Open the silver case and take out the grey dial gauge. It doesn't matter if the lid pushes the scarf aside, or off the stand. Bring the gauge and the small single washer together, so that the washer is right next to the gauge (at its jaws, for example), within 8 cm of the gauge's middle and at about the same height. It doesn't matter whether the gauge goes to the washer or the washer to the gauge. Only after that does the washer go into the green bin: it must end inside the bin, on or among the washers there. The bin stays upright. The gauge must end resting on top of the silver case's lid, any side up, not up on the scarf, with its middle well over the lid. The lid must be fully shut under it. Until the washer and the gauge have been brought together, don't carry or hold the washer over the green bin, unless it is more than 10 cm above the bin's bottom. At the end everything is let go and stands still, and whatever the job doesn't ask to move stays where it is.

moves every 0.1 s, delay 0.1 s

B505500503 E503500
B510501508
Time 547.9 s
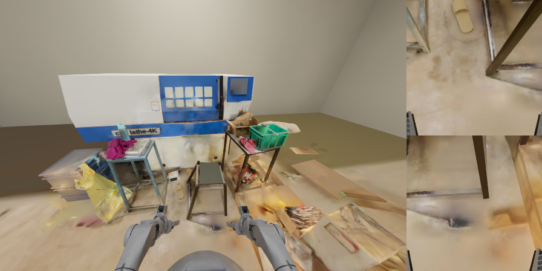C530 R556720343497588546600502502119e550611229 L446718345501587548600498501119e435611228 E500530

B515502511
B519502512
B521502513
B522503513
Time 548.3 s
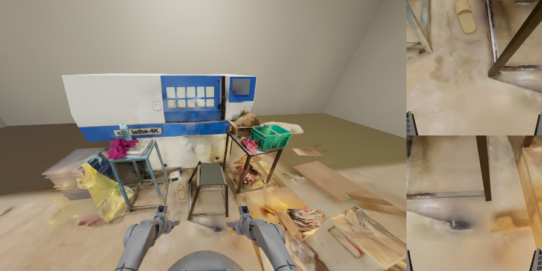C530 R556720343497588546600502503119e550611230 L445718345501587548600498501119e435611229 E500530

B522503513
B522504513
B522504513
B522504513
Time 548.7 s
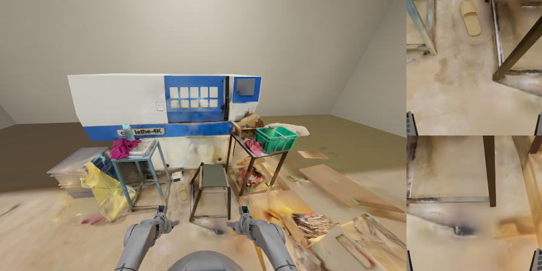C529 R557719349496588546600502504119e553609235 L447716349500587549600498503119e439609232 E500530

B522504513
B523504513
B523504513
B523504513
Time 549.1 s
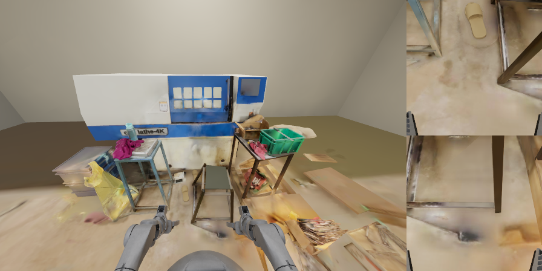C529 R557718345496588546600502504119e553608231 L447715346501587548600498503119e438608229 E500530

B522504513
B522503513
B522503513
B522503513
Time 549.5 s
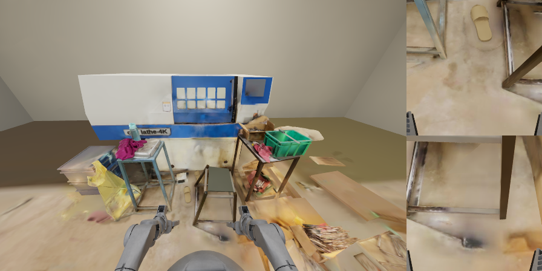C529 R556716348496588546600502504119e552607234 L446714349501587548600498503119e437607232 E500530

B522504513
B523504513
B523504513
B523504513
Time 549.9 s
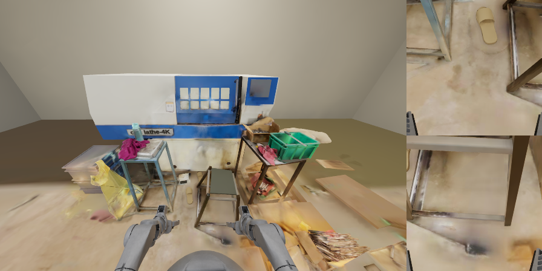C529 R555722344496588546600502505119e551612230 L445719344500587548600498503119e437612227 E500530

B523503513
B522503513
B522503513
B522504513
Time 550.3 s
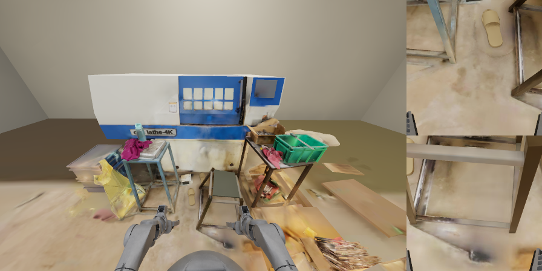C529 R557720346496588546600502505119e554610232 L447717345500587548600498504119e439610228 E500530

B522504513
B522504513
B523504513
B523503512
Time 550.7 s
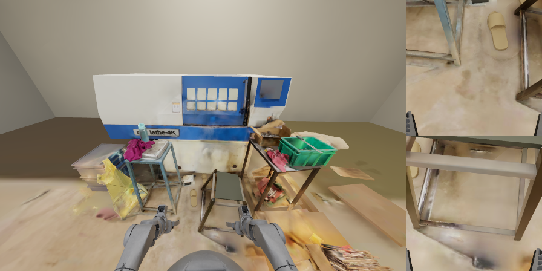C529 R556720347496588546600502504119e552611233 L446718347500587548600498503119e438611230 E500530

B523503513
B523503513
B522503513
B522504513
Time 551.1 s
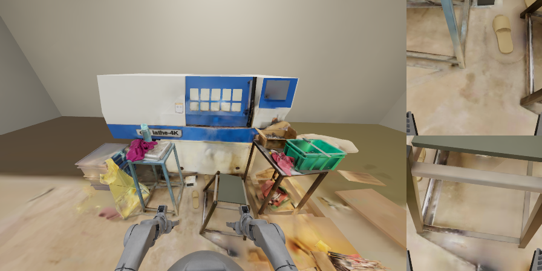C529 R556718346496588546600502504119e552609232 L446716346501587548600498503119e438609230 E500530

B522504513
B522504513
B523503513
B523503513
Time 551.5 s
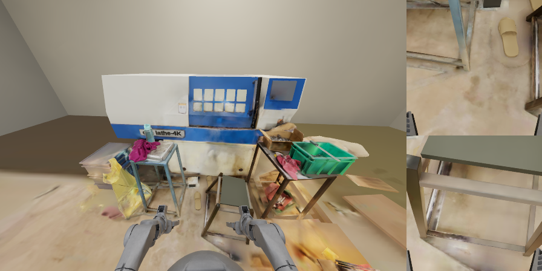C530 R557721347496588546600502504119e553612233 L447719348501587548600498503119e438612231 E500530

B523503513
B523503513
B523503513
B522504513
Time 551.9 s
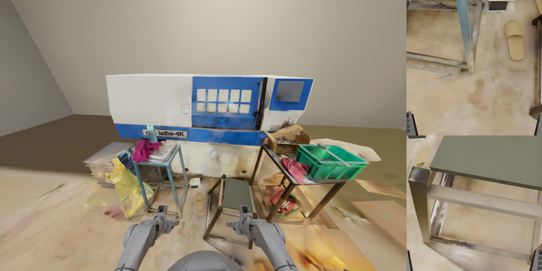C529 R555721347496588546600502504119e551611233 L445718348501587548600498502119e436612231 E500530

B522504513
B522504513
B522503513
B523503513
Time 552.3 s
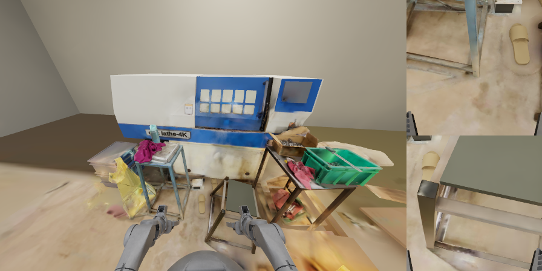C529 R555719347497588547600502502119e549610233 L445717349501587548600498501119e435610232 E500530

B523503513
B523503513
B523503513
B523503513
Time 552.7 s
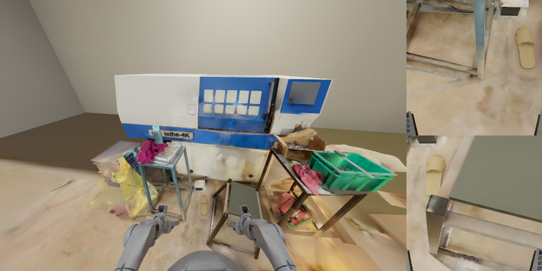C529 R555715349496588546600502505119e551606235 L445713349500587548600498503119e437606232 E500530

B523503513
B523503513
B522503513
B522503513
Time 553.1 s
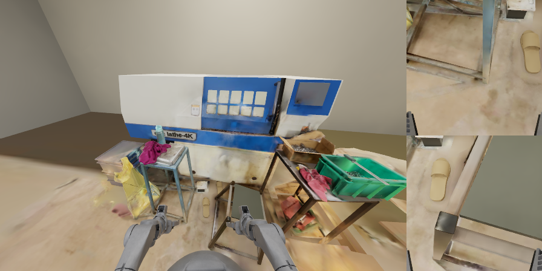C530 R557720346496588546600502505119e553611232 L447718346500587548600498503119e439611229 E500530

B522503513
B523503513
B523503513
B523503513
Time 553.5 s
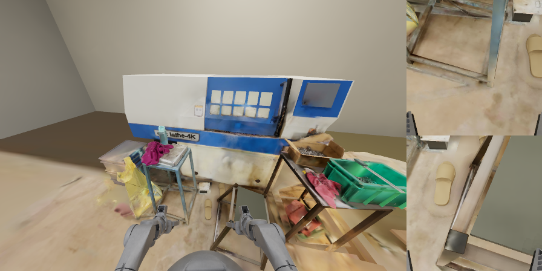C530 R556722343496588546600502504119e552612229 L446719344501587548600498503119e438612227 E500530

B523503513
B523503513
B523503513
B523503513
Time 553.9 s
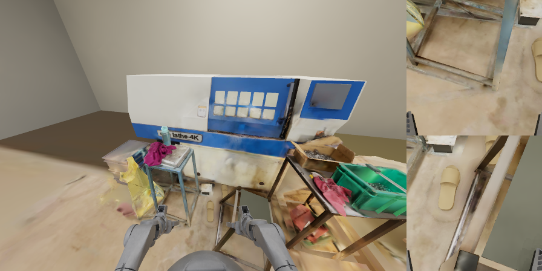C529 R556721347496588546600502504119e551611233 L446718348501587548600498502119e437611231 E500530

B523503513
B522503513
B517503509
B512502505
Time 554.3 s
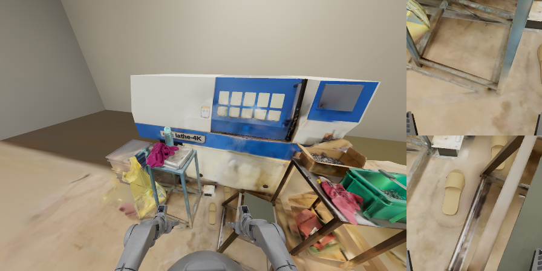C529 R557718347496588546600502504119e553608232 L447715348501587548600498503119e439608230 E500530

B508502502
B505501501
hold
hold
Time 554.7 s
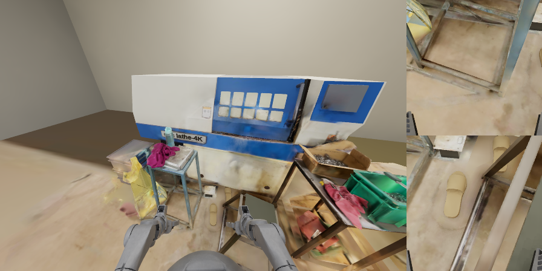C529 R555721344496588546600502504119e551612231 L445719345501587548600498502119e437612228 E500530

hold
L504494502501499500495
L507487505503498501495
L513475507506497501485
L517466510508496501487
L523457514510495502477
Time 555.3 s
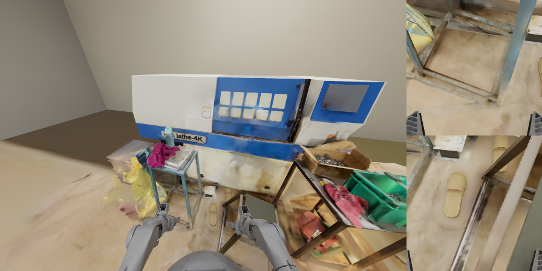C529 R555721344496588546600502504119e551612230 L449711348498584554600498505102e441612225 E500530

L526451515511494502483
L526448516512494501475
L525448516512494502483
L524449519513493502473e515497492
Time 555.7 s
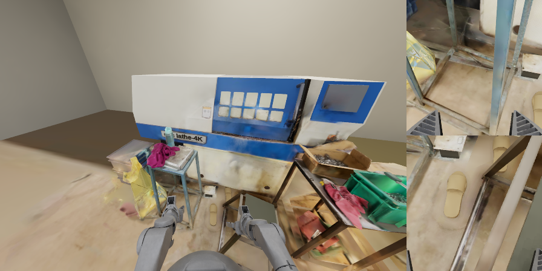C529 R555721344496588546600502504119e551612230 L461688356490573568599500514061e452611219 E500530

L523449521514493502481e510498498
L520452527513493502473
L519454533513492502482
L516460543510491502486
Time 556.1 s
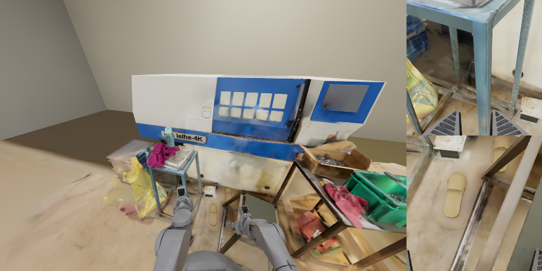C529 R555721344496588546600502504119e551612230 L469671365482561578597500522025e458610220 E500530

L515465549507491502495e512506552
L511469557506491502491e506505564
L505475563506491502494
L505480558506492501500
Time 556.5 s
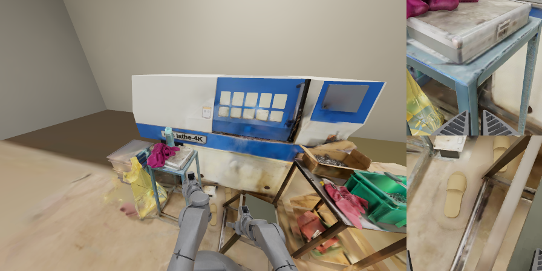C529 R555721344496588546600502504119e551612230 L473659384469552579594501535009e463611238 E500530

L507482551505494500500e505491557
L503486537504495501493e497492545
L500488529503497501493
L501494515
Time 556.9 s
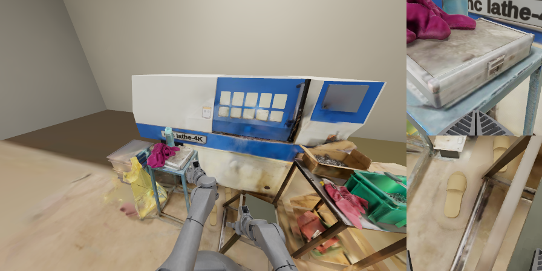C529 R555721344496588546600502504119e551612230 L474654401462548579590500543000e466609257 E500530

L501497506
hold
hold
hold
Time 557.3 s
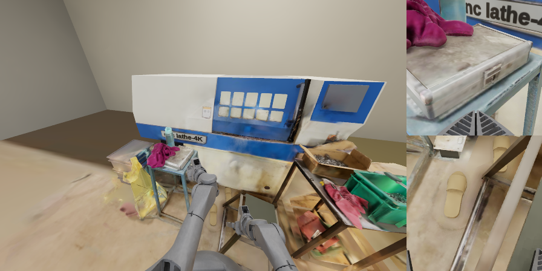C529 R555721344496588546600502504119e551612230 L474653403462547580590500543000e466608262 E500530

L500502507
L500504514
L501507525499500499500
L502509534498501499500
L503505536e490484542
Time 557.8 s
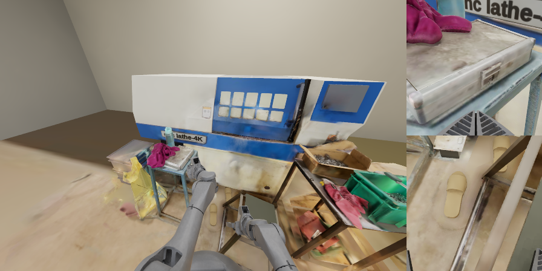C529 R555721344496588546600502504119e551612230 L473656410461549578590500544000e465605268 E500530

L502503533499502499500e489483540
L491499526
L493498520
L495500516
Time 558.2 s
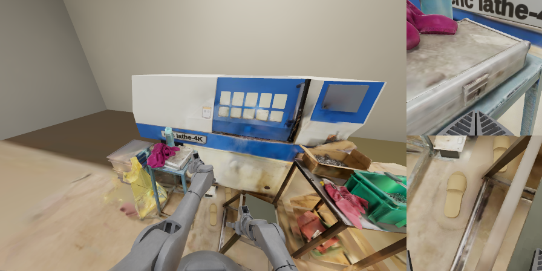C529 R555721344496588546600502504119e551612230 L473658421463550578590500543000e462600281 E500530

L493500515
L493499515
L493499514e491490517
L496494509e491494511
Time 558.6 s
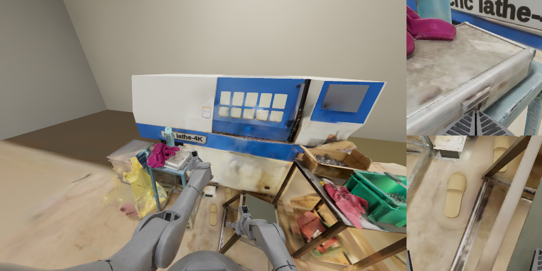C529 R555721344496588546600502504119e551612230 L472659427464551578591499542000e461597286 E500530

L492488504
L496485502
L496486501
L495483501501500501500
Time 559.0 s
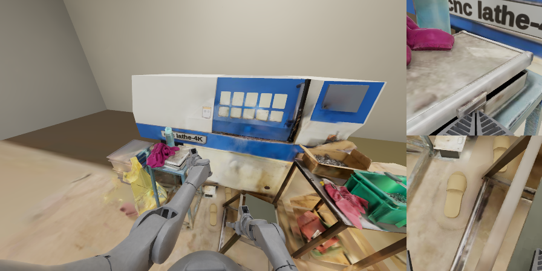C529 R555721344496588546600502504119e551612230 L470653428464550579591500542000e458596287 E500530

L493480502
L489474503503499502500
L485469505504499502500
R498493503502500500495 L479466507504500503500
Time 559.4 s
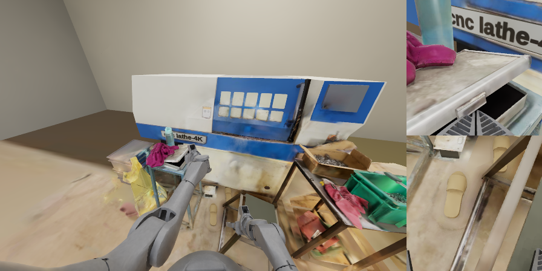C529 R555721344496588546600502504119e551612230 L467643429463547580591499542000e456597286 E500530

R497485506504499500495 L475464509504500503500
R493471511507499500485 L469468511504500503500
R490460515509498500488 L468471512504500503500
R489450518512498500478 L465475514503501502500
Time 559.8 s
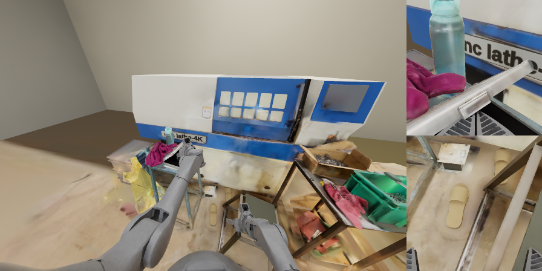C529 R553710349495584554600502505101e550611225 L456630433461541583590500543000e451598286 E500530

R488444520514498499484 L464478515502502501500
R486443522514498499476 L464483515502503501500
R485444523514498499484 L466487515502503502500
R482447527514498499477 L468493513e485497502
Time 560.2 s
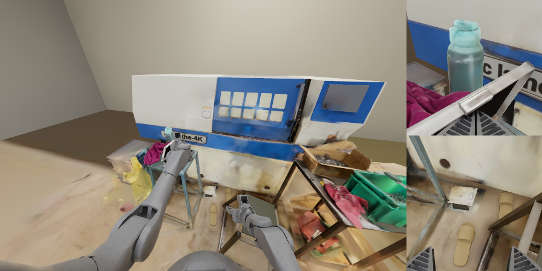C529 R548690357494573568600501508070e550609219 L443624438463538585592499540000e444597287 E500530

R479449530514497500485 L471496512e488497503
R475452535512494501482 L476499510500501501500
R473455538511491501489 L478499509
R470456543510488502485 L494503501498504500514
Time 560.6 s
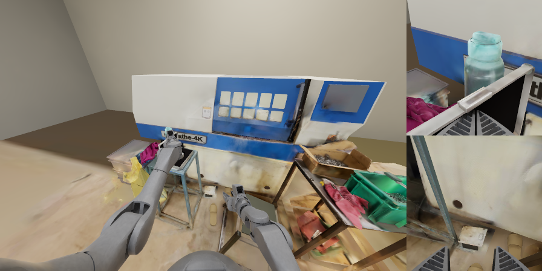C529 R538671368488561579599501515041e550609219 L432622442464537586592500539000e438596288 E500530

R467459544509488502491 L509506493496506499507
R464464545508488502487 L523514481492510498508
R462466546508488502491 L531520474489513497500
R463466548509488502487 L529527472484515497535
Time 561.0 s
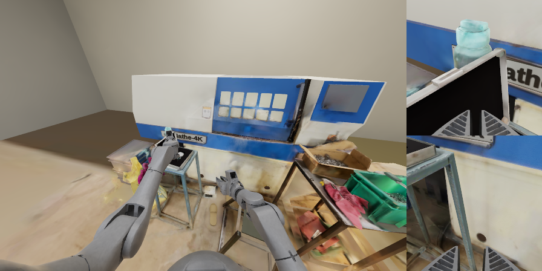C529 R522655387471550582594501533019e555612234 L440626437477546585596500526010e434596286 E500530

R463466548509489503491 L525531472481516498533
R467470543507490502493 L518527476483514499540
R470472538506491502500 L513524480485512499529
R478478528505493502494 L509519486489509499526
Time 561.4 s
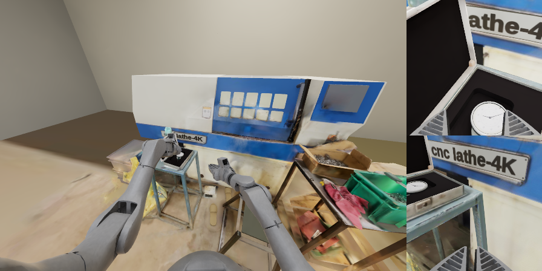C529 R509644403458541581589500546003e556613249 L449639427495567574600500506066e430594288 E500530

R484484520504495501500 L505513491492506500514
R490492510502497501500 L503507495496504500506
R495496504 L501502498
R498498501
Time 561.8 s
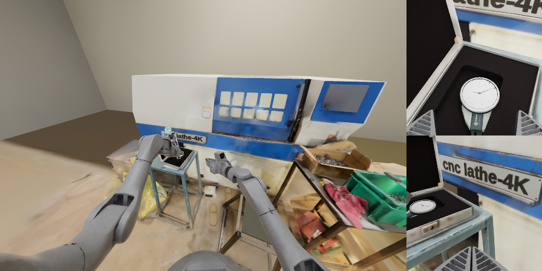C529 R505641408454538580587500550000e556612256 L450642425499571570600500501079e427591290 E500530

R498498501 L502501499
R498499501 L502501499
L502501499
L502501499
R498498501 L502501499
R498498501 L502501499
L502501499
hold
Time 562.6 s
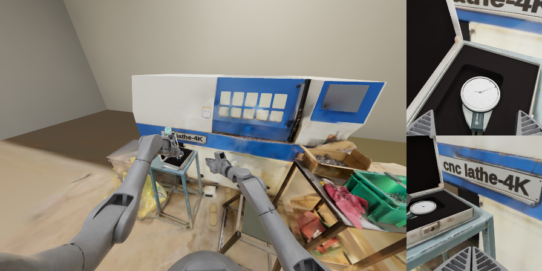C529 R505640408454537580587500550000e556612256 L450642425500572570600500500079e427590291 E500530

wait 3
L501504507499501500500
L502508514498503500500
L499511527498504500500
L497514535498505501500
L493511534498504502500
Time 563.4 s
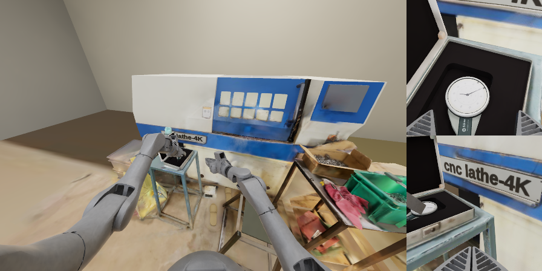C529 R504640408453537580586500550000e556612256 L454648431505574567600499493079e426584297 E500530

L491507529499502501500
L493505523
L495506518
L498505510
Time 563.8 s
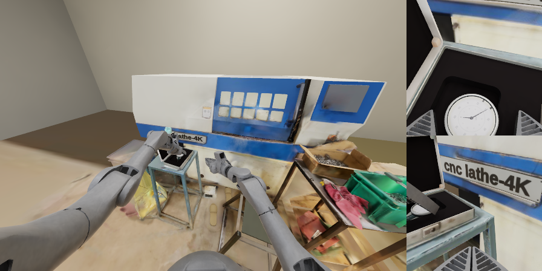C529 R504640408453537580586500550000e556612256 L453653440507576565599499490079e427572306 E500530

L497503505
L497502502
L497502502
L497501502501500501492
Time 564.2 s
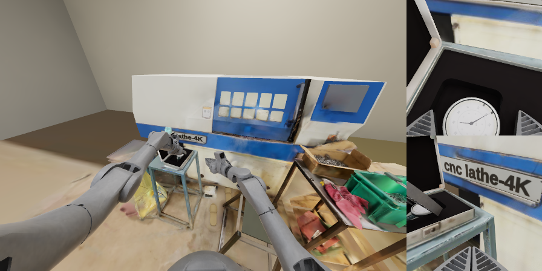C529 R504640408453537580586500550000e556612256 L453654441507576565600499490079e428570307 E500530

L497500502501500501492
L497500501500500501484
L496500501500500501484
L496500501500500501484
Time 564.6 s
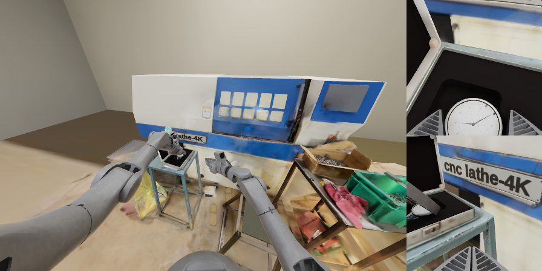C529 R504640408453537580586500550000e556612256 L453654442508576565599499490061e428570308 E500530

L496501501500500501484
L496501501500500501492
L496501501500500501492
L496493501501499501492
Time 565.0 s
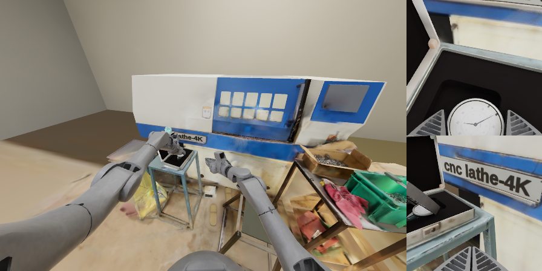C529 R504640408453537580586500550000e556612256 L453654442508576565599499490058e428569308 E500530

L496486501
L496479498
L497476496
L496478495
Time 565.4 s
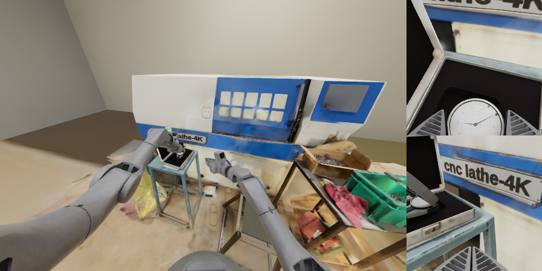C529 R504640408453537580586500550000e556612256 L453646441507575566600499490058e427570307 E500530

L496481494
L496490496e494498499
L497497499e496496501
L493498502
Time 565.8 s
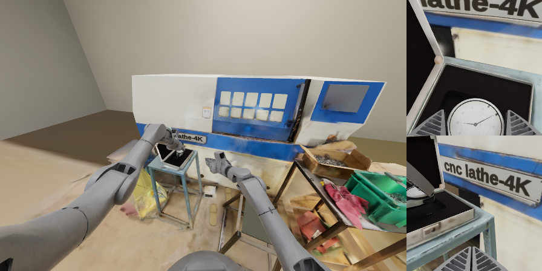C529 R504640408453537580586500550000e556612256 L453642439507576565599499490058e425571306 E500530

L496497504
L498497503
L498498503
L498498503
L498498503
L498498502
L498499502
L498499502
L498499502
L498499502
L498499502
L498499502
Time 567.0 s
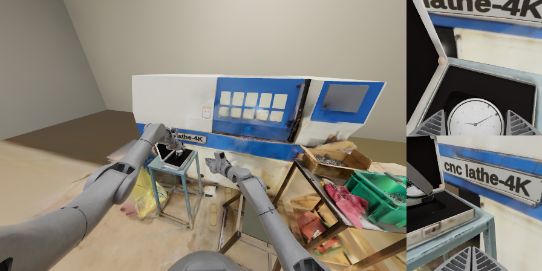C529 R504640408453537580586500550000e556612256 L453641439507575565600500490058e424571306 E500530

hold
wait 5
L496497493
L492493486501501500490
L486490472502502500490
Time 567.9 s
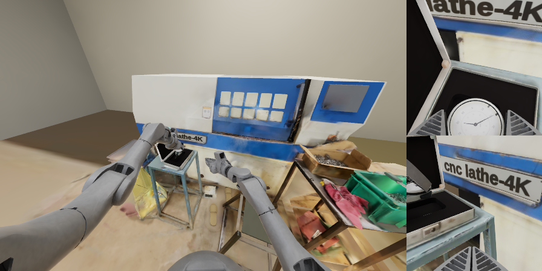C529 R504640408453537580586500550000e556612256 L451639438507574566600500490058e422572303 E500530

L480487462503502500490
L474485452503503500490
L471483446503503500490e462521452
L466482447504505501490e452507447
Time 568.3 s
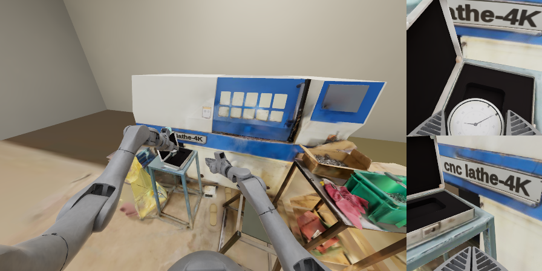C529 R504640408453537580586500550000e556612256 L443628421511569571599498487058e409581286 E500530

L459482451505507502490
L452483459505509501490
L449484466505511500490
R494499503 L441490485502508501490e457448464
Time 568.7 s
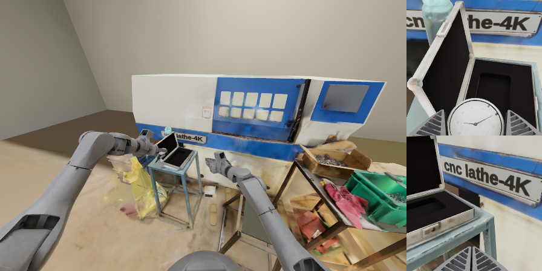C529 R504640408453537580586500550000e556612257 L428620407519564575597498476058e393578269 E500530

R487497507 L437496501499504503490e473448489
R475493515501499500500 L434496518498501502490
R468491520502499500500 L436494529499501502490
R465488524502498500500 L452493543499499502490
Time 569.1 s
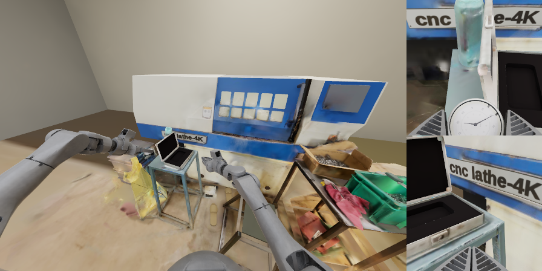C529 R497639412452537580586500552000e553610260 L405620408524566572595499469058e383560265 E500530

R463487525 L467492554499497501490
R463486526502499500500 L498492559500496500490
R461485525503498501500 L516493559500495500490
R462486525502498501500 L530496543499496499490
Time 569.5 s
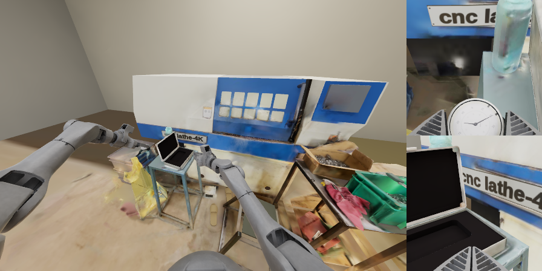C529 R479635421449535579584500554000e544604272 L396624429518569570597500475058e390554285 E500530

R461486525502498501500 L533493530500497499490
R460485525 L532494510
R460485524502498500500 L530493496
R461484523503498500500 L531493489
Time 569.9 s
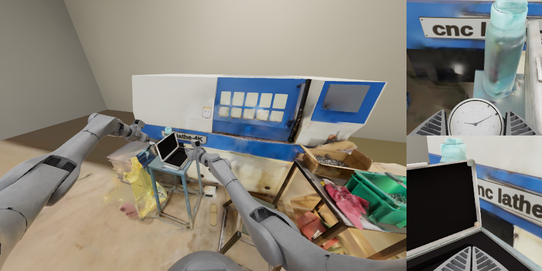C529 R465632429447533578583501556000e537597281 L406620436516569571598500478058e396554294 E500530

R463484523503498500500 L531497486
R469487518e488471526 L532501485
R477488514e492475521 L531504485
R493492510 L529507486
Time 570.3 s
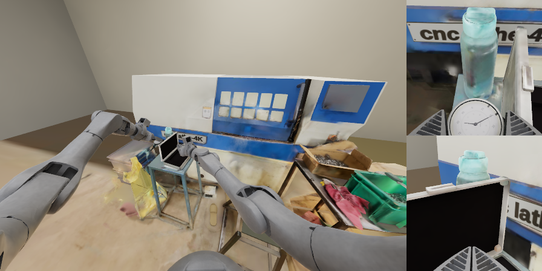C529 R451629436445532577581500558000e530586291 L416616432516568571598500478058e396559291 E500530

R497494504 L526509487
R498498500 L523509488
L521508489
R505503497 L514506493
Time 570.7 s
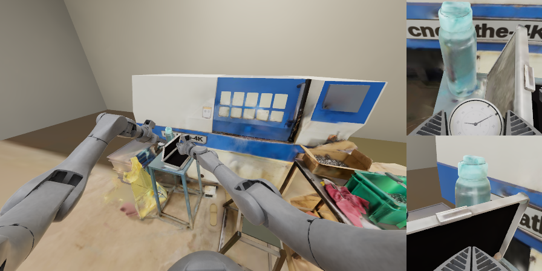C529 R450627438445531577581499558000e530584293 L425618429516569571598500478058e398565290 E500530

R512508494e516516495 L507504496e497495499
R521521490e523523491 L502502498e495491499
R532528491 L495498501
R529532489 L498499501
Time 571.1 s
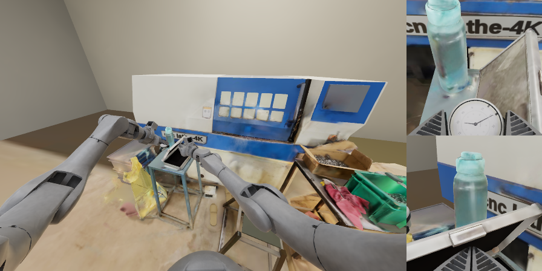C529 R457632435445531578581499558000e536590290 L428619427516569570597500477058e397565289 E500530

R524532488
R519531490
R516529493 Le495491500
R513527494 Le494489500
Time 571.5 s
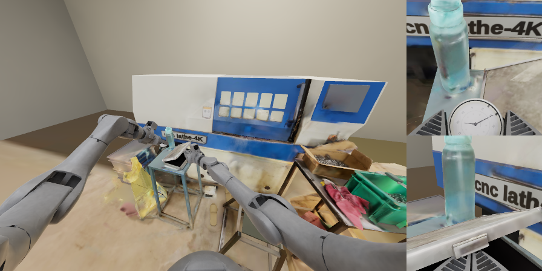C529 R464642432445531577581499558000e540595287 L429620427517569570597499477058e397564289 E500530

R511524495 L493496501
R509521496 L497497501
R508518496
R506512497
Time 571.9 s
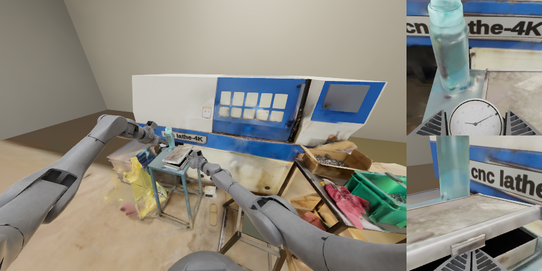C529 R469652430445532577581499558000e541595287 L428619428516569570597500477058e395561289 E500530

R504509498 Le496492500
R505508498 Le496490500
R505507498 L494497502
R508504495 L497498501
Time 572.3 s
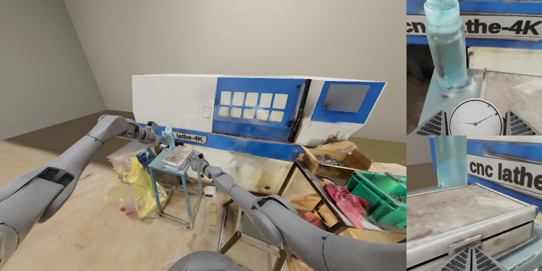C529 R471656429445531577581499558000e541595287 L428620427517569570597499477058e395560289 E500530

R512502492
R515504488
R518504486 Le497492500
R512503491 Le497492500
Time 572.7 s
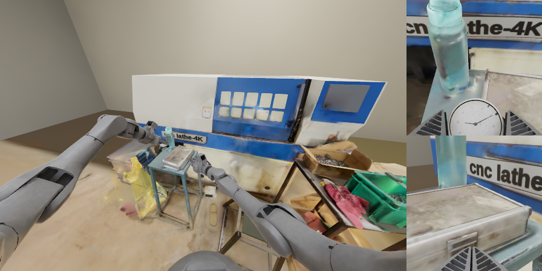C529 R475655426444530577581499559000e545599283 L429620427517570570597499477058e394559289 E500530

R506505496 L494496502
R503503499 L497498501
R503502500
R503502500
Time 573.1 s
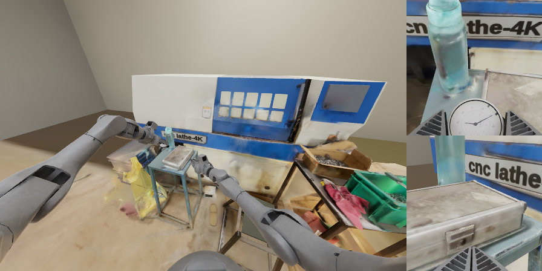C529 R477656424445531577581499559000e548602280 L428620427517569570597500477058e393557289 E500530

R502502500
R502502500
R502502500
R502502500
R502502500
R502502500
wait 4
B501496500
B499491500
B498487500
B497483500
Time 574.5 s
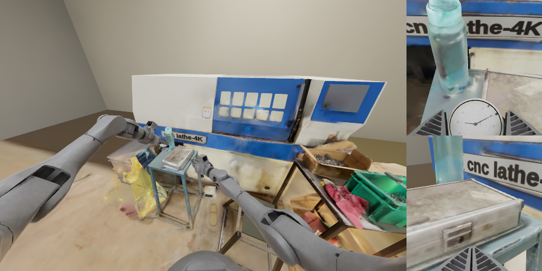C529 R478657424445531577581499558000e548602280 L428620427517569570597500477058e394557288 E500530

B496480500
B495479500
B495479500
B495478499
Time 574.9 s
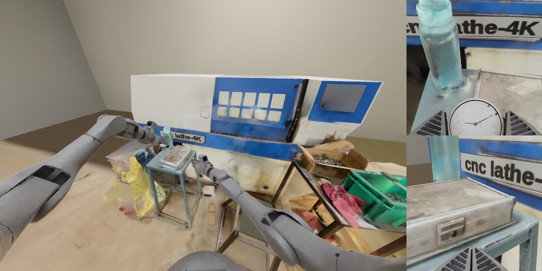C529 R477650425445531577581499558000e548596281 L428613428516569570597500477058e394551289 E500530

B495478499
B495478500
B495478500
B495479500
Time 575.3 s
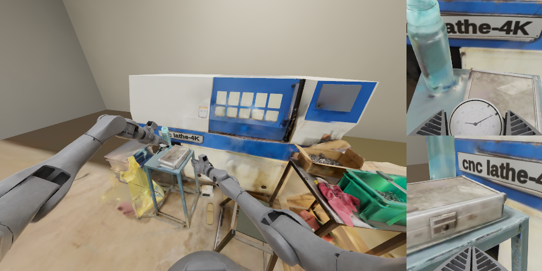C530 R482655426446531578582499558000e551601281 L433618429517569570597500476058e397556291 E500530

B495479500
B495479500
B495479500
B495479500
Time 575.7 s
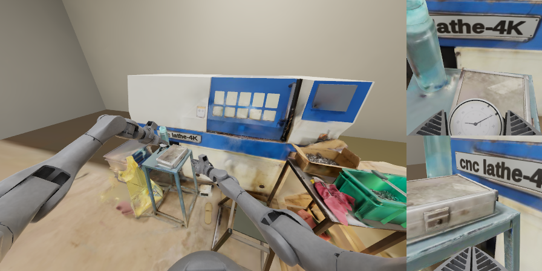C528 R476652427444531577581499559000e548597283 L427615429516569570598500478058e394553290 E500530

B495478500
B495478500
B495478500
B495478500
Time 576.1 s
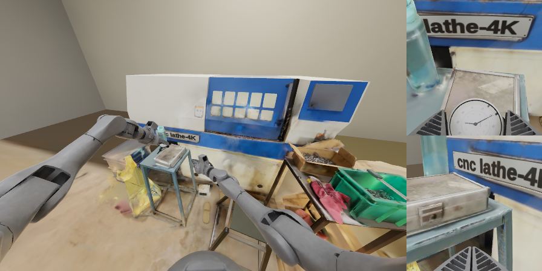C529 R482654424444531577581499559000e554599280 L433617426516569570598500478058e399555287 E500530

B495479500
B495479499
B495479499
B495479500
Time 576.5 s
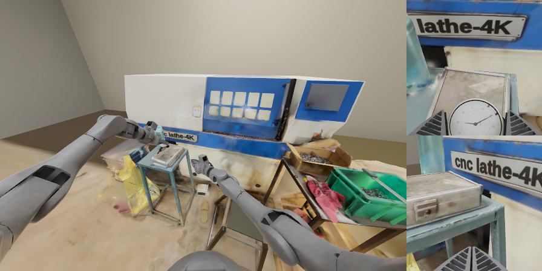C529 R477656430445531578581499558000e547601285 L428619433517569570597500477058e393557294 E500530

B495479500
B495478500
B495478500
B496478500
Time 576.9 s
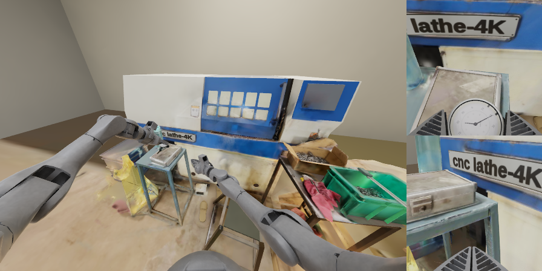C529 R479655426445531578581499558000e549600281 L430618429517569570597500477058e395556290 E500530

B496478500
B495479500
B495479500
B496484500
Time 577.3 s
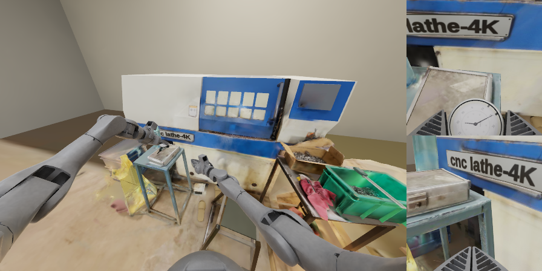C530 R478657423445531577581499558000e549602279 L429620426516569570597500478058e394558287 E500530

B498488500
B500492500
B501495500
hold
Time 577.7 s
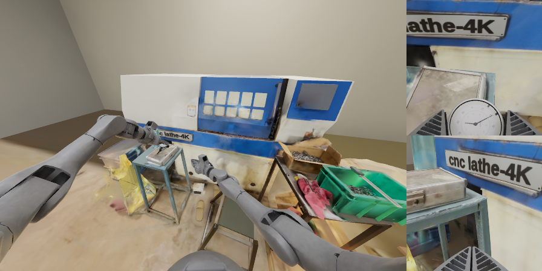C530 R478656424445531577581499558000e549601280 L428619427517569570597500477058e394557289 E500530

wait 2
R508499498499502500514
R516498496498504500505
R531497493496508499500
R542497490494511498500
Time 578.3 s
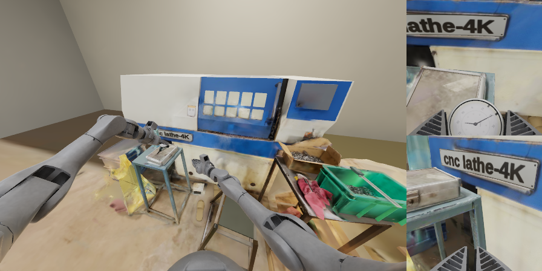C530 R484655423450534580585501553000e552604275 L428619427517569570597500477058e394557289 E500530

R552497486493513497507
R558497483492515497507 Le498493501
R560496482492516497508 L508501498e498495500
R559496482492515497506 L512500498501501501490
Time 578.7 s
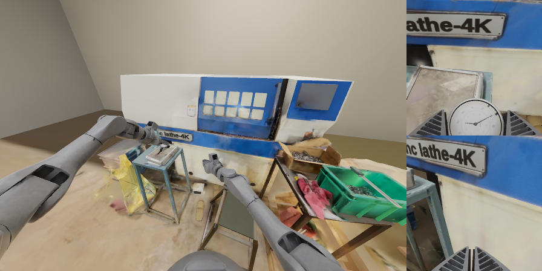C530 R505653420466543584593502536003e556608267 L429619427517570570597499477058e394556289 E500530

R558496482492515498505 L530504493501504500490
R558496483492515498500 L543510489501505499490
R556496483492515498500 L555513486501506499490
R556496484492515498500 L561514484501506499490
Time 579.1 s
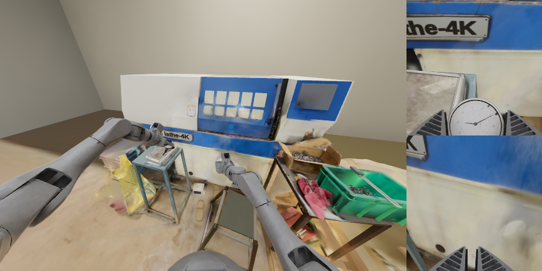C530 R534652413490555583599501511008e555610261 L444621425520568571596500472057e396560289 E500530

R556496485494515499507 L565514483501507499490
R556496486496516501507 L566515482502507499490
R556498485497517501508 L565513482502507499490
R555499485497516501505 L563514482501506499490
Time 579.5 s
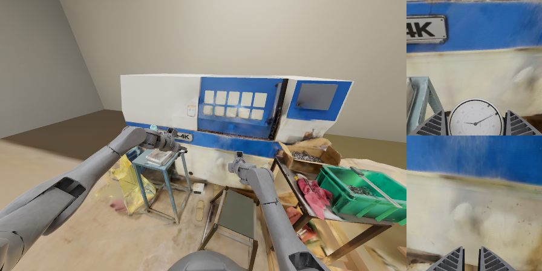C530 R559651407510561579599500487016e552609261 L470626418528566570593500463057e401568290 E500530

R557499486498516501506 L561512484501506500490
R558498486498516501505 L563511484501507500490
R558499486498516501507 L563510484500507500490
R559498488498516501505 L562509484498507501490
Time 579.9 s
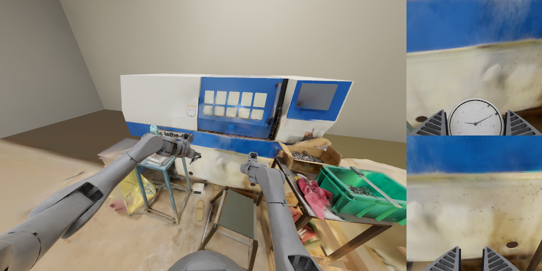C530 R580652402524564573595501467022e548608262 L492631413534565568590500456057e409573294 E500530

R560497489498517500506 L560509485498507502490
R560498488497517500505 L560509485498507502490
R559498489497516501507 L560509484498506502490
R560498490498517500505e508492524 L560509485499506502490
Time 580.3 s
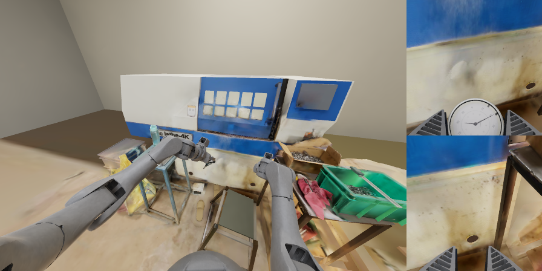C530 R606653396540568562584501446029e547606269 L516635407539568562585499447057e421575300 E500530

R560499490498514500500e516494521 L561509484499507502490
R561499492499510501500 L561508485498507502490
R556499493500508501500 L562506485498507501490
R548500495500507501500 L563506484499507501490
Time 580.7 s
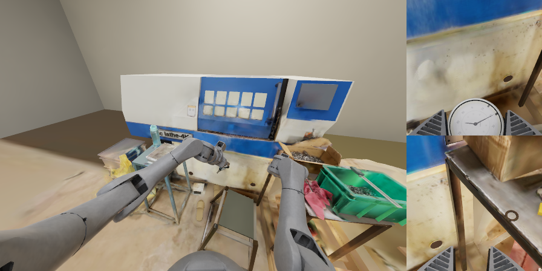C530 R633655391549571551572500430032e553603278 L544641399543572555579500438057e439574307 E500530

R535499497500506500500 L556505486499506501490
R525496500500504500500 L550504487499505501490
R514496501 L537502492499504500490
R507495502 L527501494
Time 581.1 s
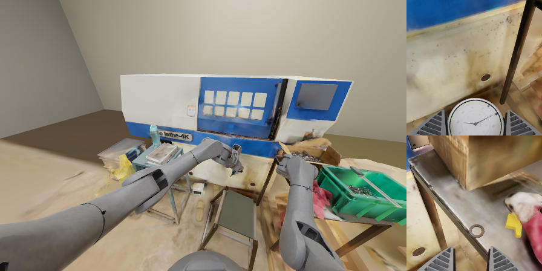C530 R643656389552572547568500426032e558602281 L562644395546573550574499433057e452571310 E500530

R502497502 L512500499
R501497502 L505500499
R501497502
R501497502
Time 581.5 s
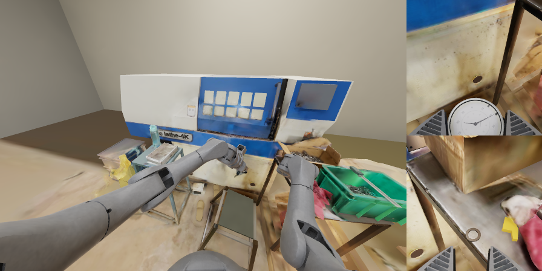C530 R644659389552572547568500426032e559605282 L568647394547573550574499433057e457573310 E500530

R501497501
R501497501
R501498501
R501498501
R501497501
R501497501
R501498501
R501498501
R501497501
R503499503501503499500
R505500505501506499500
R509501508501510499500
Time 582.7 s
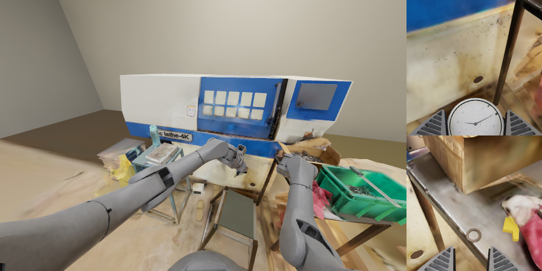C530 R645660390553571545565500424032e558603284 L568647394547573550574499432057e457573310 E500530

R512501510501513499500
R511501511501513499500
R510501512501513499500
R509499510501511499500
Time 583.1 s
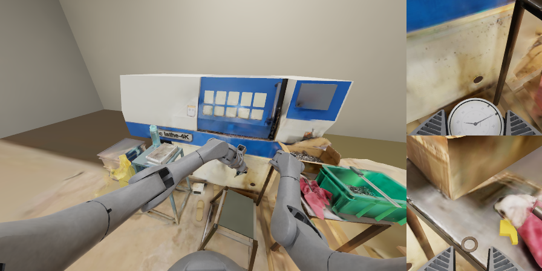C530 R649663393561571535550499414032e556598291 L568647394547573550574499432057e457573310 E500530

R507497509501508499500
R505496505501505499500e495488512
R504496502e495493506
R500496503
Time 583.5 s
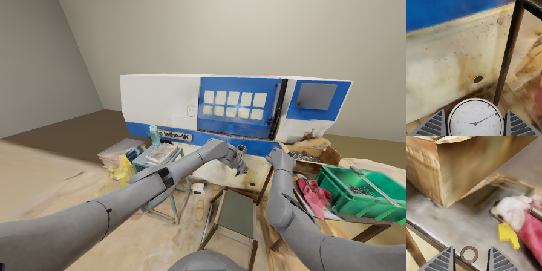C530 R650663395564571531544500410032e555593297 L568647394547573550574499432057e457573310 E500530

R502496501
R503496500
R503496500
R504496500
R504496500
R504496500
R504496499
R504496499
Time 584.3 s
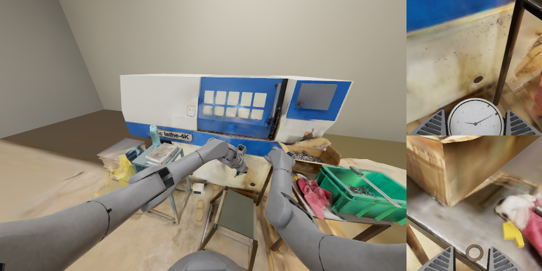C530 R650663395563571531544500410032e554593297 L568647394547573550574499432057e457573310 E500530

R503497500
R503497500
R506499500
R508501501
R510502501
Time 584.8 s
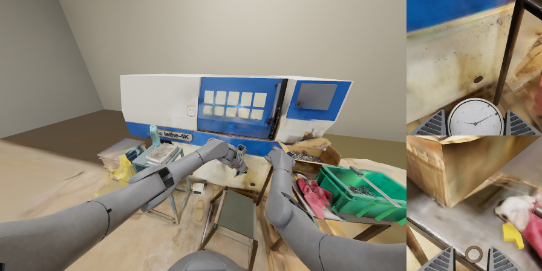C530 R650664396563571531544500410032e555592297 L568647394547573550574499432057e457573310 E500530

R510501502
R508501501
R506500501
R504500500
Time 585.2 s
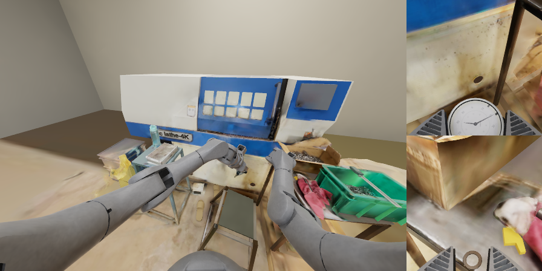C530 R653665396563571531544500410032e556592298 L568647394547573550574499432057e457573310 E500530

R504500499e496496503
R503500499500500499495e496497503
R498500502500500500495
R498500501500500500495
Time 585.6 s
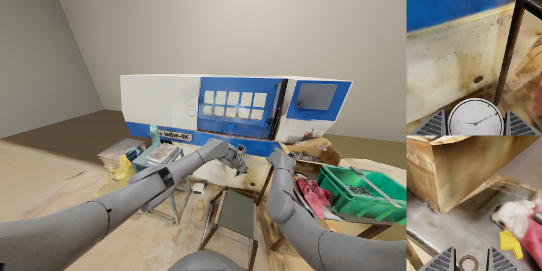C530 R653662396564570531543500410029e555587299 L567644394547573550574499432057e456569310 E500530

R499500501500500500495
R500500501500500500495
R499500501500500500495
R500500501501500500495
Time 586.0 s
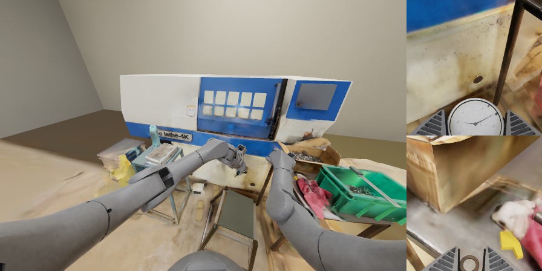C530 R654665396564570531543499410021e556591299 L568647394547573550574499432057e457573310 E500530

R500500500501500500495
R500499500500500500495
R500500500500500500495
R500500500500500500495
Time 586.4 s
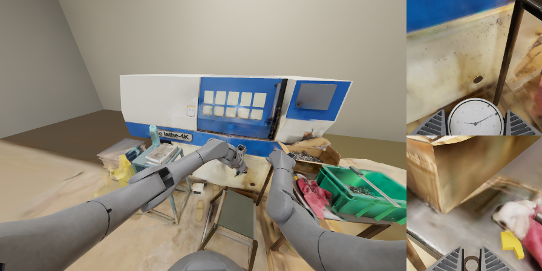C530 R653665396564570531544500410015e556591299 L568647394547573550574499432057e457573310 E500530

R500500499500500500495
R501500499500500500495
R501500500500500500508
R501496500
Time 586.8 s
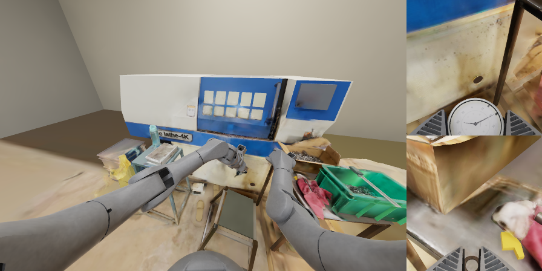C530 R654665396564570531544500410014e556591299 L568647394547573550574499432057e457573310 E500530

R501491500
R502487500
R501487501
R500492501
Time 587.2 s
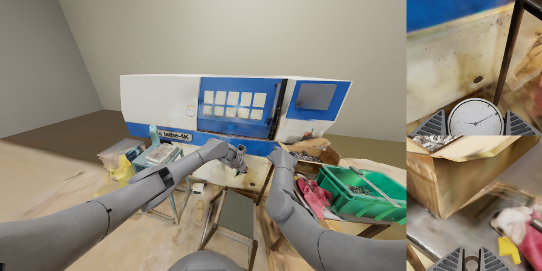C530 R654662396564570531544500410014e556591299 L568647394547573550574499432057e457573310 E500530

R499496501
R499499501
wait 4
R494498499501497499500
R489496498501494498500
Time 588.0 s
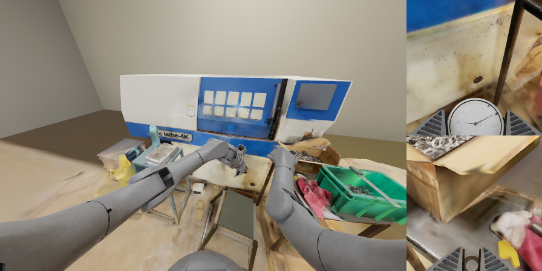C530 R654660396564570532544500410014e555591298 L568647394547573550574499432057e457573310 E500530

R479496495502488497500
R473495492504484496500
R467496485504480495500
R463496483504478495500
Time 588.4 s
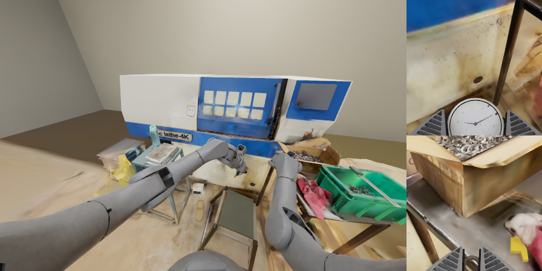C530 R645656396560564547560503420014e552601285 L568647394547573550574499432057e457573310 E500530

R464496481504477494500
R464495480504477493500
R464496479504477493500
R464495480504477493500
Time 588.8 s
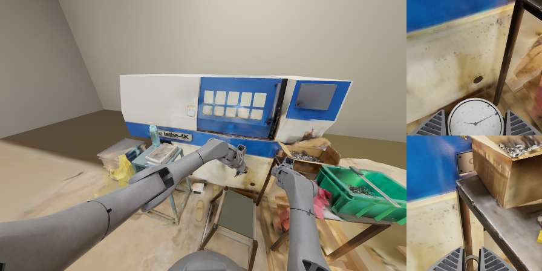C530 R629652391545556570583503444014e556613259 L568647394547573550574499432057e457573310 E500530

R460494478505478494500
R455495477505478495500
R449498473505478497500e524494432
R445499470505478498500e522489435
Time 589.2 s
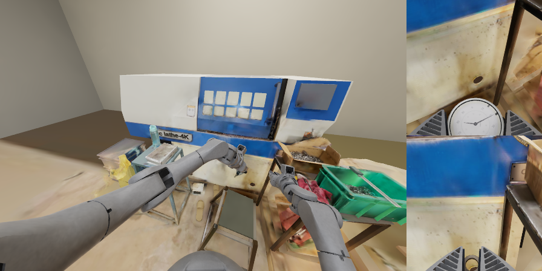C530 R612649383523547585596500473014e565616233 L568647394547573550574499432057e457573310 E500530

R444501467505479499500
R443502466505479499500
R443503466505479499500
R444503467505479499500
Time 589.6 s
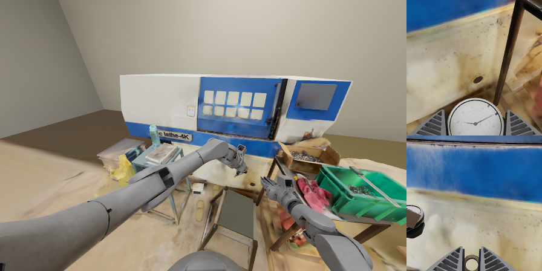C530 R587648370493538592600501507014e574610210 L568647394547573550574499432057e457573310 E500530

R453504477504481499500
R461504487503483499500
R470503504502490499500
R476503517501497499500
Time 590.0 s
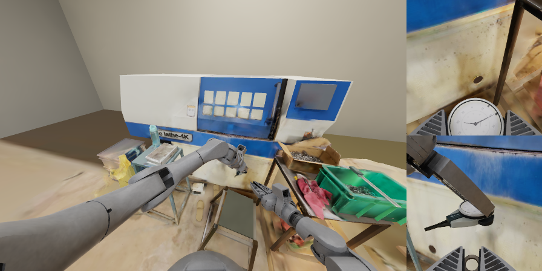C530 R572649364474534590596500527014e578606204 L568647394547573550574499432057e457573310 E500530

R484500527
R489501530
R492501527
R493500522
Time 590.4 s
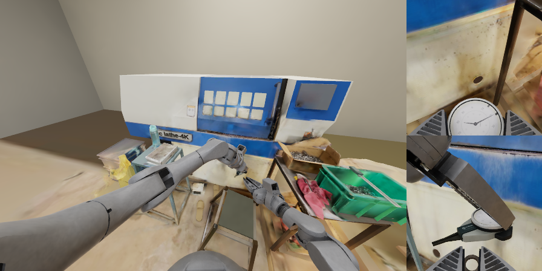C530 R566650375473533590596500528014e577610212 L568647394547573550574499432057e457573310 E500530

R496501512
R498501504
R499502500
R498502500
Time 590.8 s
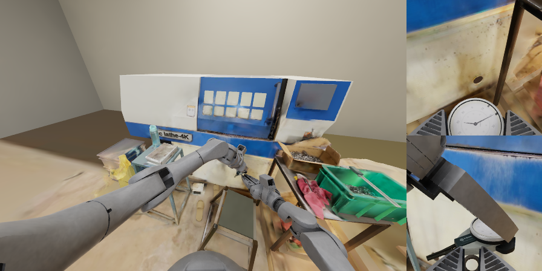C530 R565649378473533591596500528014e577612216 L568647394547573550574499432057e457573310 E500530

R498502500
hold
hold
hold
hold
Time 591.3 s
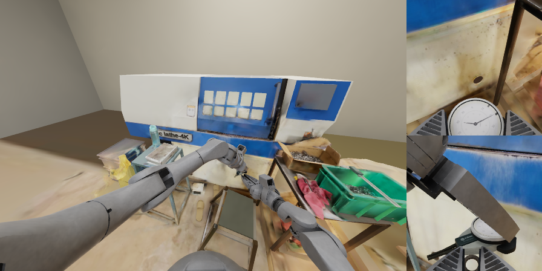C530 R565650378473533590596499529014e577612216 L568647394547573550574499432057e457573310 E500530

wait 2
R503499491
R505499483
R511496470 L492499502
R514493462 L484498505501498500490
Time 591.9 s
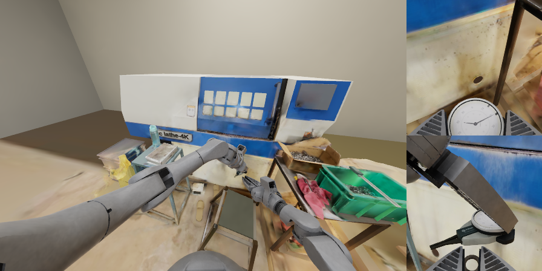C530 R567650372474534590596498529014e578609210 L567647395546573550574500433057e456574310 E500530

R524489463500503501500 L470497508501495500490
R534485468500507501500 L461498509500494500490
R545480478499513501500 L450498513500493500490
R554476486499517501500 L443497515500492499490
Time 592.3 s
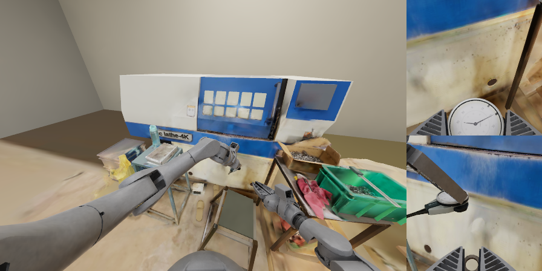C530 R581644360483534592598498519014e577604200 L552644400543571556579500439057e447577307 E500530

R557475490498517501500 L439497515501491499490
R557475492498517502500 L439498515501491500490
R557474493499517502500 L440498514500491500490
R557472494499517501500 L440497515500491500490
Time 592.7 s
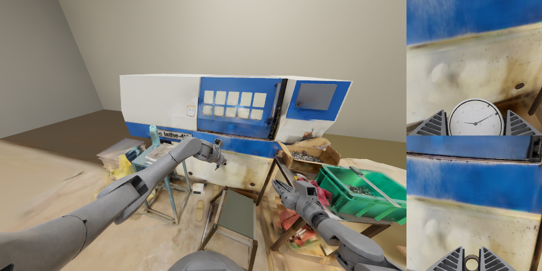C530 R606635357506537593600499494014e573604199 L528640407536569563587500450057e433581303 E500530

R557473495499518501500 L440498514501492500490
R557473497500518501500 L440499514501492499490
R558475498500518501500 L440499514501491499490
R558477498500518501500 L442498514501491499490
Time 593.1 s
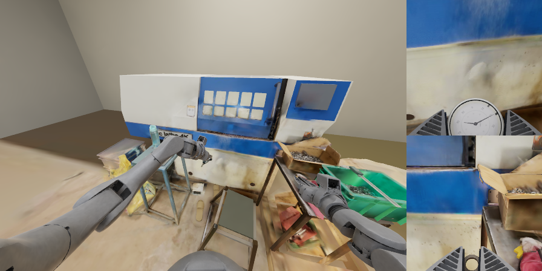C530 R628627355528539588596498471014e572609207 L506638413529568568592501460057e423581298 E500530

R558480500498516503500 L442499514499491499490
R559482501496514505500 L440499515498491500490
R560485504495513505500 L439501514497491501490
R560487506496513505500 L440502513497490501490
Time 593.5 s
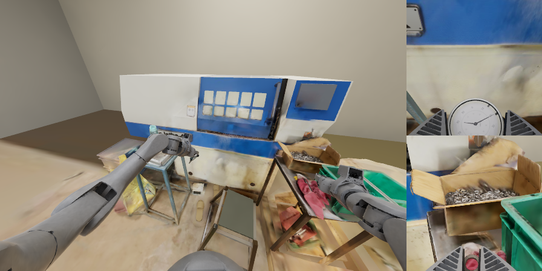C530 R654621354546546576586499449014e576614229 L482637420520568571596500473057e415580294 E500530

R561490506496514506500 L439501514497490500490
R562492506495514506500 L439502513497491500490
R560492504495512504500 L439501513497491500490
R556492502495511503500 L440501513497491500490
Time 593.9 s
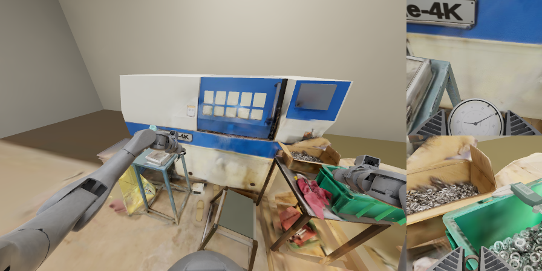C530 R678621356555556562575500433014e590611253 L456637425510570570599500487057e410576293 E500530

R539493502497508503500 L441501514498490500490
R526494503499506502500 L440500514498490501490
R511497504 L445499514498491501490
R502498503e510495493 L450497513499492500490
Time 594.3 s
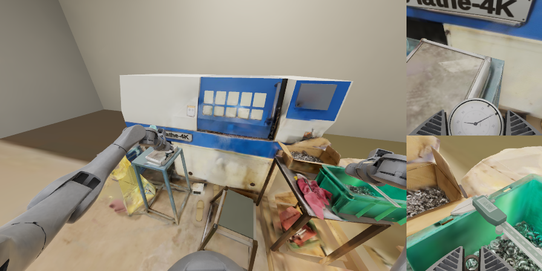C530 R693619356560561553567499425014e601604262 L433638430500573568600500500057e407571294 E500530

R500498501e511497487 L464498510499495500490
R502499499 L474499507499496500490
L488497504
R498500502 L496498502
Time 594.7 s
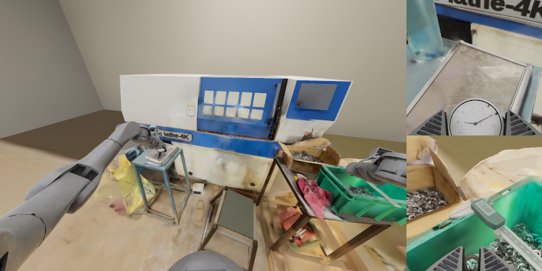C530 R694618356560561552566499425014e603603260 L420638433495574567600500508057e406566296 E500530

R498501502
R498501502
R498500502
R498500502
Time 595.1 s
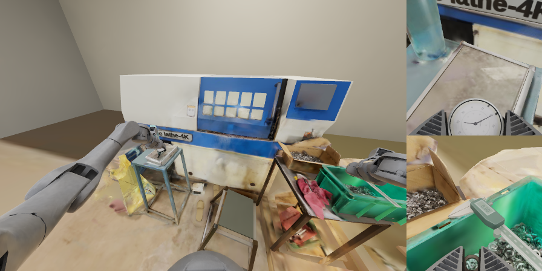C530 R694619356560561552566499425014e603603260 L419637433495574567600500508057e406566296 E500530

R498500502
R498500502
R498500502
R498500503
R498499502
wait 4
R501505502498499502500 L499503504
R502511503497499504500 L498507509
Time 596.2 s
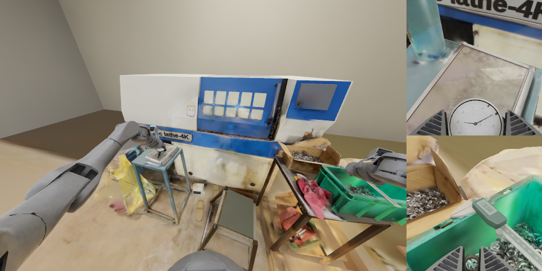C530 R694619357559562552566500425014e604602260 L419638434495574567600500508057e406565297 E500530

R503511502497500503500 L499507508
R502511503497500503500e513491498 L500505508
R503513503496499504500e517488496 L499506508
R509513499495500504500 L499506508
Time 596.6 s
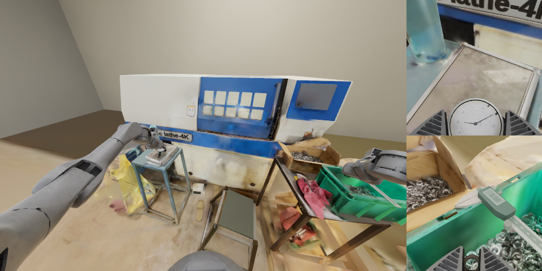C530 R693624358555566550567500426014e607600262 L418641437495574567600500508057e408564299 E500530

R507513500496501504500 L499506508
R504512503496500504500 L500506508
R502508502497499503500e515488493 L500504505
R503508502497499503500e518486489 L500502503
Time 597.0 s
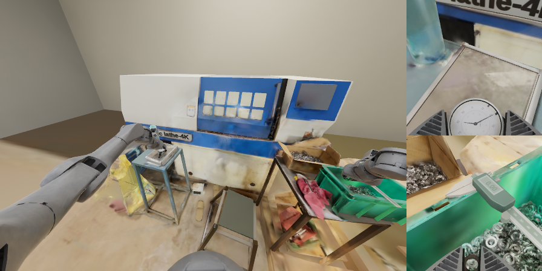C530 R695629359551572547568500426014e611595264 L418643440495574567600500508057e410562302 E500530

R510512496495500503500 L500504503
R508513498496500504500 L500504503
R505512502496499504500 L500504503
R504512502496498504500e516480499 L500504502
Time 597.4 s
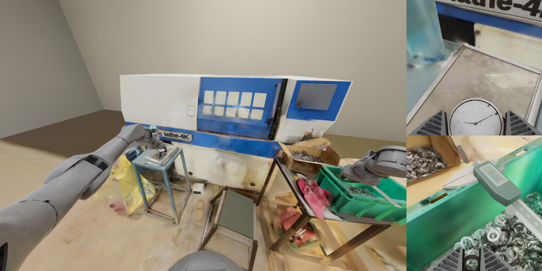C530 R696635359546577543568500427014e617589264 L417644441495574567600500508057e412561303 E500530

R506510500495498504500e519476498 L501505502
R510510497495499504500 L501506502
R509509499496499504500 L500506501
R507504500497499503500 L500504501
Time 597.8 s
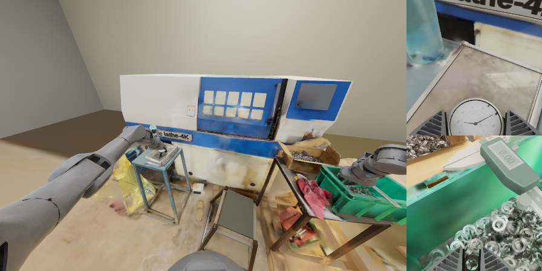C530 R696641360539583539571500430014e622582265 L417646442495574567600500508057e413561304 E500530

R506505499497500502500e509482504 L500502500
R506509500497501502500e508483505
R510507501498502502500
R506506504498501503500
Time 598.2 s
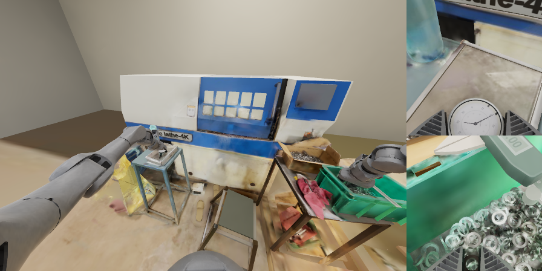C530 R697647360535587535572499430014e624576269 L417647442495574567600500508057e413560305 E500530

R506507504498501503500
R504503504
R500500500500500500500 L500500500 B500500500
R500500500
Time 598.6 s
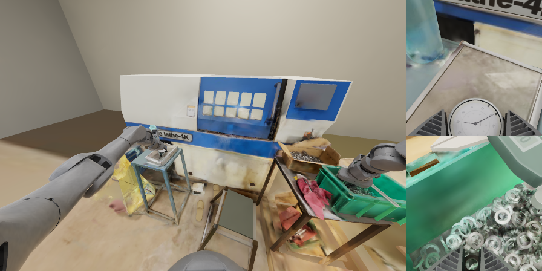C530 R697648361533588533572500430014e624573273 L417647442495574567600500508057e413560305 E500530

R500500498
R501497499
R500498500
hold
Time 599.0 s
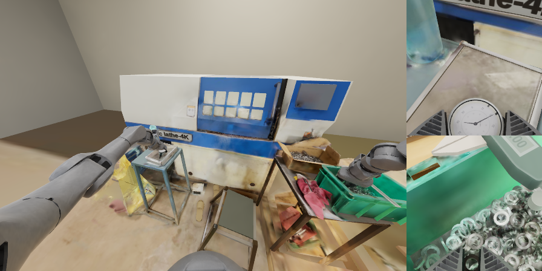C530 R697647361533588533571500430014e624574272 L417647442495574567600500508057e414560305 E500530

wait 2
R501500499499499501500
R502500500
R506498499
R505500499
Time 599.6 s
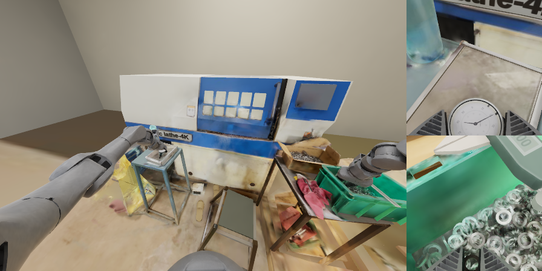C530 R697648361532589533572500431014e624573273 L417647442495574567600500508057e414560305 E500530

R505501498 L500501499
R506501498e504494498
R506500498e504494497
R508496500
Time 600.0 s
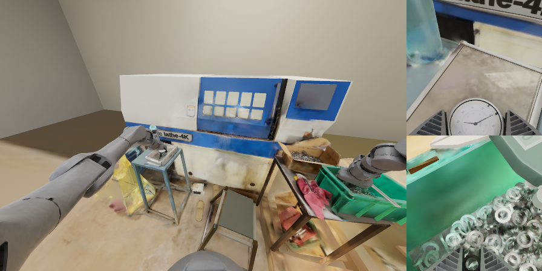C530 R698649361532589532572499431014e624572274 L417647442495574567600500508057e414560305 E500530

R504500501
R503501501
R504502500499501500500
R504502500
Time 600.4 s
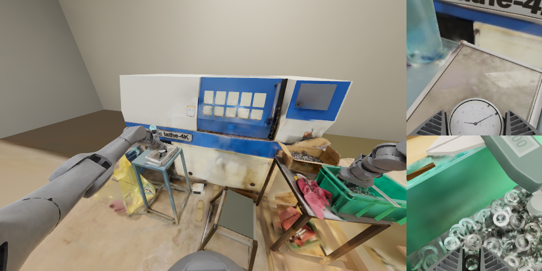C530 R699649361532589532572500431014e625571273 L417647442495574567600500508057e413560305 E500530

R502501502e501496501
R502502499e502497498
R505497501
R503498501
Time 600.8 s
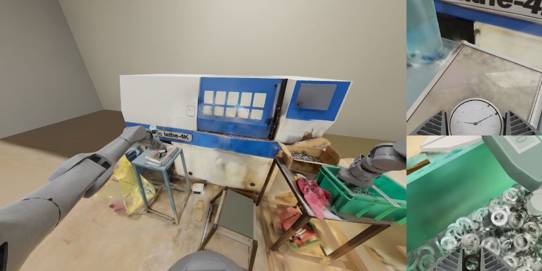C530 R699650361531590532572499430014e625570275 L417647442495574567600500508057e413561305 E500530

R502499500
R503500500
R502499501
R502499501
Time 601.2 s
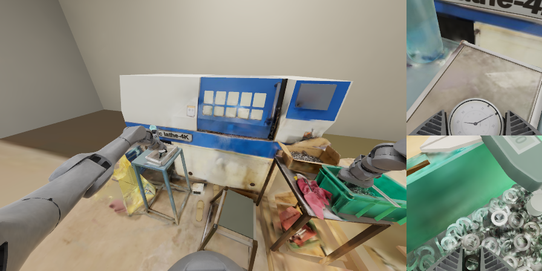C530 R699650361531590531572499430014e625570275 L417647442495574567600500508057e413561305 E500530

R503499500
R502499501
R502499501
R502499500
R503499500
R502499501
R502498501
R503499501501501500522 L500501500500500500524
R502499501501501500522 L500500500500500500524
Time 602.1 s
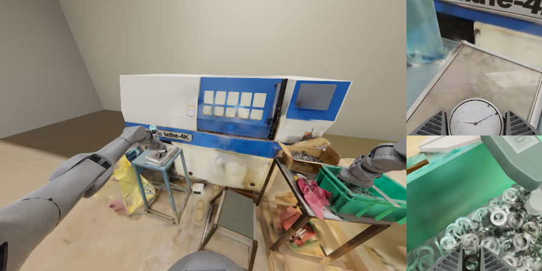C530 R699650361531590531572499430018e625570275 L417647442495574567600500508061e413561305 E500530

R502499501500500500513 L500500500500500500516
R502499501
R503499500
R502500498
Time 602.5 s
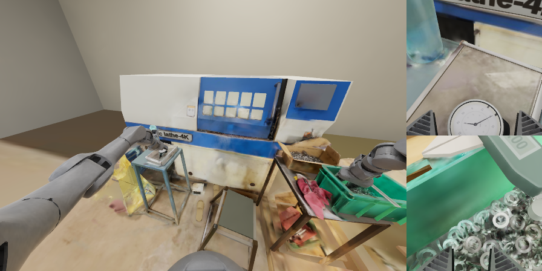C530 R699649362531589532572500430035e625569275 L417647442495574567600500508080e413561305 E500530

R502501498
R501495497501501498500 L500496497
R501489496502501496500 L500491494
R503492494501500496500 L500491493
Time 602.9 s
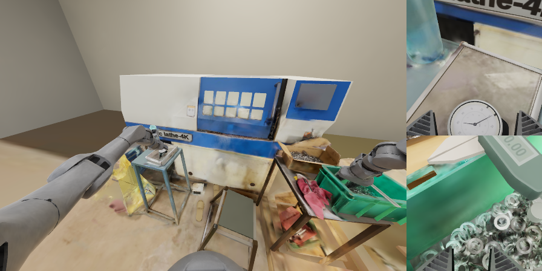C530 R699647362532588534571501430035e626570273 L417645442495574567600499508080e412561304 E500530

R502494493501500496500 L500492492
R501489497503501496500 L500491491
R501491495502502495500 L500490491
R500492494502502495500 L500490491
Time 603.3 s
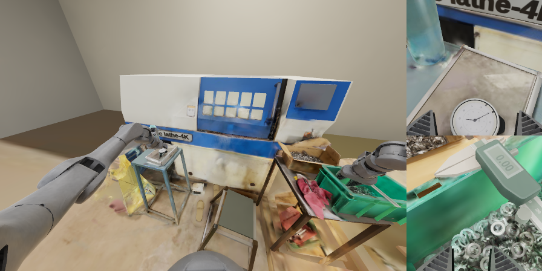C530 R699641361537585537570500429035e628572264 L418641439495574567600499508080e409562301 E500530

R498493495503501496500 L500491491
R497495495503501496500 L500491491
R497495496503502496500 L500491490
R496494497503502496500 L500490490
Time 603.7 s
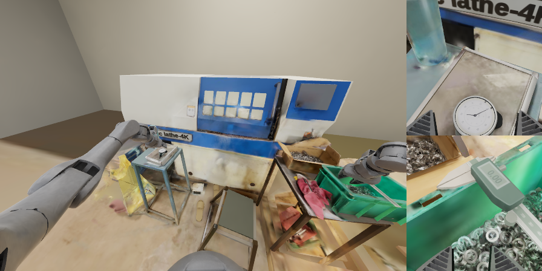C530 R699636360543581540569499427035e628575256 L418636435495574567600499508080e406564298 E500530

R496493497504502496500 L500490490
R496492497504502495500 L500490490
R498496496503501496500 L500493492
R500494497502501497500 L500497495
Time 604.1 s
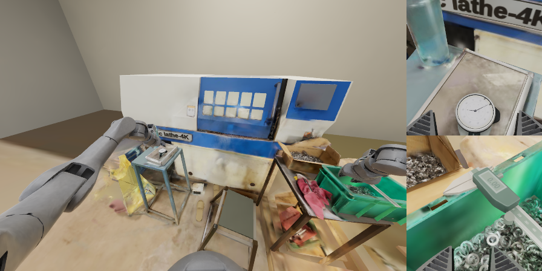C530 R697632360549576544567500426035e627580250 L418632432495574567600499508080e404565295 E500530

R501492497502501497500 L500498496
R501489498502501497500 L500497496e494495497
R501492497502501497500 L500497497e494493497
R501491498502501497500 L496493501
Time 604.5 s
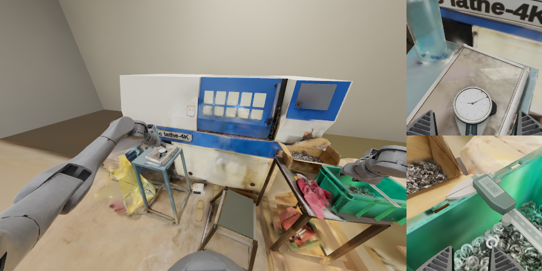C530 R696629359551573546567500426035e626581247 L419631429495575566600499508080e403565294 E500530

R501493497502501497500e502497489 L499493501
R502493498502501498500e503495489 L500495500
R500494498501501498500 L500497499
R500493500 L500499498
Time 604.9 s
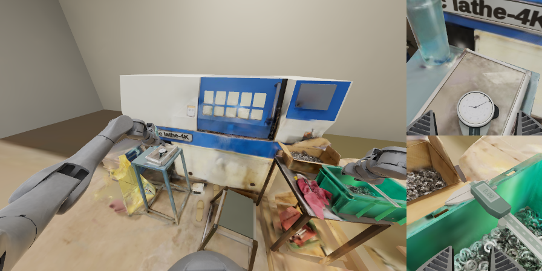C530 R696626358554570547566499425035e626581243 L418629429495574567600500508080e402564294 E500530

R500494500502500499500 L500499498e495494498
R500494500 L500499498e494492498
R501496499501501498500e503495493 L496494502
R502495499e504493492 L498495503
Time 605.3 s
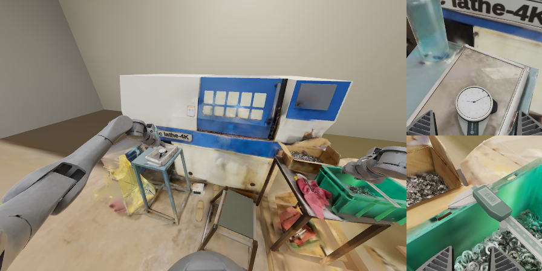C530 R695624358555569548566500425035e626581242 L419630428495574567600500508080e401562293 E500530

R501495499 L500497502
R501495499 L500498502
R500496500501500499500 L500498502
R500496500 L500498502
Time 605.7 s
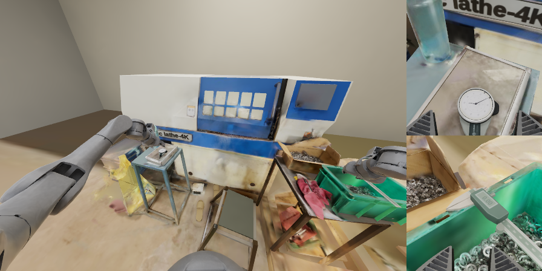C530 R695623358556568548566499425035e627580240 L418629428495574567600500508080e400562293 E500530

R501496499 L500498502
R502496499501501499500e503493493 L500498502e497494499
R502497499e504492492 Le496493499
R501496500501500499500 L496496502
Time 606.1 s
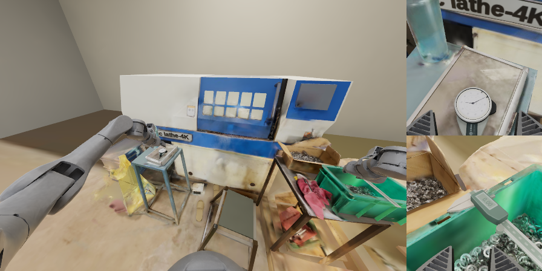C530 R695622357556567548566499425035e628579239 L419629428495574567600500507080e400561293 E500530

R500496501 L497498501
R500496500501501499500
R501496500
R501496500501500499500e503493493
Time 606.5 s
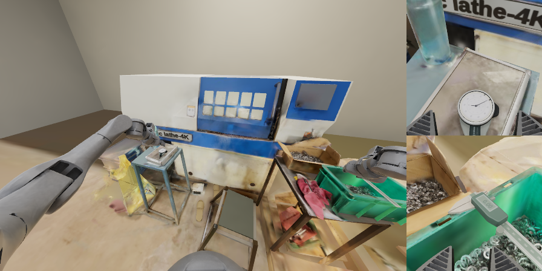C530 R695621357557566549566499425035e628578238 L418629429495574567600500508080e400560293 E500530

R501498500e503493493
hold
hold
R500498502
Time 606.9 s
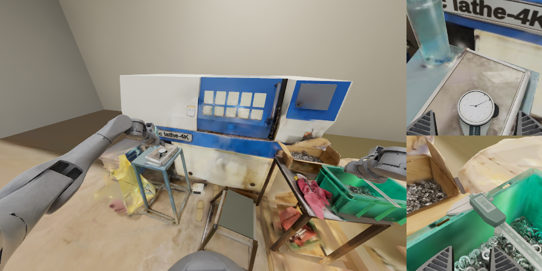C530 R695621357557566549566499425035e629576237 L418629429495574567600500508080e400560293 E500530

R500498502
hold
hold
hold
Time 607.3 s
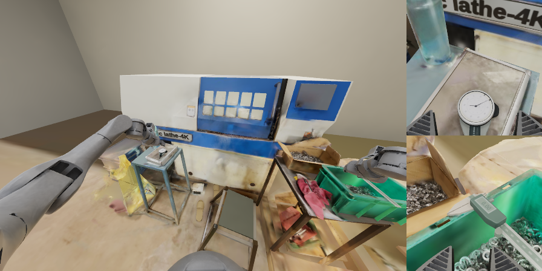C530 R695620357557566549566499425035e629576237 L418629429495574567600500508080e400560293 E500530

hold
hold
hold
hold
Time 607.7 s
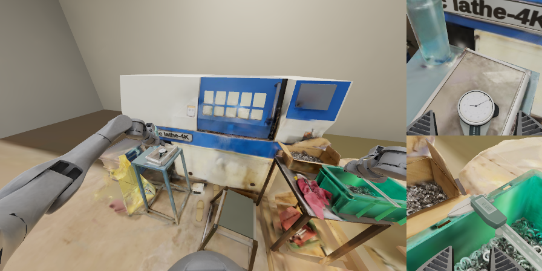C530 R695620357557565549566499425035e629576237 L418629429495574567600500508080e400560293 E500530

hold
hold
hold
hold
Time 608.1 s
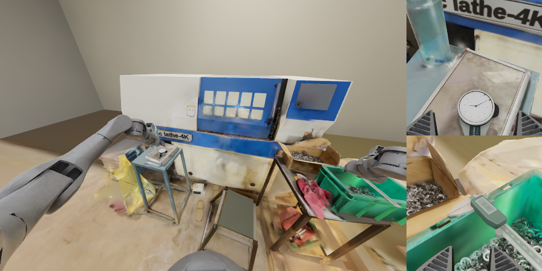C530 R695620357557565549566499425035e629576237 L418629429495574567600500508080e400560293 E500530

hold
hold
hold
hold
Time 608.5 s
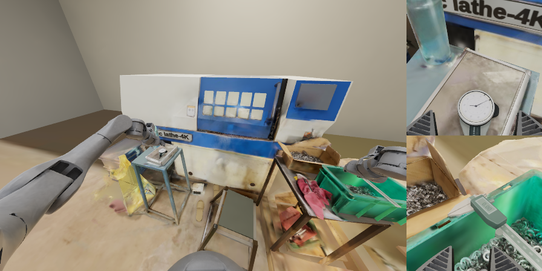C530 R695620357557565549566499425035e629576237 L418629429495574567600500508080e400560293 E500530

done
